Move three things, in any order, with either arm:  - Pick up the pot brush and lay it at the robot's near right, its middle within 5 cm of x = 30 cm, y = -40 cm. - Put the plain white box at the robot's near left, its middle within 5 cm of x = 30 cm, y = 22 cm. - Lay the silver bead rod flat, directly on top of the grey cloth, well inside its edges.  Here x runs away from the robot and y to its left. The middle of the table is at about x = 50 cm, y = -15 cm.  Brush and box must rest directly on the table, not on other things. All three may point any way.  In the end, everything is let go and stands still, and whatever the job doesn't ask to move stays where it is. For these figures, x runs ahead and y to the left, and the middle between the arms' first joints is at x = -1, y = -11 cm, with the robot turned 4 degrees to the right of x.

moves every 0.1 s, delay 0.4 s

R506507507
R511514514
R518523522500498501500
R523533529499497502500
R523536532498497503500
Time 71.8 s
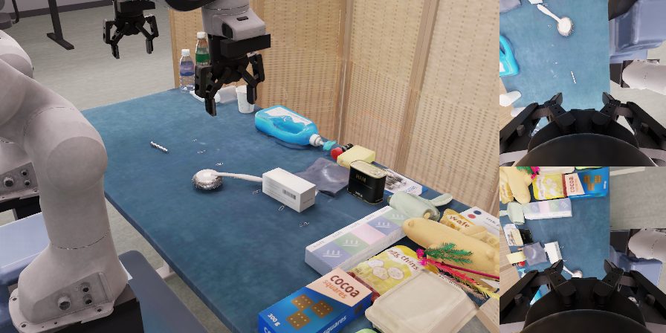C530 R493601482503600502416504446085e391519416 L421605584498600500415498448085e322519520

R525538535498496503500
R527537536498496504500
R528536537499496503500
R529536537499496503500
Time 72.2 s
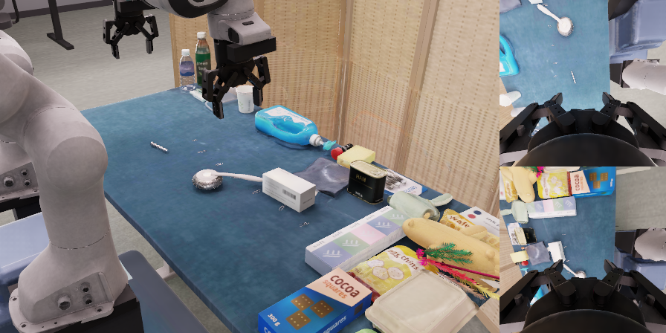C530 R497605486505600503417506445085e396517419 L421605584498600500415498448085e322519520

R529536538499496503500
R528536537499495503500
R528537538499495503500
R529537537499495503500
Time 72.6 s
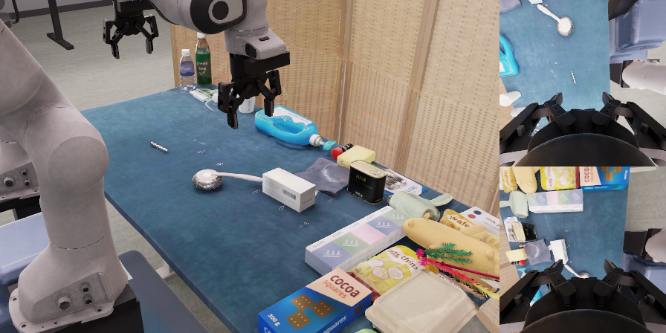C530 R504614494504600502419505442085e409512427 L421605584498600500415498448085e322519520

R529537537499495503500
R529538536499495503500
R529539536499494503500
R528540536499494502500
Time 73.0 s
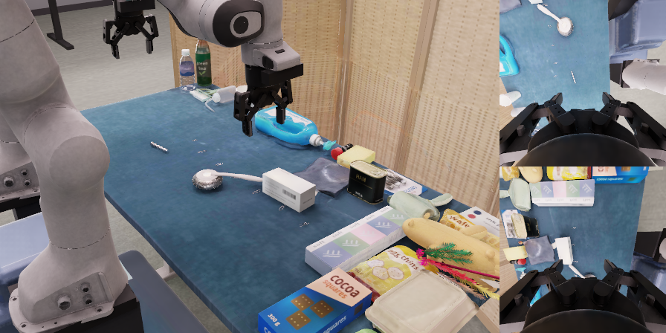C530 R511623504503600501421503439085e422511437 L421605584498600500415498448085e322519520

R525541532500495502500
R521540526500495502500
R516536520499496501500
R513531516499496501500
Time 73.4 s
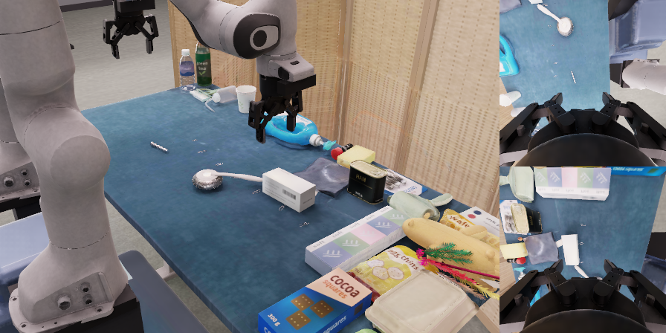C530 R518632513502600500423502436085e435513447 L421605584498600500415498448085e322519520

R510524513499497501500
R508520510500497500500
R507518508
R505517506
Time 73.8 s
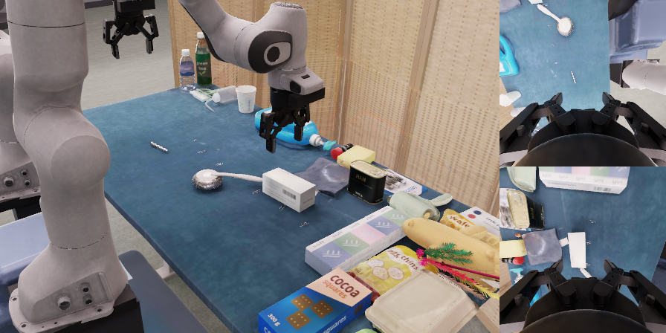C530 R523642519500600500425500434085e445517455 L421605584498600500415498448085e322519520

R504516505
R504516505
R504517505
R504515504
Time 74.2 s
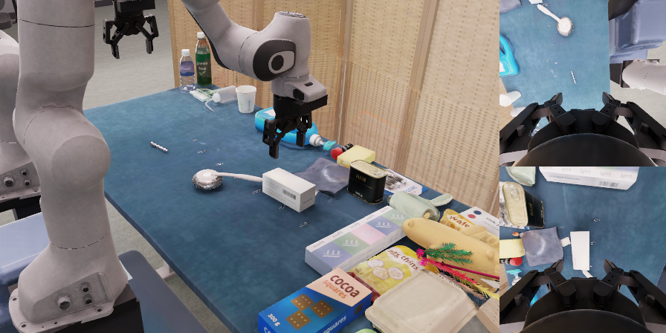C530 R525647521500600500426500433085e449519458 L421605584498600500415498448085e322519520

R503513504
R503510504
R503508504
R503507504
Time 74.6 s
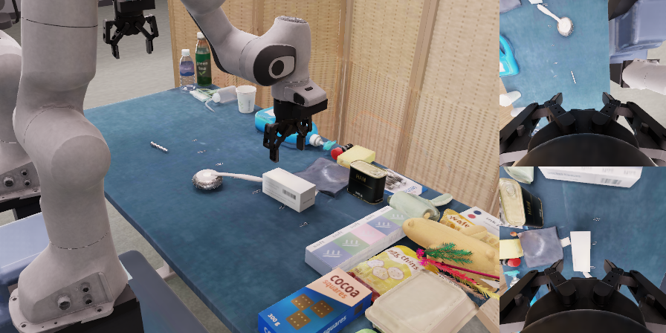C530 R525650521500600501426500433085e450520459 L421605584498600500415498448085e322519520

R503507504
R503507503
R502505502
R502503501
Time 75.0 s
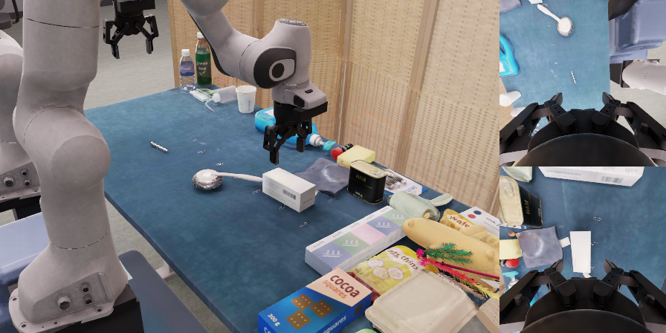C530 R525651521500600501426500433085e451520459 L421605584498600500415498448085e322519520

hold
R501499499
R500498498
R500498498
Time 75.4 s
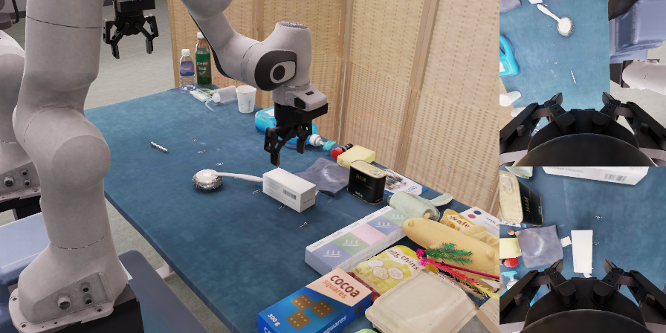C530 R525653523500600501427500432085e452521460 L421605584498600500415498448085e322519520

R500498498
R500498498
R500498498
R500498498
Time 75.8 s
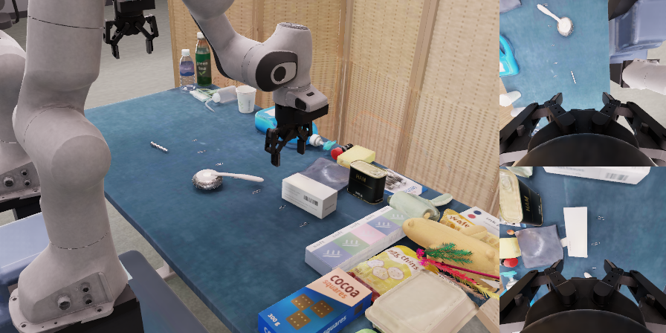C530 R526653523500600501427500432085e453521461 L421605584498600500415498448085e322519520

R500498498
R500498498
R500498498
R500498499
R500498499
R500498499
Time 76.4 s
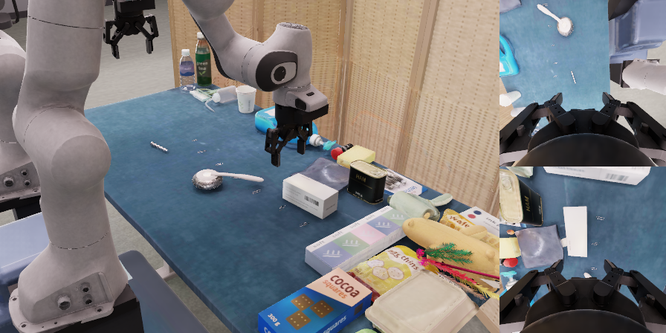C530 R526653523500600500427500431085e453521461 L421605584498600500415498448085e322519520

R500498499
R500498499
R499498499
R507499494499500500500
R515500490499499500500
R522501486
R525502485500498501500
R524505486
R520507489
R514507493
R511507495499498503500
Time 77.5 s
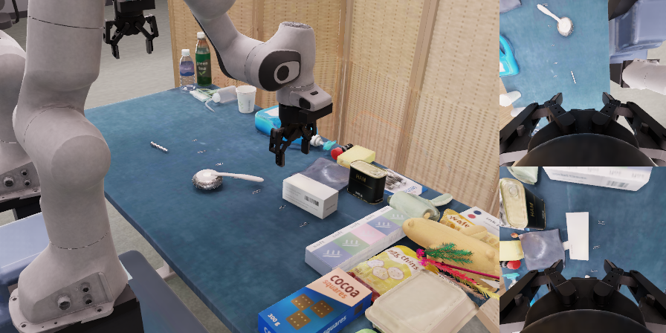C530 R529652521501600500428501431085e454521460 L421605584498600500415498448085e322519520

R509507496499498503500
R509506495499499503500
R510506494
R510506493
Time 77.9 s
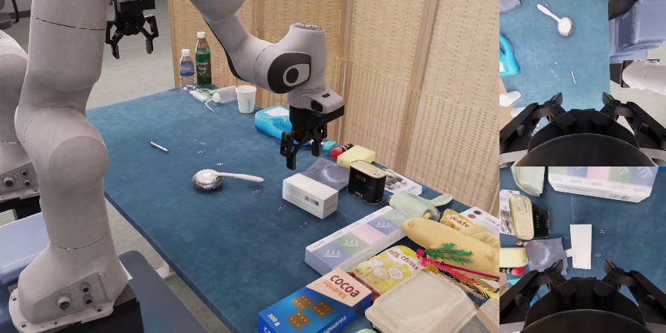C530 R535652517502600500428502430085e456522460 L421605584498600500415498448085e322519520

R508506494
R505506496
R502505498
R501505498
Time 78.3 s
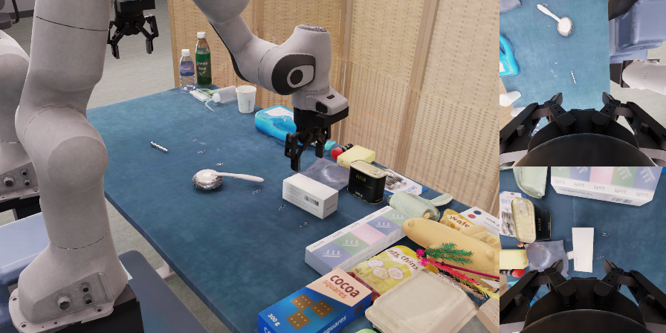C530 R537653517502600500429502430085e457523460 L421605584498600500415498448085e322519520

R500504498
R501503499
R501503499
R500503499
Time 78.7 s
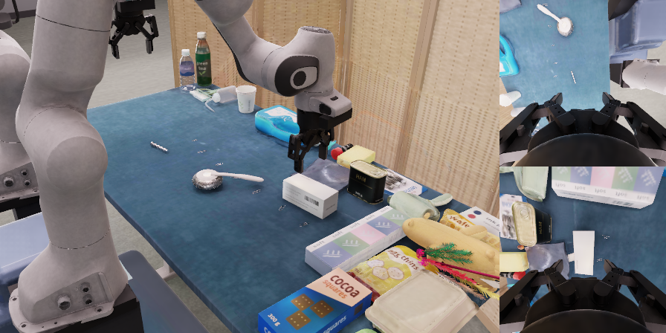C530 R539653516502600500429501430085e458524460 L421605584498600500415498448085e322519520

R500503499
R500503499
R500502499
R500502499
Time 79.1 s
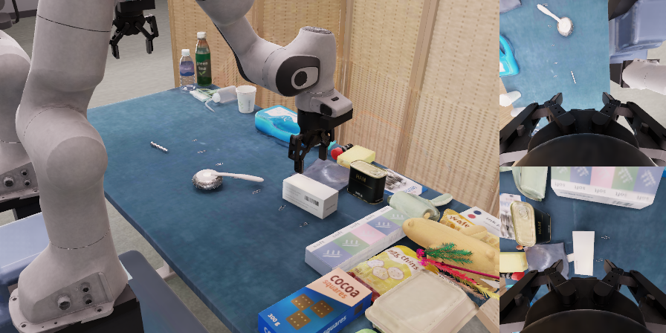C530 R539654516501600500429501429085e459524461 L421605584498600500415498448085e322519520

R500502499
R500502499
R500502499
R500502500
R500502501
R499502502
R499501502
R498500502
R499499502
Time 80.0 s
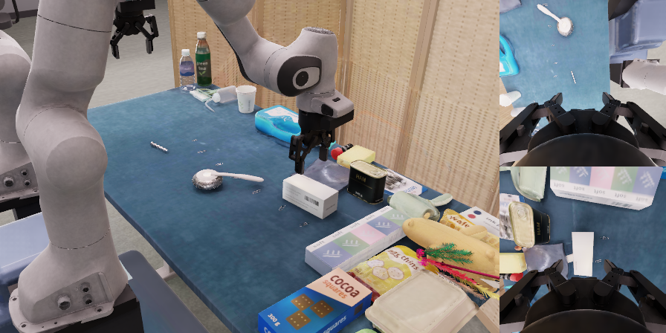C530 R539654515500600499429499429085e459524461 L421605584498600500415498448085e322519520

R499499501
R499499501
R499499501
R498499501
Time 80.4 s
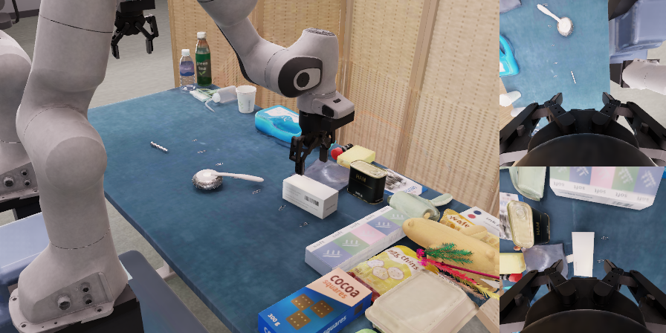C530 R539655515500600499430499429085e460525461 L421605584498600500415498448085e322519520

R498499501
R499508502
R500516502
R502528502
R504538503
R505541504
R505541504
R504533504
R504524504502500498500
R504514503502500498500
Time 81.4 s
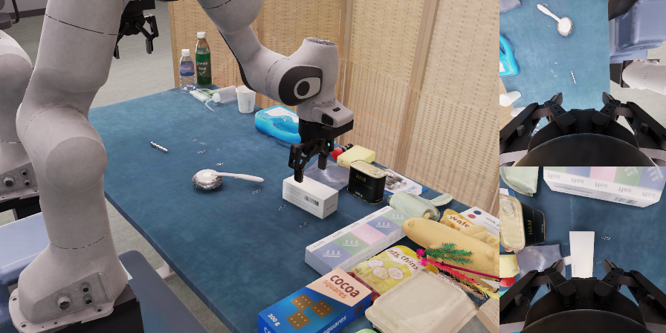C530 R539660515498600498430497429085e462527462 L421605584498600500415498448085e322519520

R504507503502500497500
R504502503502500497460
R504499503502500498460
R503499502502500498460
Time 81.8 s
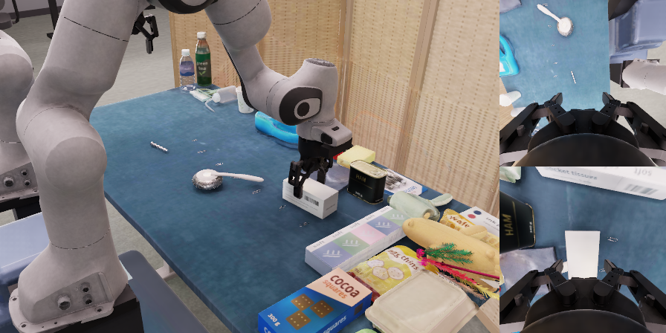C530 R539672515498600498430497429085e468532466 L421605584498600500415498448085e322519520

R503499502502500498460
R502499502502500498460
R502500501502500498460
R501500501501500498460
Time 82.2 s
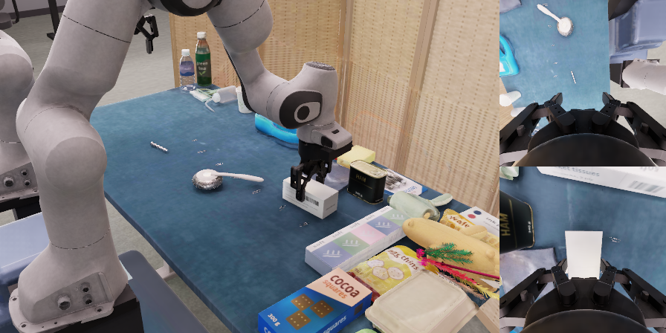C530 R539674515498600498430497429061e469533467 L421605584498600500415498448085e322519520

R501500501501500498460
hold
hold
hold
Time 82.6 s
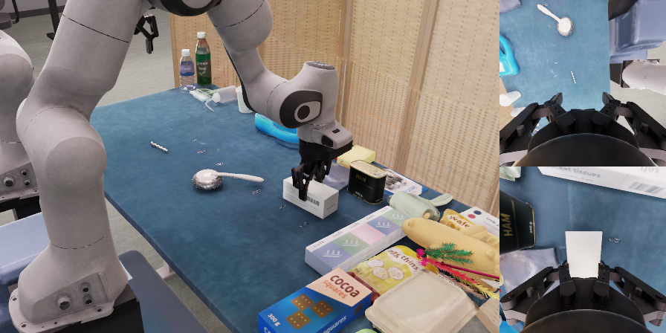C530 R540673515498600499430498429049e469533467 L421605584498600500415498448085e322519520

hold
R501493501
R500486501
R500473500
R498459499
R498451499
R495449497
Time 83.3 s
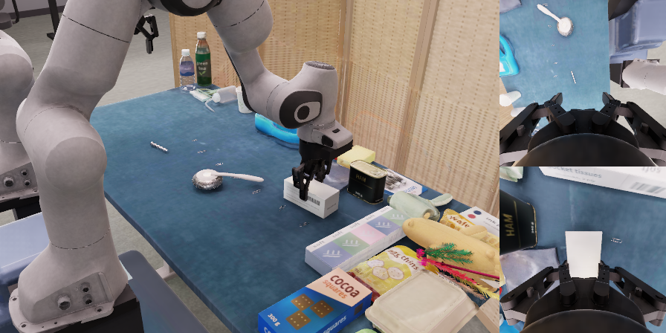C530 R540673516499600499430499429048e468533467 L421605584498600500415498448085e322519520

R493460496
R492473495
R490485495
R490491495
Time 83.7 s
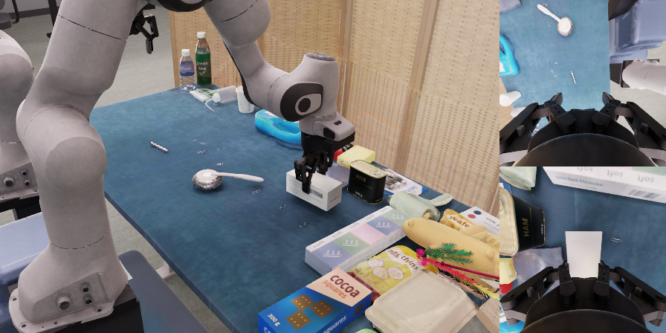C530 R542667517501600500430501429049e466531465 L421605584498600500415498448085e322519520

R491493496
R493493497
R494492498
R495492498
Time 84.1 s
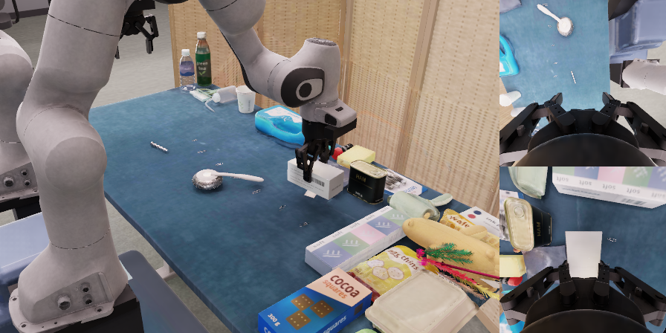C530 R542660517501600500430501429049e463528463 L421605584498600500415498448085e322519520

R495491498
R495492498
R495493499
R495494499
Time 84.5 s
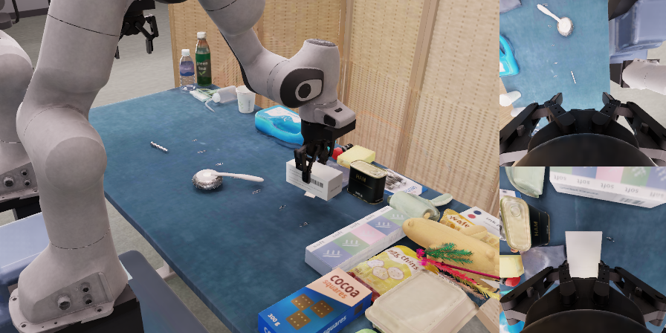C530 R541661516501600500430500429048e463528463 L421605584498600500415498448085e322519520

R496494499
R496494499
R496494499
R496494499
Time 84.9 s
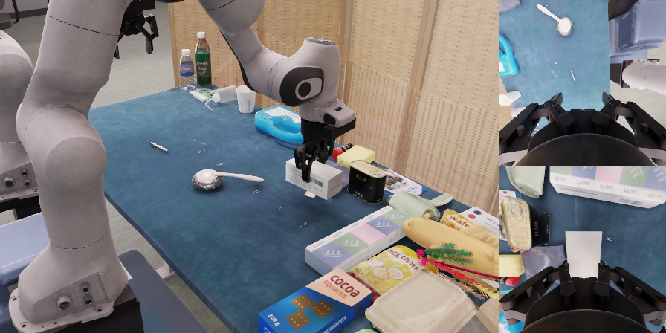C530 R541660516501600500430500429048e463527463 L421605584498600500415498448085e322519520

R496494499
R496495499
R497496500
R498498500
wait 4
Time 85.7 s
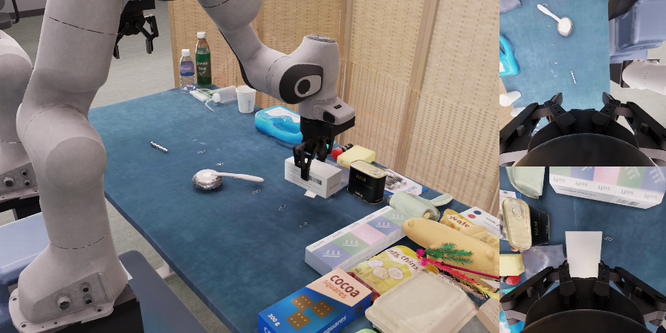C530 R540658516500600499430500429048e462526462 L421605584498600500415498448085e322519520

R490500507 L491499508
R481498512 L482498516
R471496519 L470497525
R464494523 L461496531
R462493524 L457496532
R460492524 L456496531
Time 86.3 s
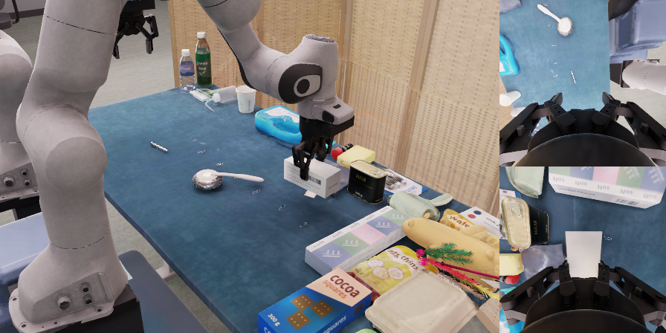C530 R539658516500600499430499428048e461526462 L421605585498600500415498447085e322519520

R460493523 L456496529
R460493523 L456497528
R472495516 L466499520
R472496517 L466499520
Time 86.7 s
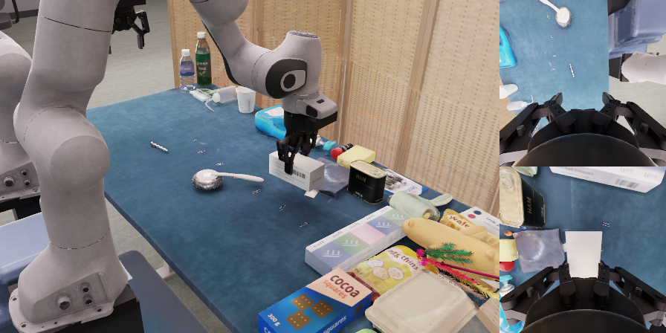C530 R529657523499600499431498427048e457524463 L412604594498600499416498447085e321520519

R472497518 L464499522
R467498522 L460498526
R474498518 L467498520
R473498520501501498490 L466496522
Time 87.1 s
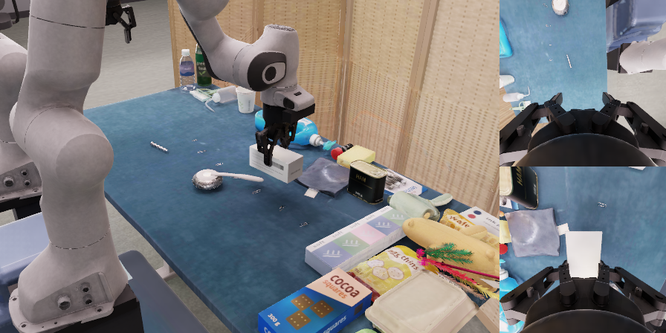C530 R518656529498600499431498427048e452522464 L402602602499600500416499446085e320521517

R472498521502501497490 L465494523500502500500
R468499523502501497490 L461494528
R475499519501501497490 L468495522
R473499520501501497490 L467495524
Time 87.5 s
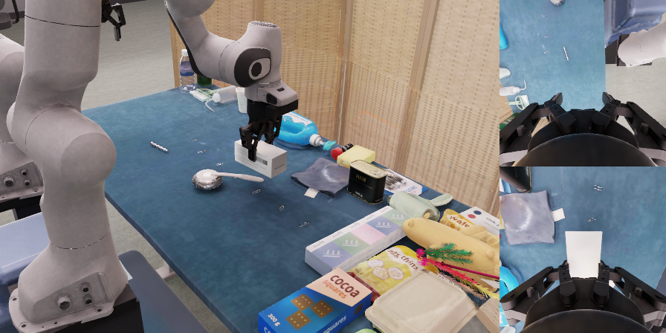C530 R507655535497600498431497428048e449521464 L392603610499600500416499446085e319522516

R472499521501501497490 L467496525
R469499523501502497490 L463496530
R476499519501501497490 L469498525
R474500520501501497490 L467499527
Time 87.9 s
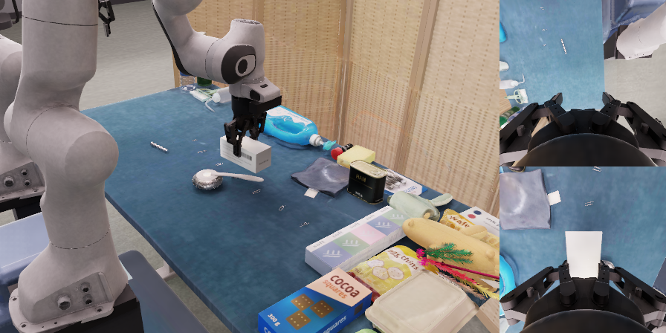C530 R497655541497600499432497427048e446520465 L383601617501600500415501447085e319522515

R473500521501501497490 L466500530498501503500
R469500524501501496490 L462500534498501503500
R477500520501501496490 L469500529498501503500
R475500521501501496490 L468500530499501504500
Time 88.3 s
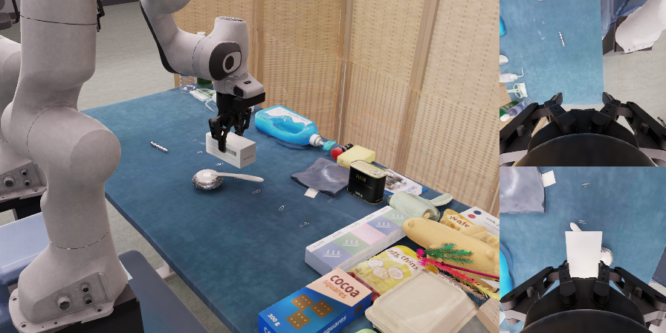C530 R487655547497600499432497427048e443520467 L374600623502600501415503447085e319522516

R475500523501501496490 L468500531499501504500
R471500526501501496490 L465500534499501504500
R479500522501500496490 L471501529499501503500
R478501525501500496490 L474502526499501503500
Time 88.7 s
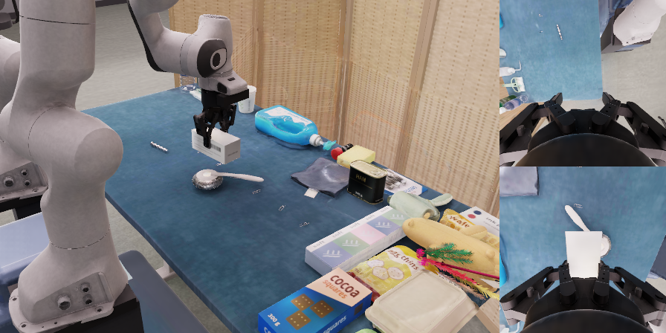C530 R477655552496600499432497427048e441520468 L365599630503600501415503447085e320521518

R477501528501500496490 L478502524499501504500
R473502531501501496490 L479502523499502504500
R480503527501501497490 L483502519499502504500
R477505529 L487503515500501504500
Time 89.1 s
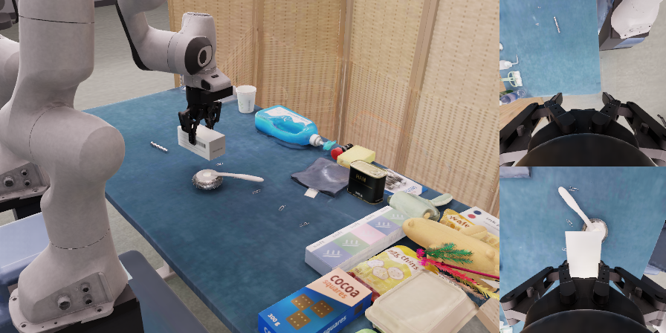C530 R466654557497600499432497427048e438520470 L357598636503600501416503447085e321519521

R476507530 L491504511500501503500
R472507533 L494504509500501503500
R479508529 L494504508500501503500
R476508530 L494503507500501503500
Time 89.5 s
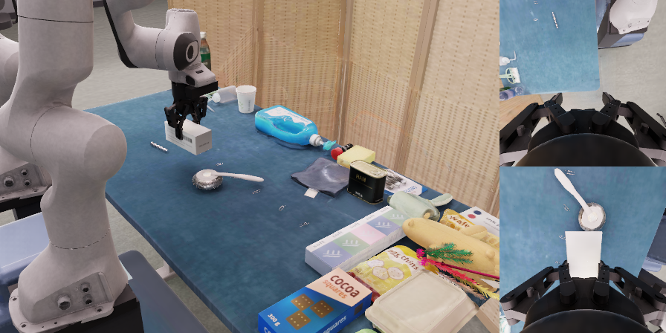C530 R457653562497600500432498427048e436520471 L353597640503600500415502447085e323518524

R475507531499500497490 L494503507500501503500
R471507533499500497490 L494503507500501503500
R478507528499500497490 L494503507500501503500
R476507530 L494503507500501503500
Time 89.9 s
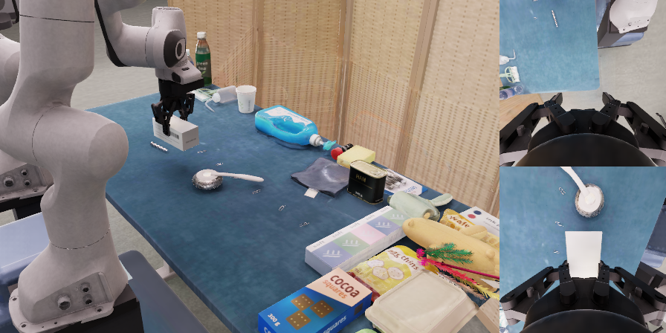C530 R447653568497600501432499427048e434521474 L353597641502600500416502446085e323518525

R475507531 L495503507
R470507534 L496503506
R478507530 L498502504
R475508531 L498501502
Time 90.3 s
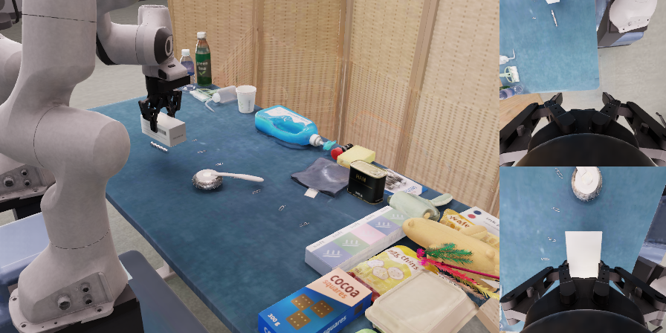C530 R437653574497600500432499426048e433523477 L352597641502600500415502447085e323518525

R474508532
R470508535
R478508530
R475508531
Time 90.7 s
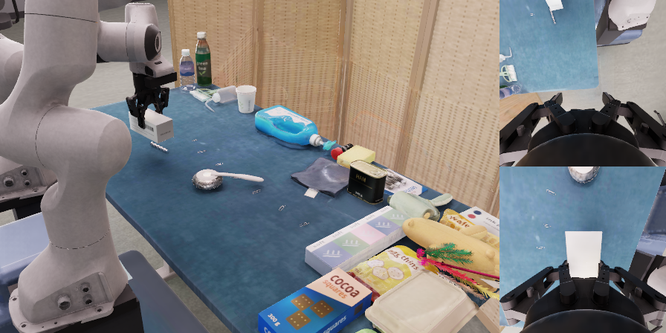C530 R428653580497600500432498426048e431525481 L351598643500600500415500447085e325517526

R474509533
R470509536
R477509531
R476515532
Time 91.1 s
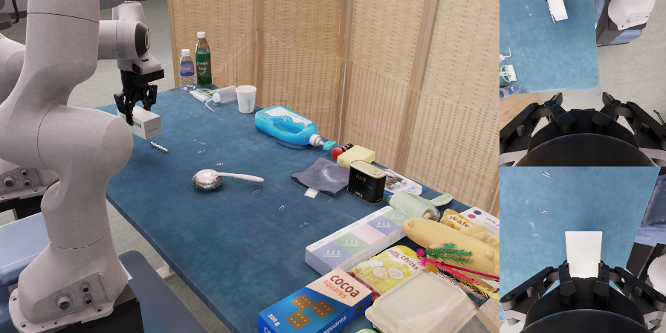C530 R419653585497600500433498426048e429528485 L351598643500600500415500447085e325517527

R476522532
R474526533500501497490
R481524529500501497490
R490529524500501497490
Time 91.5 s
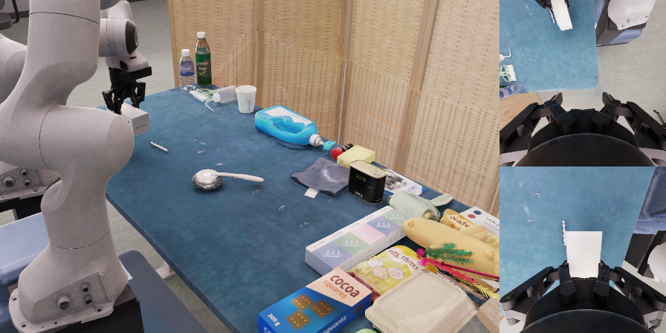C530 R408653592497600500433498426048e426532490 L351598643500600500415500447085e325517527

R499532520501501497490
R505533517501501496490
R506531516502502496490
R504527517503502496490
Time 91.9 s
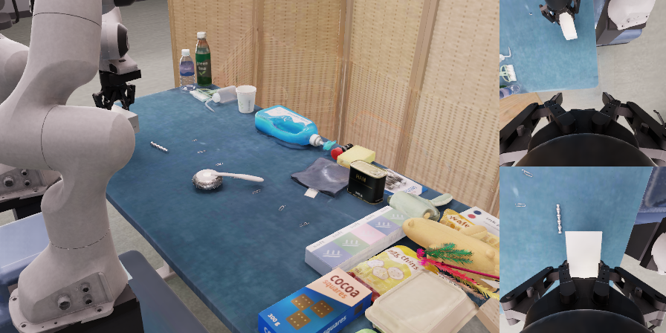C530 R399658596497600499433497426048e424537496 L351598643500600500415500447085e325517527

R503523516503502497490
R503520516503501497490
R505519515503501497490
R506518515504501496490
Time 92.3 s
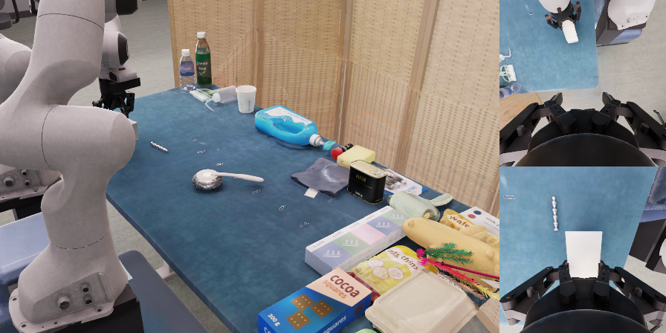C530 R398665597497600497433496426048e423541499 L351598643500600500415500447085e325517527

R506519515504501496490
R505519515503501496490
R504516514503501497490
R504513514503501497490
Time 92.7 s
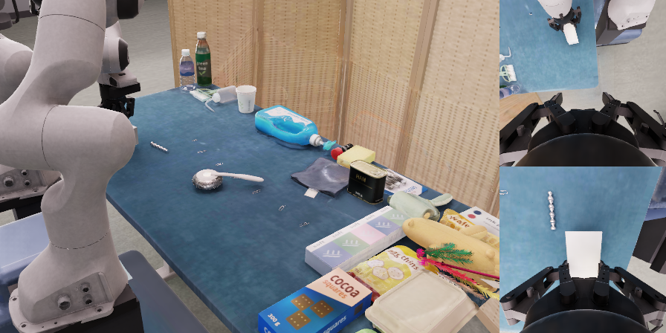C530 R398668598497600497433495426048e423543501 L351598643500600500415500447085e325517527

R505511515504501497490
R505509514504501497490
R505509514504501497490
R506509513503501497490
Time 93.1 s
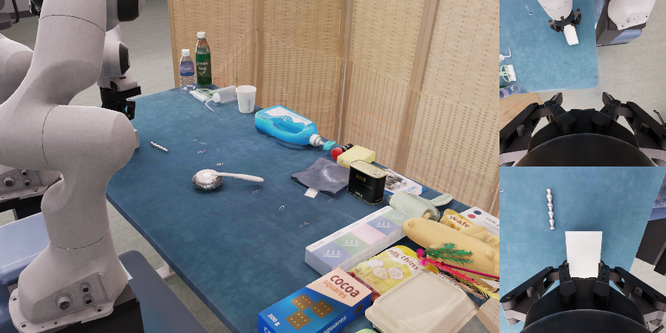C530 R398671598497600497433495426048e423545502 L351598643500600500415500447085e325517527

R506509513503501497490
R506509513503501497490
R506509513503501497490
R506509513503501497490
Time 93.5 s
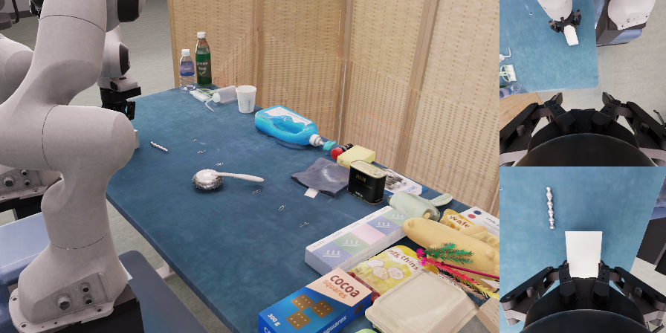C530 R398671598497600497433496426048e423545502 L351598643500600500415500447085e325517527

R505509513503501497490
R504509512503501497490
R502507508
R501505506
R501502505
R501502504
R501502504
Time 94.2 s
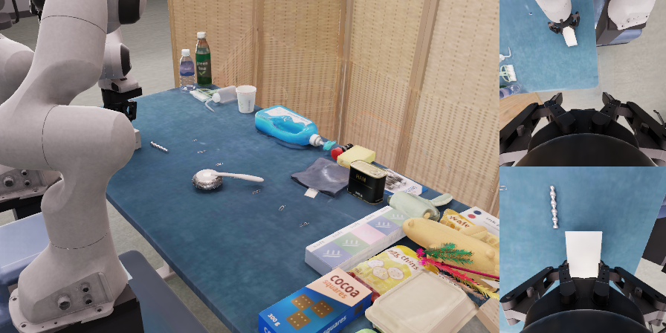C530 R399672600499600499433498426048e423546503 L351598643500600500415500447085e325517527

R501503504
R501503504
R501503504
R501502504
R501502504
R501502503
R501502503
R501502503
R501502503501501499536
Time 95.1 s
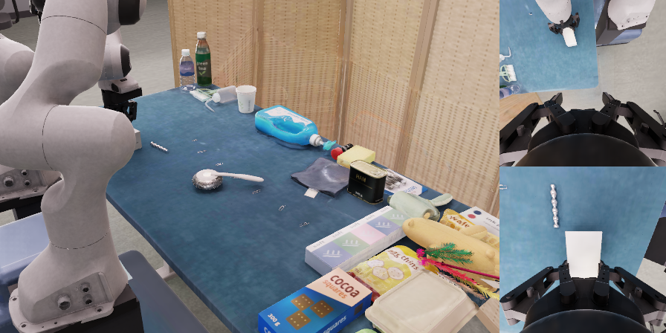C530 R399673600499600499433499426048e423547504 L351598643500600500415500447085e325517527

R500502503501501499536
R500502503500501499536
R500502502500500499528
R501503501500500499517
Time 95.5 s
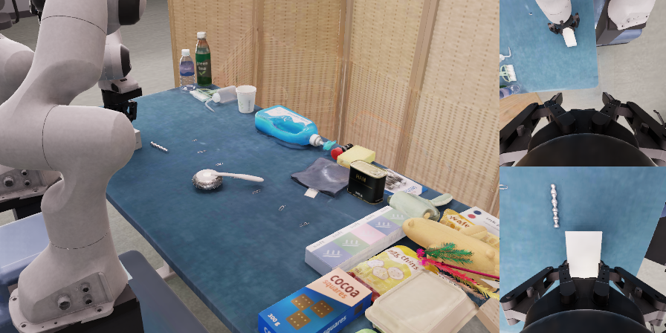C530 R399673601499600499433499426048e423547504 L351598643500600500415500447085e325517527

R501504500500500499506
R502505499
R502505499
R502505499
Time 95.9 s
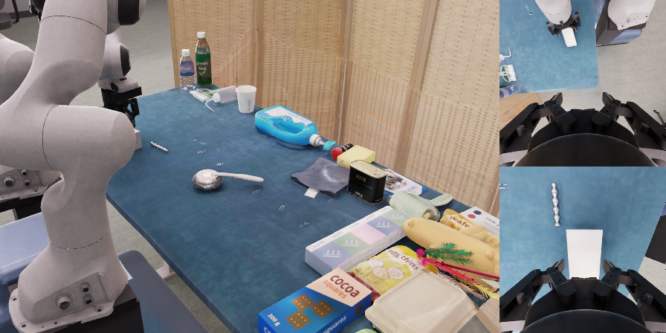C530 R399672601499600500432500426082e423547504 L351598643500600500415500447085e325517527

R501505499
R501504499
R500504499
R500503500
R500491499
R501479498
R507461494
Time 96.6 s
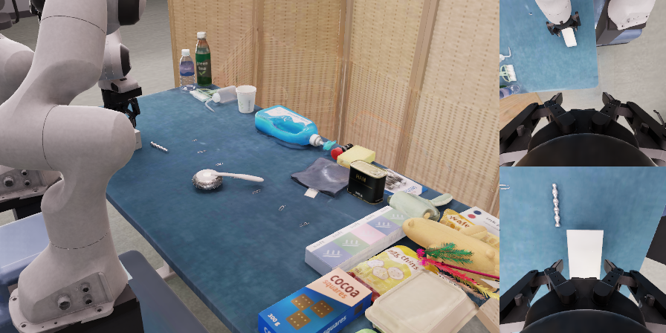C530 R399673601500600500433500426085e423547504 L351598643500600500415500447085e325517527

R513445489
R527448482
R539459476
R546473472497499502500
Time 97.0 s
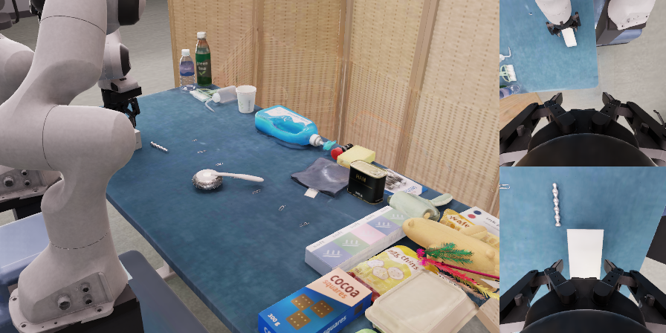C530 R399672602500600501433501426085e423546503 L351598643500600500415500447085e325517527

R548488470496498503500
R547496471496498504500
R544499472497498504500
R536506476498499505460
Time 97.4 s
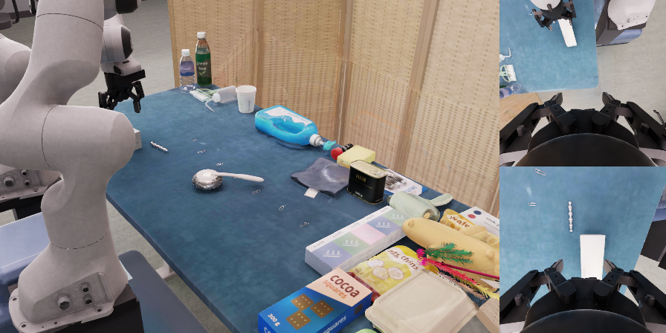C530 R406659603503600503432504427085e424540498 L351598643500600500415500447085e325517527

R527511479499499505460
R519514482499499505460
R512514485499499505473
R507511488500499505486
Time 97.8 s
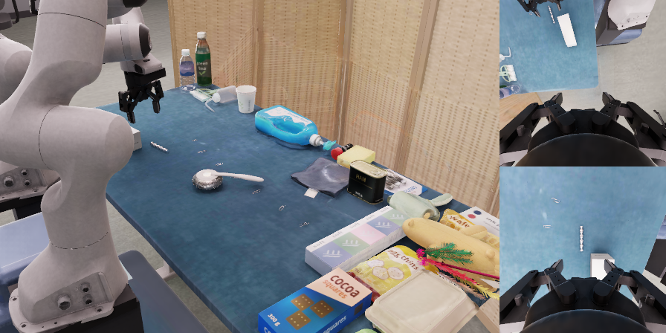C530 R420658598504600501433503426085e429537495 L351598643500600500415500447085e325517527

R502511492500499505500
R500511493500499505500
R498512494500499505500
R498513495500499504500
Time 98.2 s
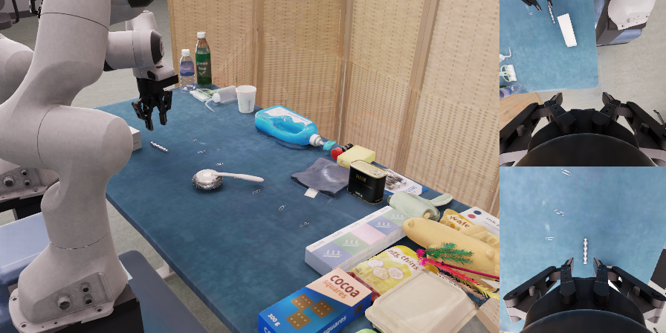C530 R430662595504600500433503426041e432536494 L351598643500600500415500447085e325517526

R498513495500499504500
R499512495500499504500
R499510495500499504500
R499507496500499504500
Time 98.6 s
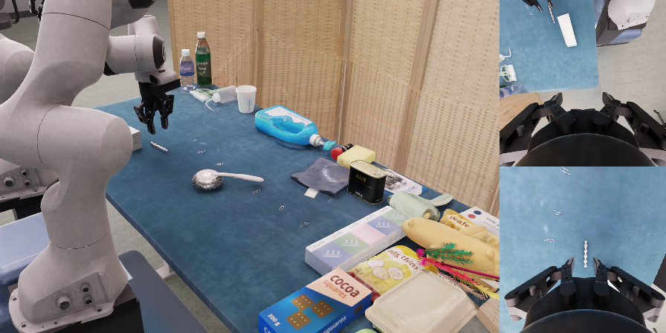C530 R431664594504600500433502426040e433537495 L351598643500600500415500447085e325517526

R499504496500499503500
R499502496500499503500
R499501496500499503500
R499501496500499503500
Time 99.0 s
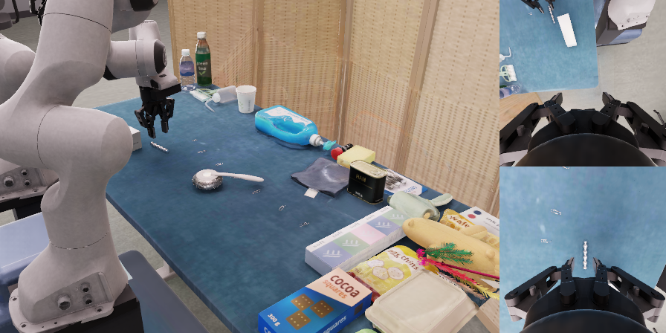C530 R431668594503600500433502426040e433538496 L351598643500600500415500447085e325517526

R499501496500499503500
R499501496500499503500
R499501496499499503500
R499500496499500503500
R499500497
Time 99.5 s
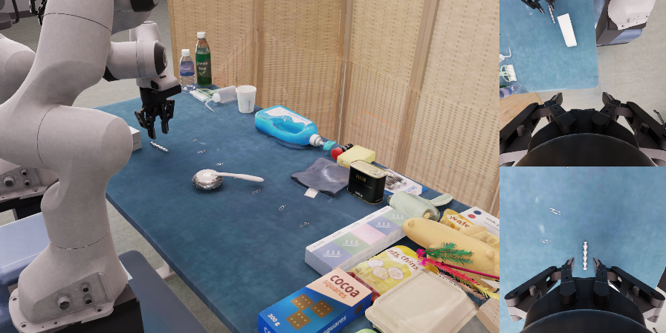C530 R431668594503600500433502426040e433539496 L351598643500600500415500447085e325517526

R499499498
R498499498
R498499498
R498499498
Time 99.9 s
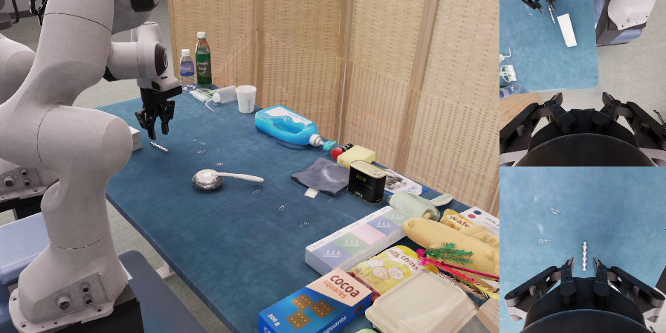C530 R431669593501600500434501425040e434539496 L351598643500600500415500447085e325517526

R498499498
R498499498
R499499498
R499499498
R499499499
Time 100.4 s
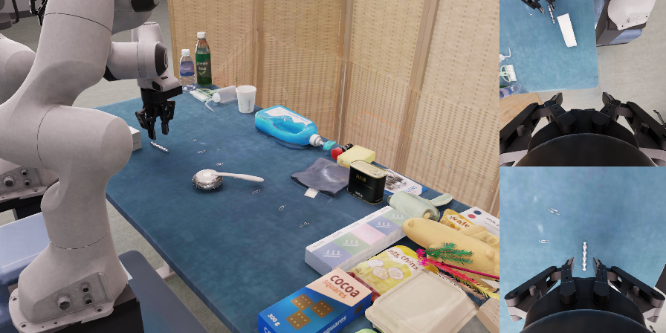C530 R431669593501600500434500425040e434539496 L351598643500600500415500447085e325517526

R499499499
hold
hold
hold
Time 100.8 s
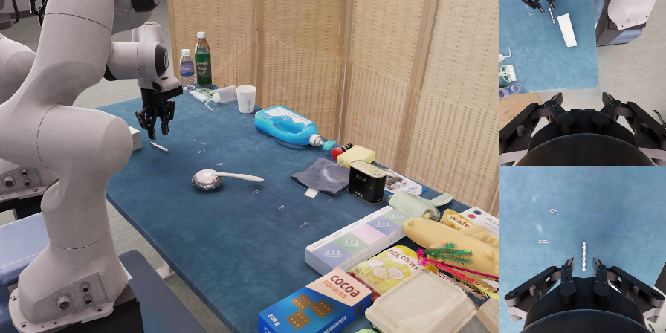C530 R431669593500600500433500425040e434539496 L351598643500600500415500447085e325517526

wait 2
R499502500
R499504501
R499506501
R499509502
R499511503
R499512504
R499513505
R500514507
R500513508
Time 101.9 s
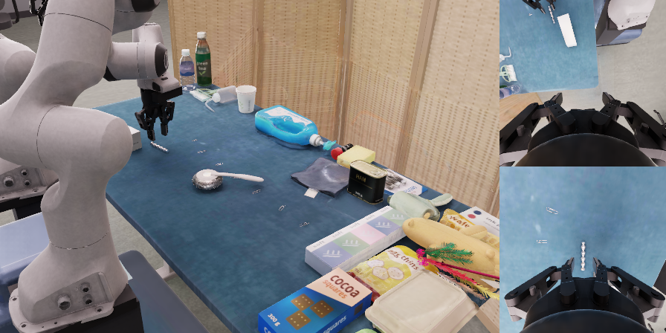C530 R430669592500600499434499425040e434539496 L351598643500600500415500447085e325517526

R500514509
R501514510
R501513510
R502514510
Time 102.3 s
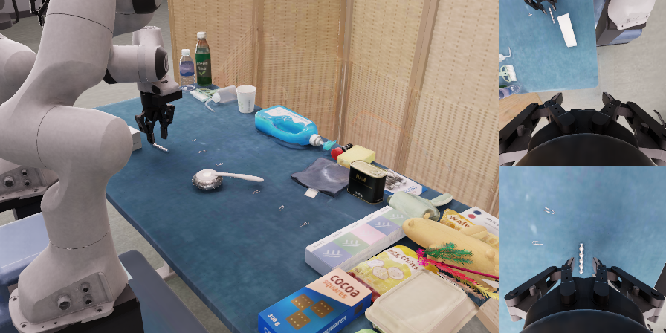C530 R430672591499600498434498425040e434540497 L351598643500600500415500447085e325517526

R502514511
R503514511
R503514511502501498500
R503515511502501498500
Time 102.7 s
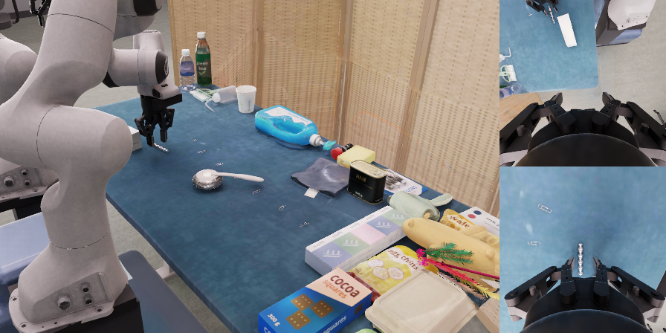C530 R429674591498600498434497425040e435541498 L351598643500600500415500447085e325517526

R504514510502501498500
R504514510502501498500
R503515511502501497500
R503514511502501497500
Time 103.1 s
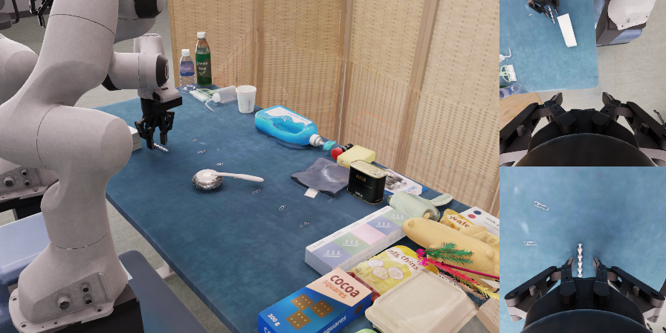C530 R429677591498600498433497425040e435542499 L351598643500600500415500447085e325517526

R503515511502501497500
R503517510502501497500
R503519510502501497500
R500500500500500500500
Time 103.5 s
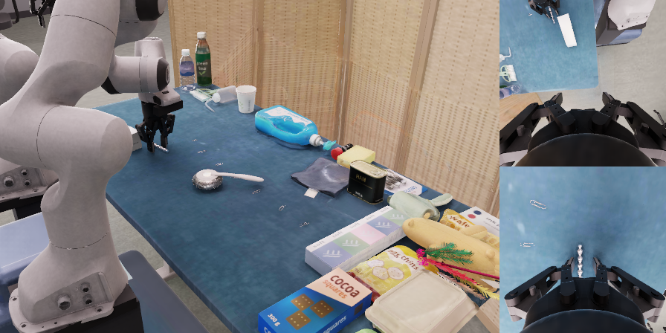C530 R429679591497600498433497426040e435544500 L351598643500600500415500447085e325517526

R500500500
R500499499
hold
R500500499500500500460
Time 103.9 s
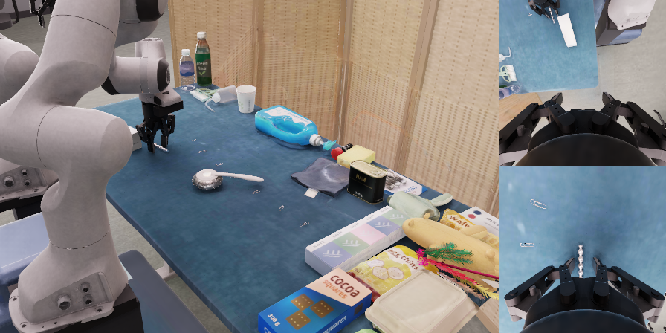C530 R429679591497600499433497426040e435544500 L351598643500600500415500447085e325517526

R500500499500500500460
R500500499500500500463
R498502498499500500477
R497503498499500500490
R498503498499500500490
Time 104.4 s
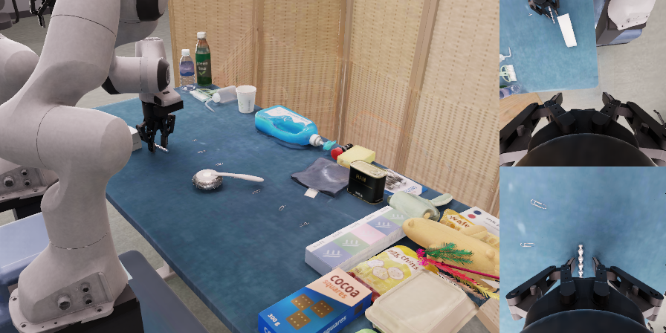C530 R429679591497600499433497426037e435544500 L351598643500600500415500447085e325517526

R498503498499500500490
R498503498
R498503498
R498503498
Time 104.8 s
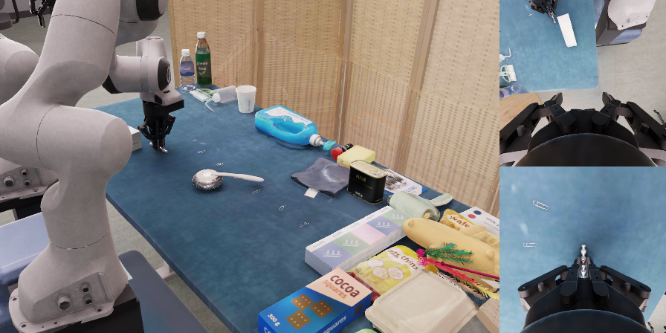C530 R430678592497600499433498426010e436543500 L351598643500600500415500447085e325517526

R498503498
R498496498
R498489498
R498475498
R500461499
R503453501
R505450501
R506462500
R506476498
R506488498
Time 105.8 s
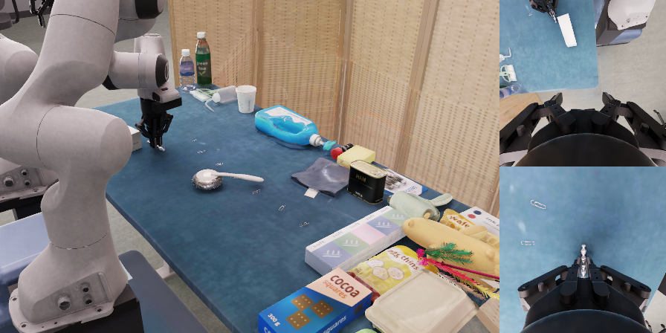C530 R428675591496600497433496426010e435542498 L351598643500600500415500447085e325517526

R505494498
R505495500
R505494501
R505493502
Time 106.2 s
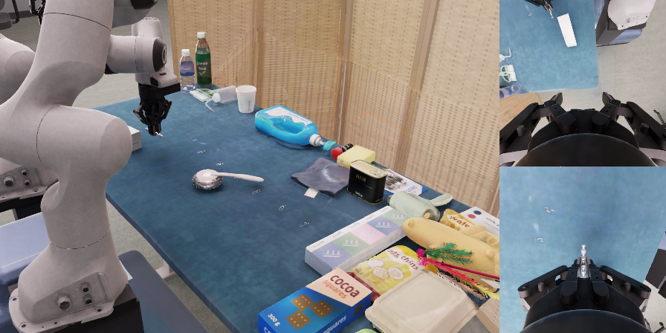C530 R428665591497600498433496426010e434537495 L351598643500600500415500447085e325517526

R505493503
R505493503
R505492503
R505492503
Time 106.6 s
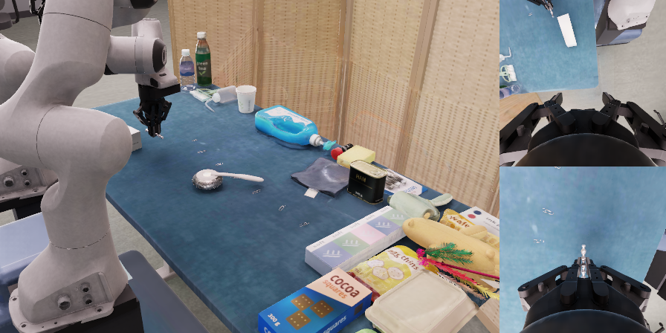C530 R428666590497600497433496426010e434537494 L351598643500600500415500447085e325517526

R505493503
R505492503
R505492503
R505493503
R505493503
R505492503
R505492503
R505492503
R505493503
R505493503
R505493503
R504493503
R503493503
R502493503
R502495502
R501498501
hold
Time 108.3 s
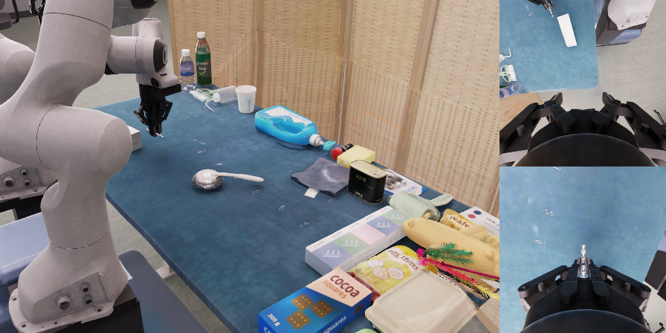C530 R429666591497600497433496426010e434537494 L351598643500600500415500447085e325517526

hold
hold
R510499496
R521497492
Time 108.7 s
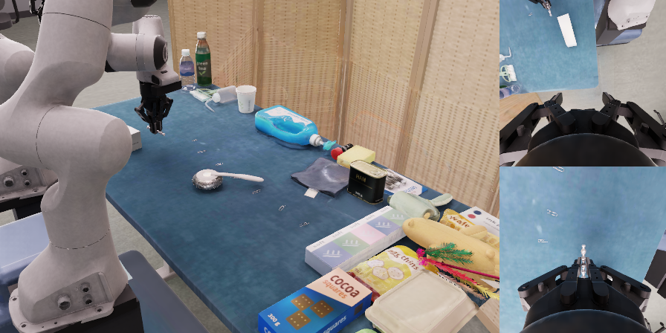C530 R429664591497600498433497426010e434536493 L351598643500600500415500447085e325517526

R534494487500499500490
R543492484500498500490
R542490483
R542490483501497499490
R540490482501496499490
R541491482501495499490
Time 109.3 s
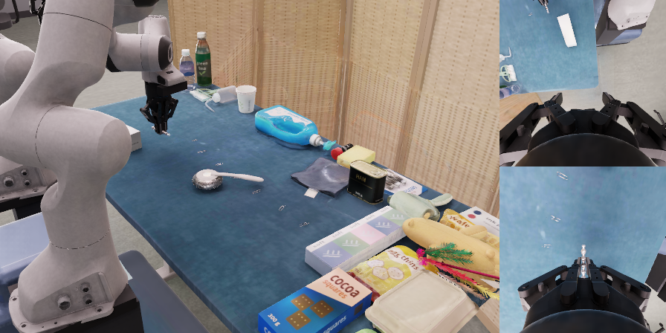C530 R435663590497600498434497425010e436535492 L351598643500600500415500447085e325517526

R530493486501496499490
R532494487501496500490
R534495487501496500490
R539496486501495499490
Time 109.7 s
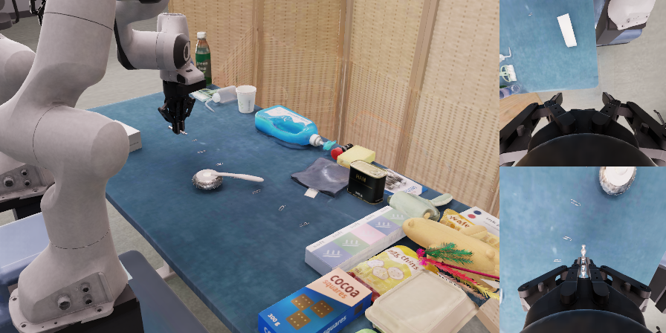C530 R447661586497600498436497424010e440533489 L351598643500600500415500447085e325517526

R532497488501497499490
R534498487501497499490
R536498487501496499490
R541498485501495499490
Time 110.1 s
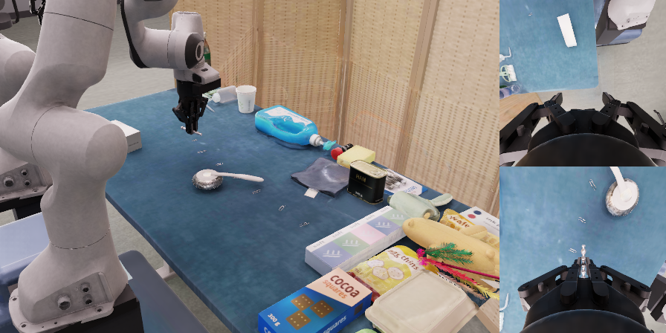C530 R459659581497600498440497420010e443531485 L351598643500600500415500447085e325517526

R533498489501496499490
R535499488501496499490
R536499488501496499490
R541499487501495499490
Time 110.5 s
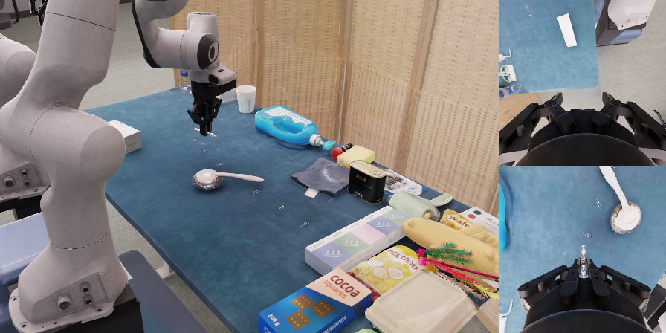C530 R470659577498600498444497418010e446531483 L351598643500600500415500447085e325517526

R533499490501497499490
R536498490501497499490
R538498491501496499490
R543498491502495499490
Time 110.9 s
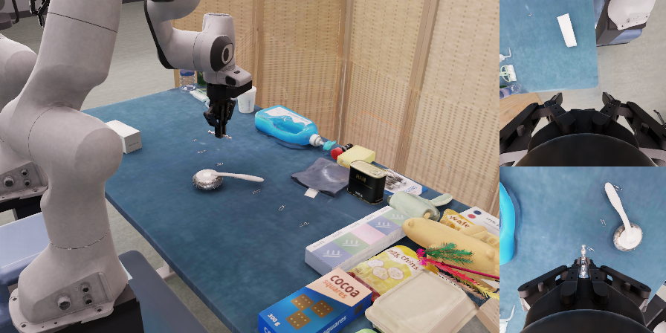C530 R481659573498600498448498415010e450531481 L351598643500600500415500447085e325517526

R535499494502496499490
R538500494501497499490
R540501494501496499490
R545502493501495499490
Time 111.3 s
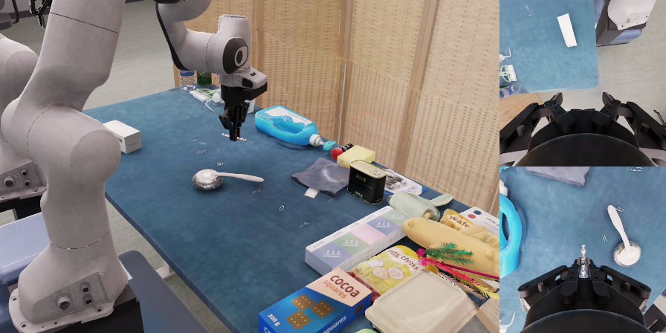C530 R492659568498600499451498413010e453531479 L351598643500600500415500447085e325517526

R536503496501496500490
R539505496500497500490
R541506495500496500490
R545507494500495500490
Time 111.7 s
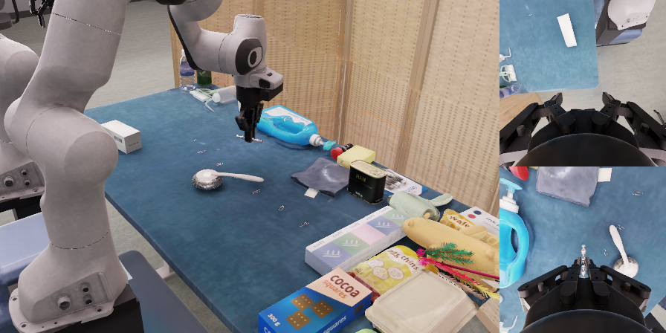C530 R503658564499600500455499411010e456531477 L351598643500600500415500447085e325517526

R537507496500496501490
R539507495499497501490
R541507495499496501490
R546506494499495500490
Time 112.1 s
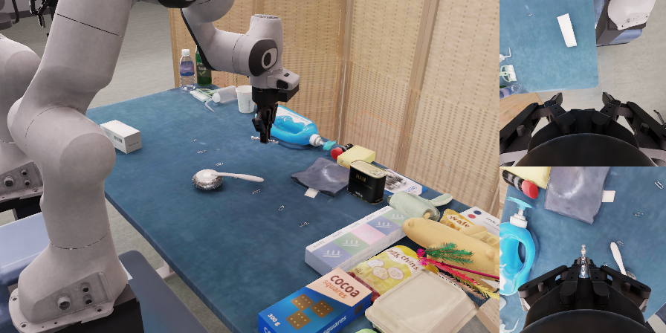C530 R513657561500600501459501409010e459532475 L351598643500600500415500447085e325517526

R538506496500496500490
R540507495500497500490
R542507494499497501490
R546507492499496501490
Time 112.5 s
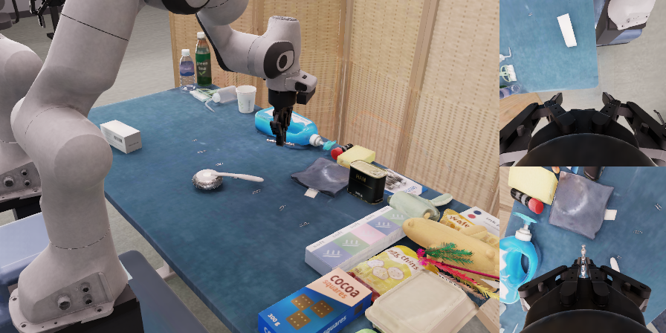C530 R524657557500600501464501407010e463534474 L351598643500600500415500447085e325517526

R539507496499497501490
R540513496
R541519495
R543523494499499500490
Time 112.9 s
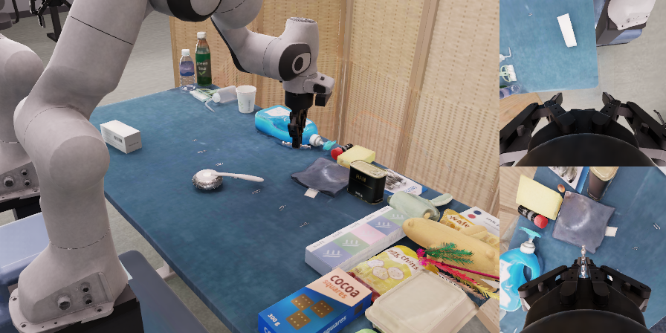C530 R535657553500600501467501405010e468536473 L351598643500600500415500447085e325517526

R536521497
R527526500
R518529503
R512531504
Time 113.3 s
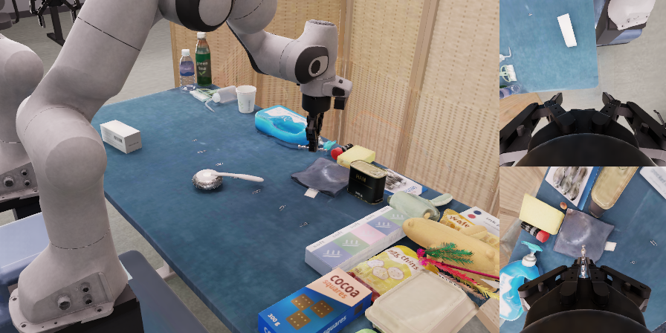C530 R546659550500600501470501405010e472540473 L351598643500600500415500447085e325517526

R511529505
R512525505
R513522505
R512519505
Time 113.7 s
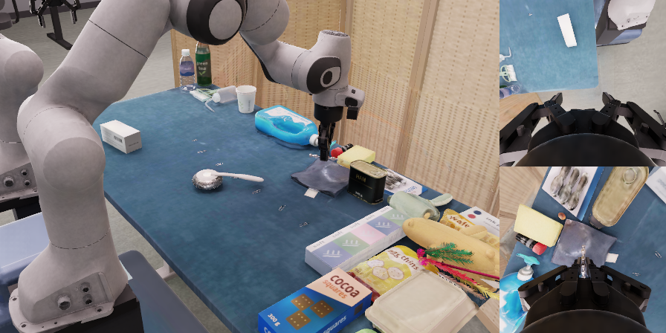C530 R552665548499600501470501405010e477546474 L351598643500600500415500447085e325517526

R511517505
R510516505
R510516505
R510516505
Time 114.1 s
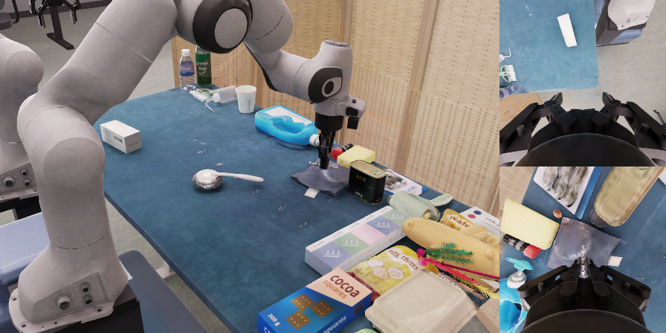C530 R553671547498600501470500405010e479549475 L351598643500600500415500447085e325517526

R510514505
R510512505
R510509505
R510507505500499497490
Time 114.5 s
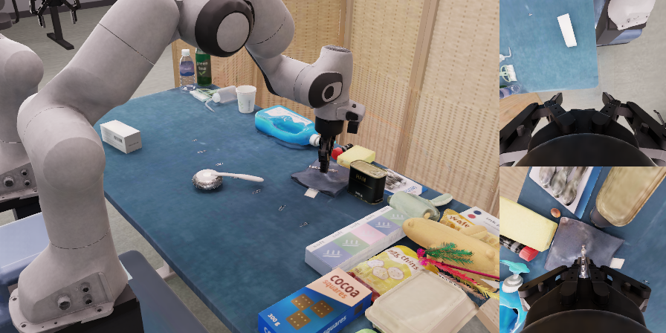C530 R553673547497600501469500405010e480551476 L351598643500600500415500447085e325517526

R509506505
R507505504
R506505504
R506505503
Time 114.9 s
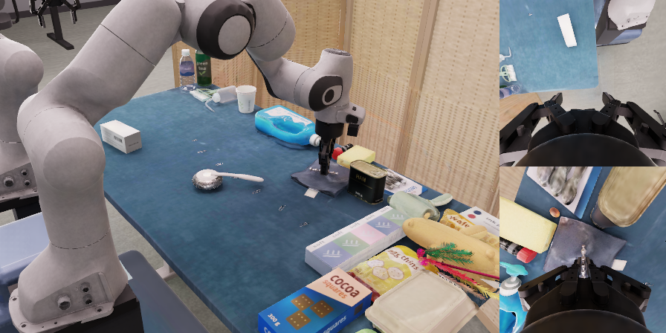C530 R553675548498600502469501405010e480552476 L351598643500600500415500447085e325517526

R506505503
R506505503
R506505503
R506504503
R505504503
R503503503
R502502502
R502501501
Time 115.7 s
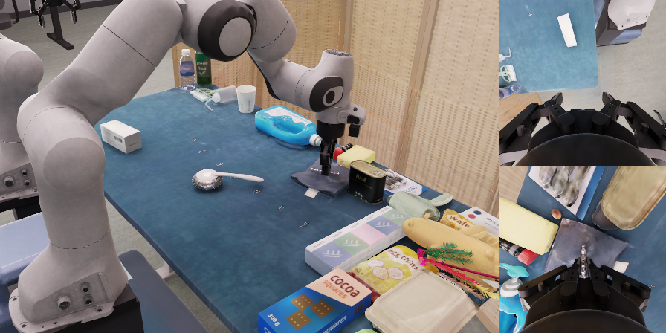C530 R554676548498600502470501405010e481553476 L351598643500600500415500447085e325517526

hold
hold
hold
hold
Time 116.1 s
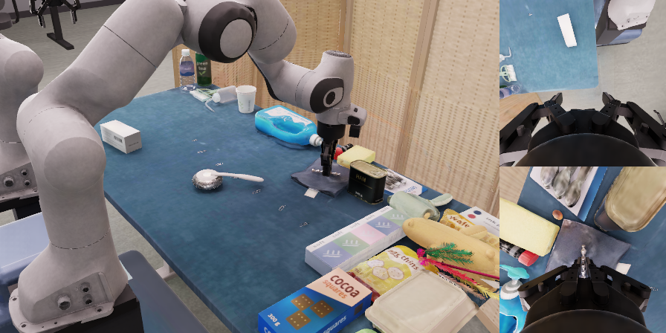C530 R555676549499600502470502405010e481554477 L351598643500600500415500447085e325517526

hold
hold
hold
hold
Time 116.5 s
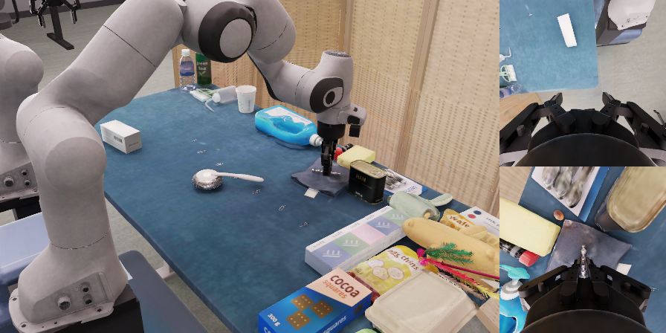C530 R555676549499600502470501405010e481554477 L351598643500600500415500447085e325517526

R500500500500501500517
R500500500500501500517
R499500500500501500517
R499500500500501500508
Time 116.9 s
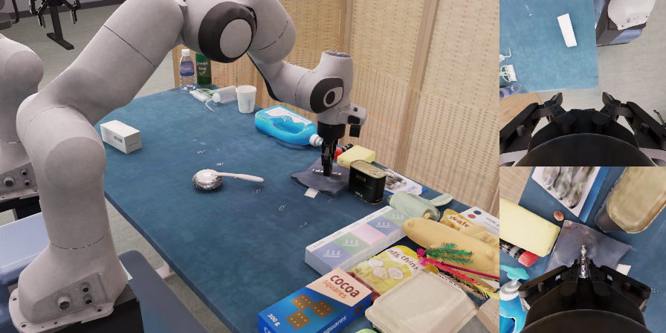C530 R555677549500600501471501404010e481554477 L351598643500600500415500447085e325517526

hold
hold
hold
hold
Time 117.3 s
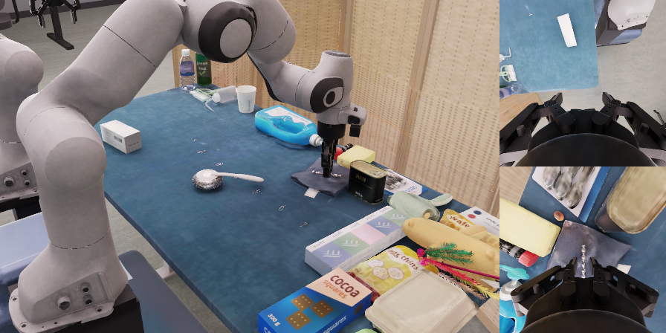C530 R555677549500600501471501404027e481554477 L351598643500600500415500447085e325517526

hold
hold
hold
R498488499
R497476498
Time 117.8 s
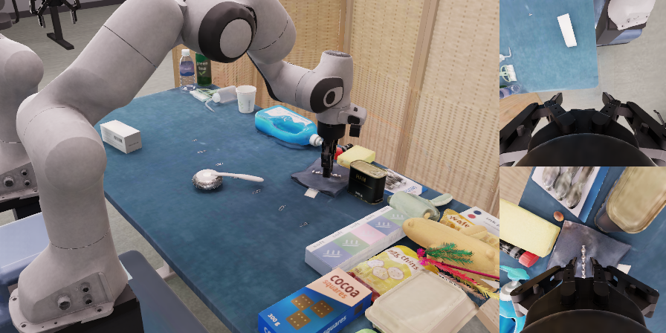C530 R555677549500600501470501405028e481554477 L351598643500600500415500447085e325517526

R486460496500500500517
R474445493500499501517
R457452489499498502515
R443463485498496502500
R436477482498495503500
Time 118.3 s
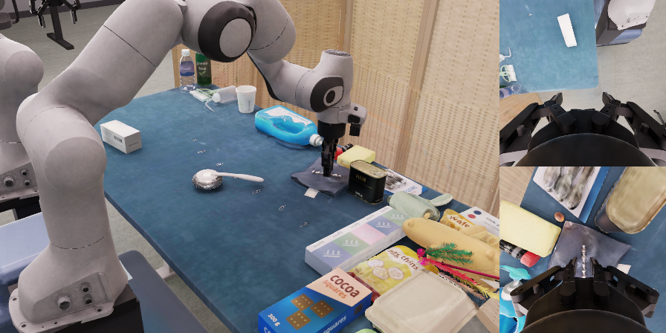C530 R556676549500600501470501405028e481554477 L351598643500600500415500447085e325517526

R448488483498496502500
R451493484499496501500
R452495485500496501500
R448495486500495501500
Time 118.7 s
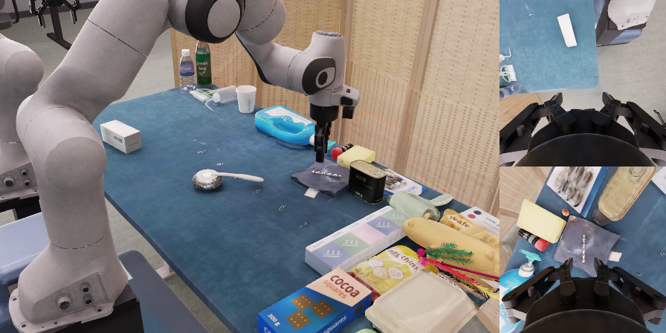C530 R548664550501600502472502404045e475544474 L351598643500600500415500447085e325517526

R457494487500496500500
R455492487500496500500
R453491486500495500500
R448492486500495500500
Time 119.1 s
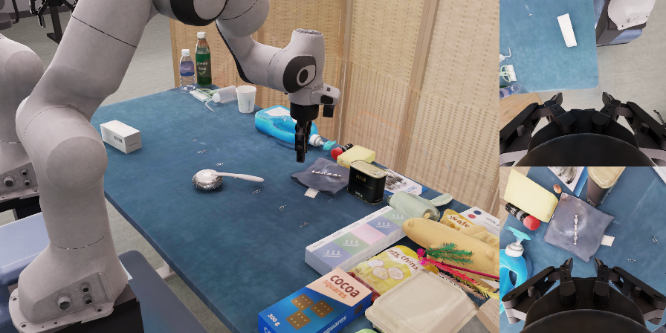C530 R535663547500600501477501403045e469537472 L351598643500600500415500447085e325517526

R458492487500496500500
R456492486499496500500
R455492485499495499500
R450493485500495499500
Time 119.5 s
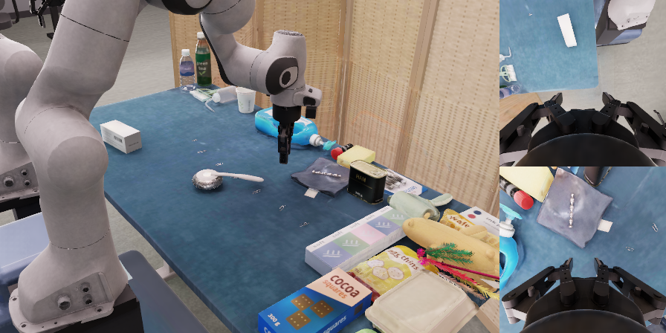C530 R525663546499600501481501402045e465532471 L351598643500600500415500447085e325517526

R459494486500496499500
R459493485500496499500
R463493485499496500500
R465493486499497500500
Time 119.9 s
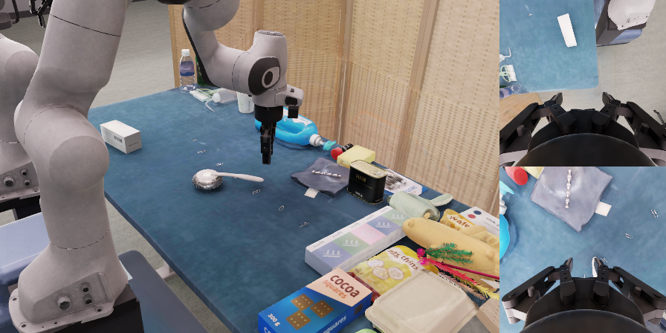C530 R512663545499600501486501401045e459528469 L351598643500600500415500447085e325517526

R467494487499497500500
R472494488
R476494489
R481494489
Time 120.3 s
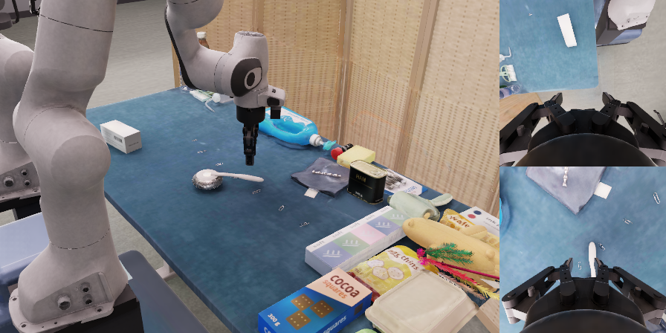C530 R500663544499600501491501400045e454525467 L351598643500600500415500447085e325517526

R483494490500500499500
R485495490
R485495490
R485495490
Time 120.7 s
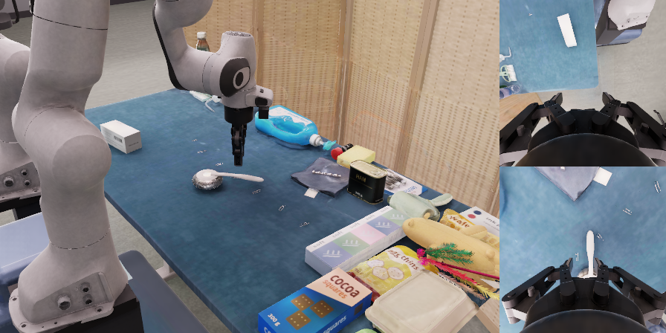C530 R494662543499600501493501400045e451523466 L351598643500600500415500447085e325517526

R486495490500500500500
R489494491
R491494491
R493495491
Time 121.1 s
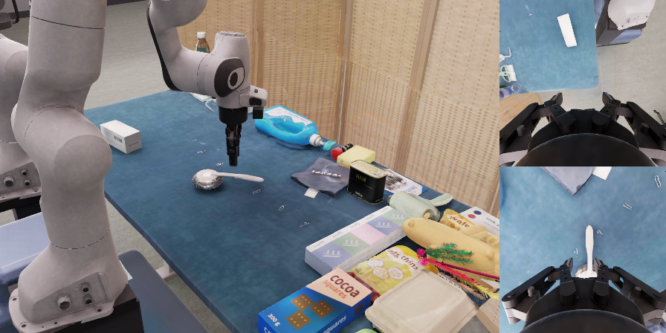C530 R490662542499600501494501400045e449522466 L351598643500600500415500447085e325517526

R494495492
R495495492
R495495492
R495495492
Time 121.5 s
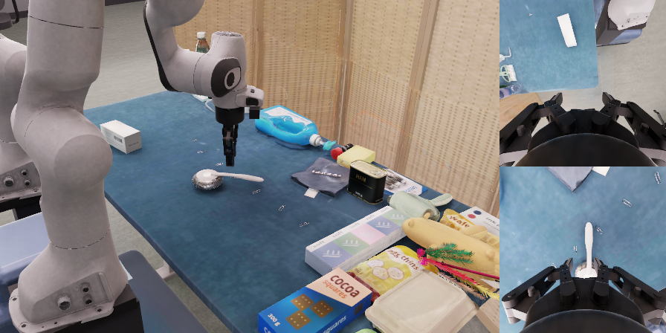C530 R488662542500600501494501400045e448521465 L351598643500600500415500447085e325517526

R495495492
R495495492
R495495493
R496496495
R497497497
R498499500
hold
R500502502
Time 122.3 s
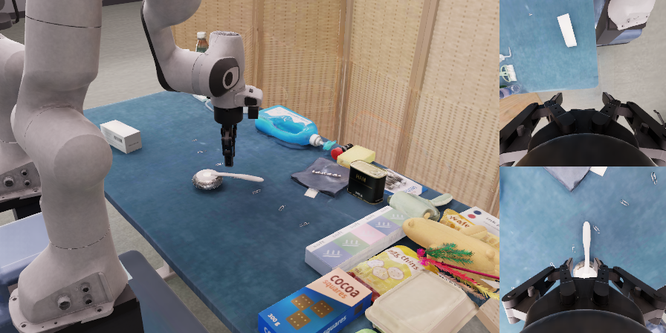C530 R488661540500600500494500400045e447520465 L351598643500600500415500447085e325517526

R500503502
R500503502
R500503502
R500502502
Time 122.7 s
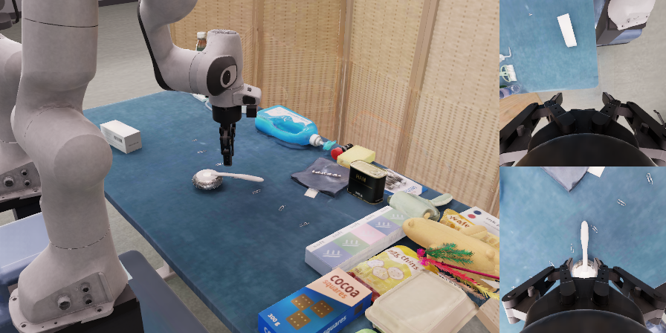C530 R487660539501600500494500400045e446519463 L351598643500600500415500447085e325517526

R500502502
R500502502
R500502502
R501502502
R501502502
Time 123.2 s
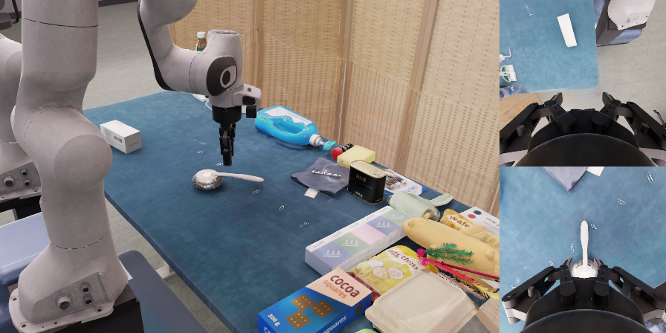C530 R487660539500600501493501400045e446519463 L351598643500600500415500447085e325517526

R501502502
R501502502
R504511501
R508520501
R509531500
R511540499
R510540499
R509536500
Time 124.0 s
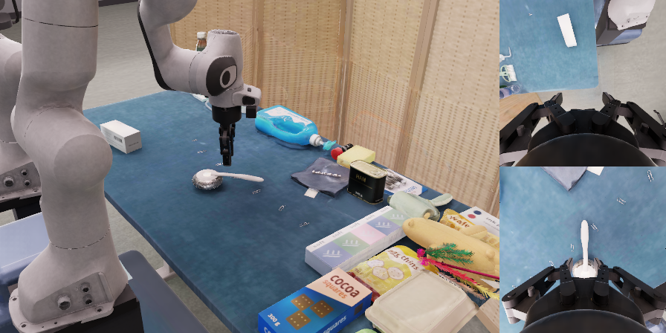C530 R487661540500600501493501400045e446520464 L351598643500600500415500447085e325517526

R508526502499497498500
R508517504499497498500
R507509505498498498460
R507505505498498497460
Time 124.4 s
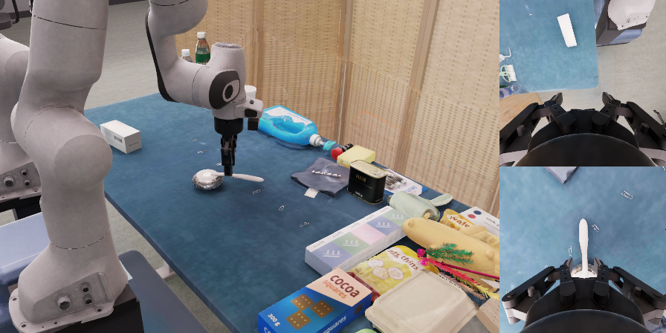C530 R487669539498600502492502400045e451523467 L351598643500600500415500447085e325517526

R507504504498498497460
R507504503498498497472
R506505502498498498483
R507505502498498498483
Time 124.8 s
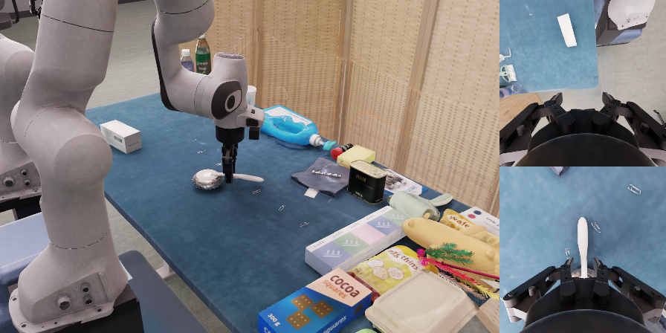C530 R488674539497600503492502400035e454525469 L351598643500600500415500447085e325517526

R507505502498498498483
R507505502498498498490
R507505502498498498490
R507505501498498498490
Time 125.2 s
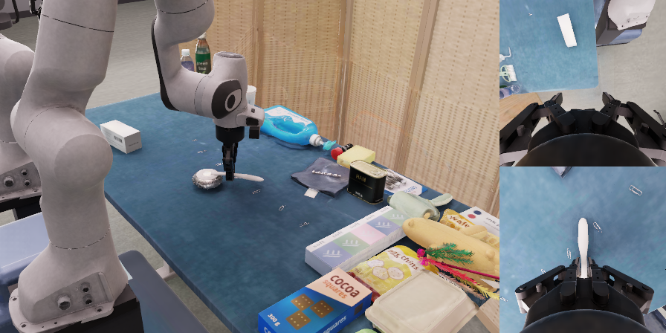C530 R488673539498600503492503400017e454525469 L351598643500600500415500447085e325517526

R506505501498499498490
R504498501
R502491500
R502477500
R501464499
R499456498
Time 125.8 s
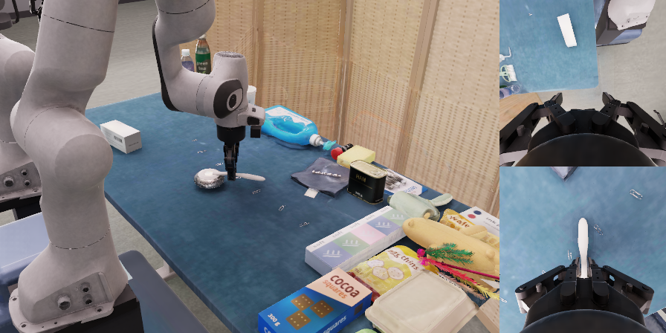C530 R489673540499600503494503400017e454526470 L351598643500600500415500447085e325517526

R497453496
R496464494
R496476492
R495488491
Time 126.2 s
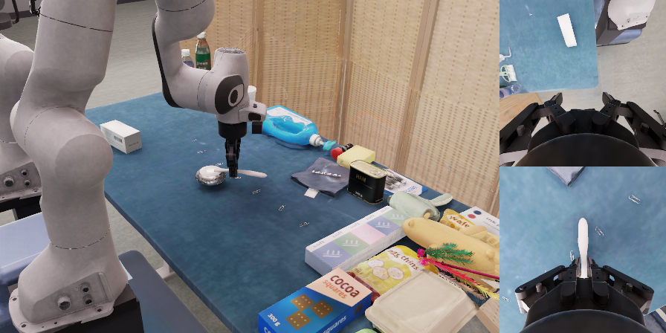C530 R490670541500600502494502400017e453525469 L351598643500600500415500447085e325517526

R494495490
R494497490
R494497491
R494496492
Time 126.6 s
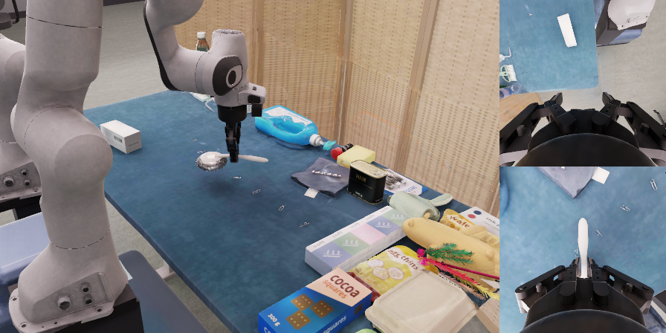C530 R491661542502600502494502400017e448521465 L351598643500600500415500447085e325517526

R495495493
R496495494
R496495495
R496494495
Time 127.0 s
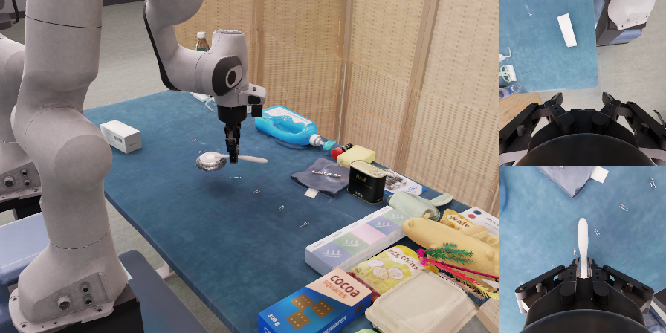C530 R490661541501600501494501400017e448521465 L351598643500600500415500447085e325517526

R496494495
R496494495
R496495495
R496495495
R497495495
R497495495
R497496495
R498496496
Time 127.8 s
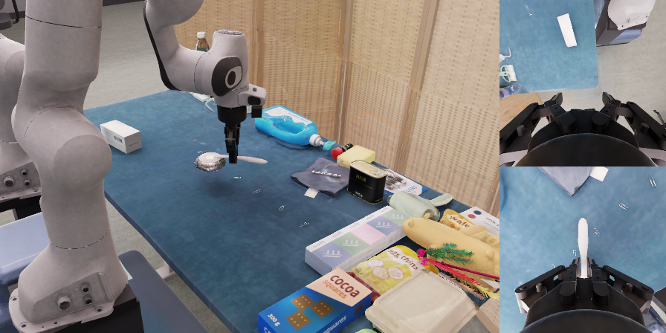C530 R490661541500600501494501400017e448521464 L351598643500600500415500447085e325517526

R498497497
R498497497
R499498498
R499498498
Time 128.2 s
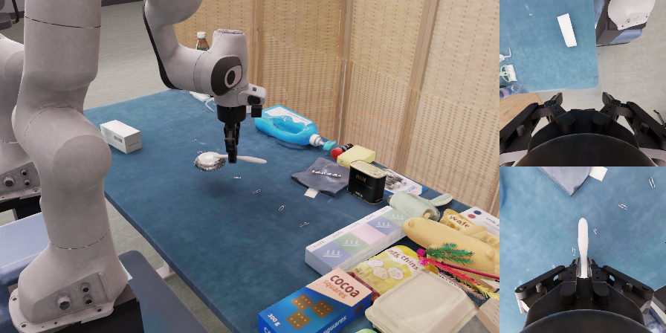C530 R490660540500600501494501400017e447520464 L351598643500600500415500447085e325517526

R499498498
R499498498
R500498488
R501498478
R504498464
R505497455
R505497459
R505497458
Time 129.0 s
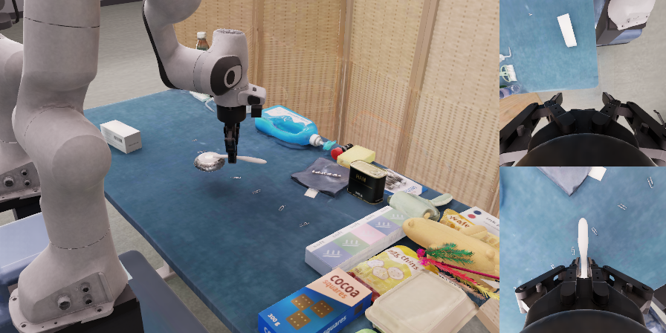C530 R490660539499600501494501400017e447520463 L351598643500600500415500447085e325517526

R506497458
R506498457
R508498454
R508498452502500497490
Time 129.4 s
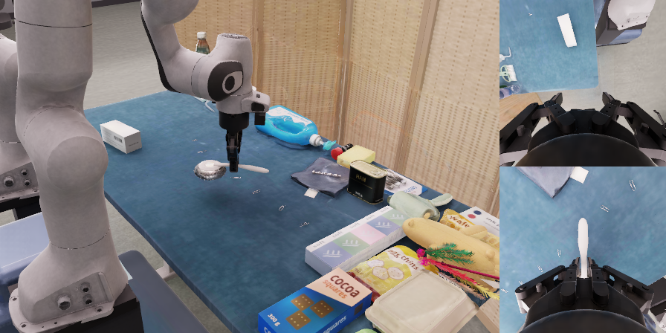C530 R491660527498600499494499400017e444517459 L351598643500600500415500447085e325517526

R509498453502500497490
R508498452502500497490
R508497453
R509497454
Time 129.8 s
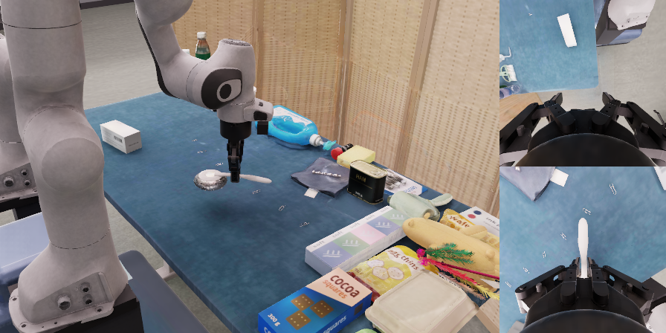C530 R492660516497600499494499400017e441515454 L351598643500600500415500447085e325517526

R509501454
R509505454
R509508457
R507507470
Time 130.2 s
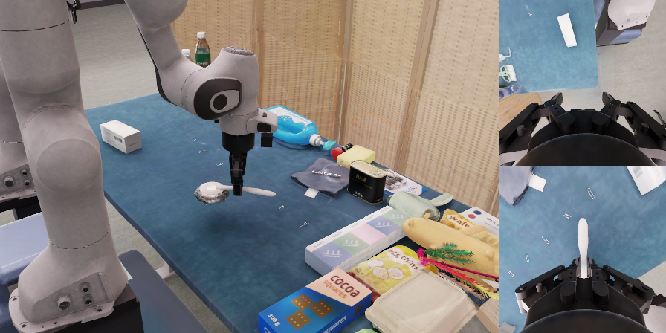C530 R494660501498600500494500400017e436513449 L351598643500600500415500447085e325517526

R506512481
R505516489
R505520493
R505523494
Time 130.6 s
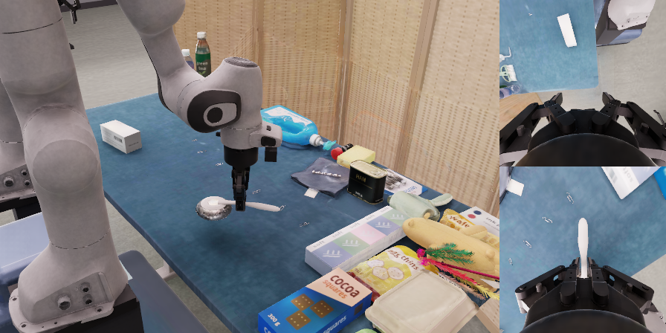C530 R496662485498600500494500400017e434512445 L351598643500600500415500447085e325517526

R506523495
R507522497
R508520499
R508519500
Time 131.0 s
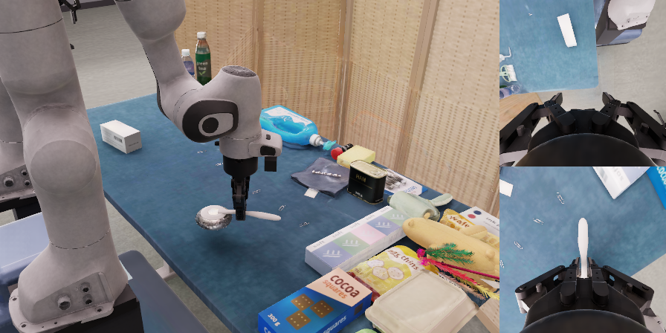C530 R496664481499600501494501400017e435512445 L351598643500600500415500447085e325517526

R508518501
R509518501
R509517502
R509514502
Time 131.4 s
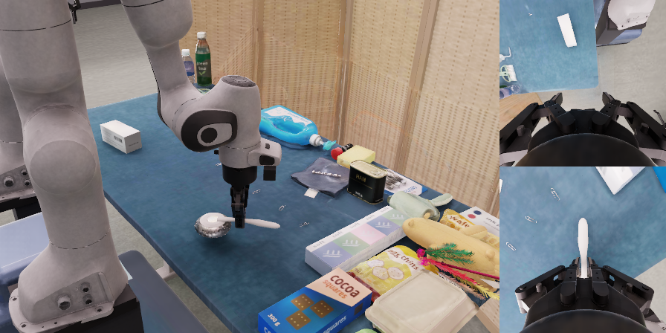C530 R496668479499600501493501400017e440514447 L351598643500600500415500447085e325517526

R509511502
R510509503
R510508503
R510507503
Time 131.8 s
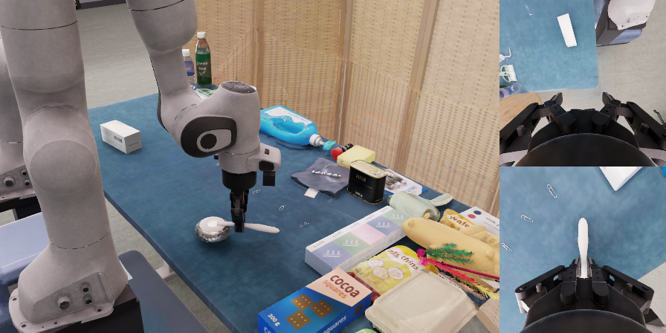C530 R495671479499600501493501400017e443514448 L351598643500600500415500447085e325517526

R510508503
R510508503
R510508503
R510508503
R510508503
R508508503
R505506503
R502504503
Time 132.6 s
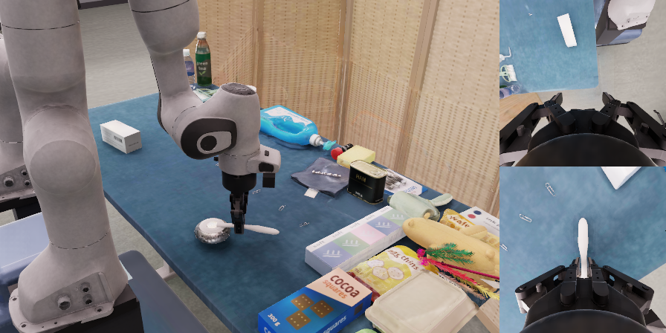C530 R495672479499600501493501400017e444515448 L351598643500600500415500447085e325517526

R500501503
R499501503
R498501503
R498501503
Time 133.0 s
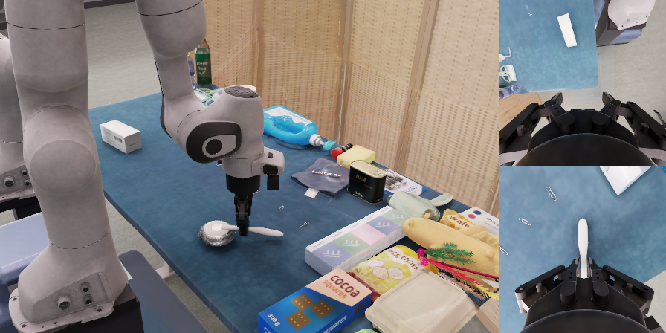C530 R498673479500600501494501400017e447516449 L351598643500600500415500447085e325517526

R498501502500501500533
R498501502500501500533
R498500502500501500533
R498500502500500500523
R499499502500500500511
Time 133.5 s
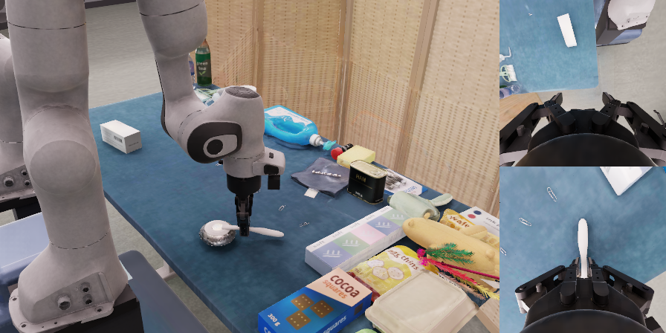C530 R498674479500600501495501400017e447516449 L351598643500600500415500447085e325517526

R499498502
R499497502
R498497502
R498497502
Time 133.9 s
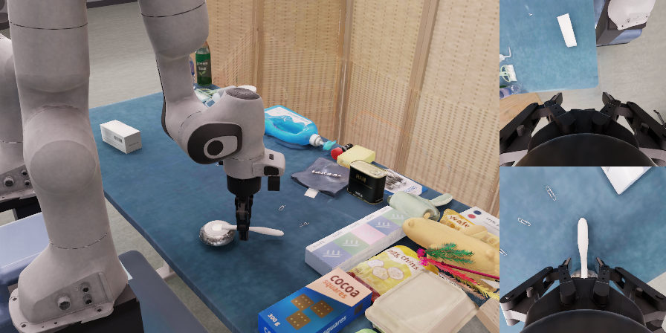C530 R498674479500600501494501400050e448516449 L351598643500600500415500447085e325517526

R497497501
R497497501
R497497501
R497487501
R496477501
R495459500
R493442499
R491429498
R489422498
R486430498
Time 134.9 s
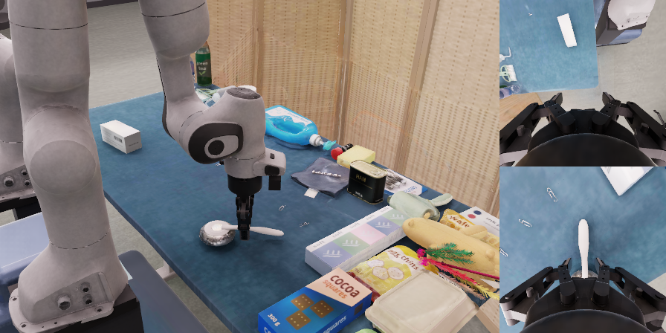C530 R499674479500600501494501400050e447516449 L351598643500600500415500447085e325517526

R484442499
R482463500
R481481501
R482492501502499502500
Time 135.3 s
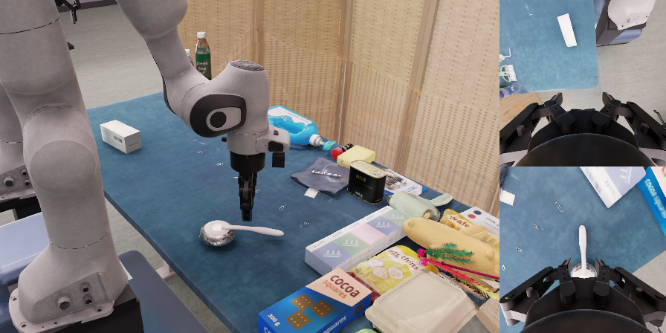C530 R500658479500600499493499400050e432512443 L351598643500600500415500447085e325517526

R483497502502499503500
R484497502502499503500
R485497503502499503500
R485496503502499502500
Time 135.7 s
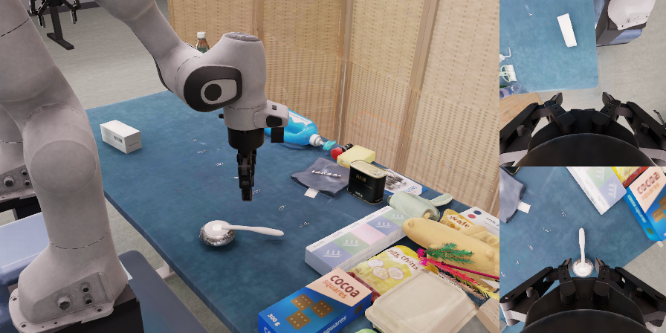C530 R500647478502600499493499400050e418511437 L351598643500600500415500447085e325517526

R486496503502499502500
R486496503502499502500
R486496503502499502500
R486496503502499502500
R486496503502499502500
R487496503502499502500
R490495502
R494495500
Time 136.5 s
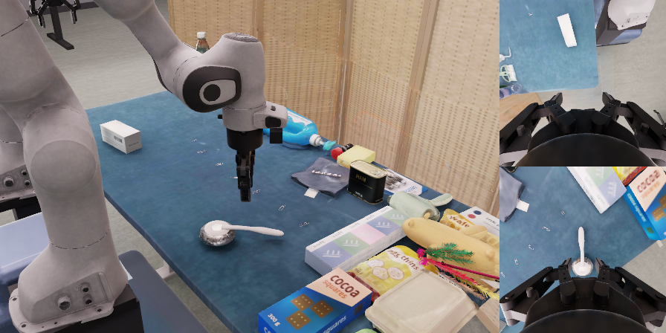C530 R499647478502600499493499400050e418511437 L351598643500600500415500447085e325517526

R497496500
R498497499
R498498500
R498499500
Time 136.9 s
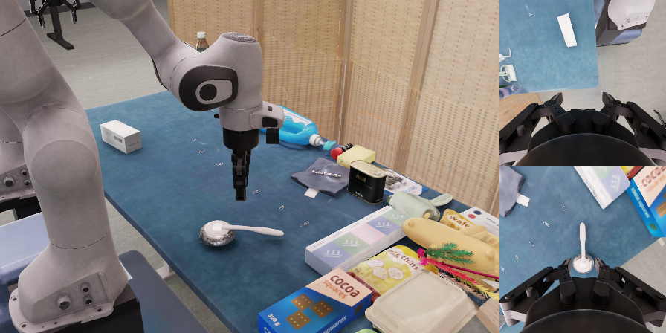C530 R497647479500600500494500400050e416511436 L351598643500600500415500447085e325517526

R498499500
R498498500
R498498500
R498498500
R498498500
R498498500
R499498500
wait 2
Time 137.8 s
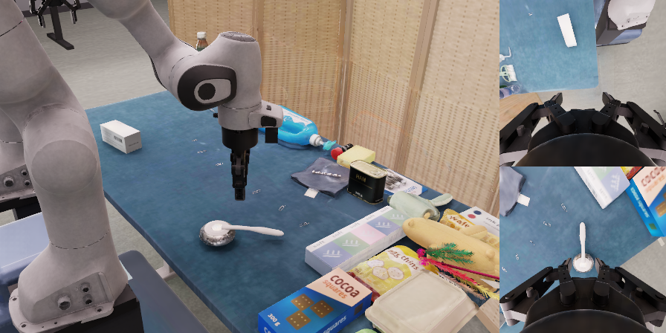C530 R496647479500600500495500400050e415511436 L351598643500600500415500447085e325517526

hold
hold
hold
hold
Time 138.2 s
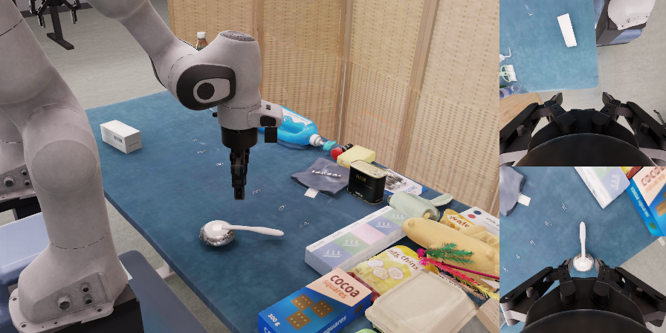C530 R496646479500600501494501400050e415511436 L351598643500600500415500447085e325517526

hold
hold
hold
hold
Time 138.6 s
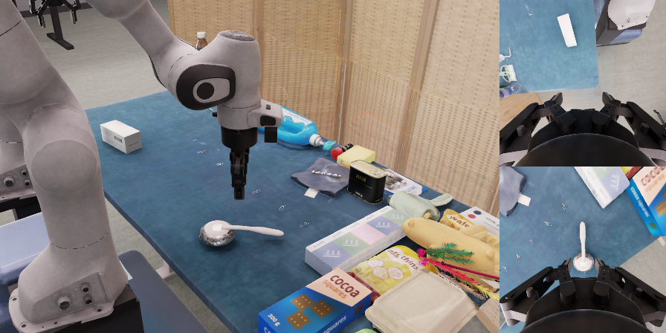C530 R496646479500600501494501400050e414511436 L351598643500600500415500447085e325517526

done
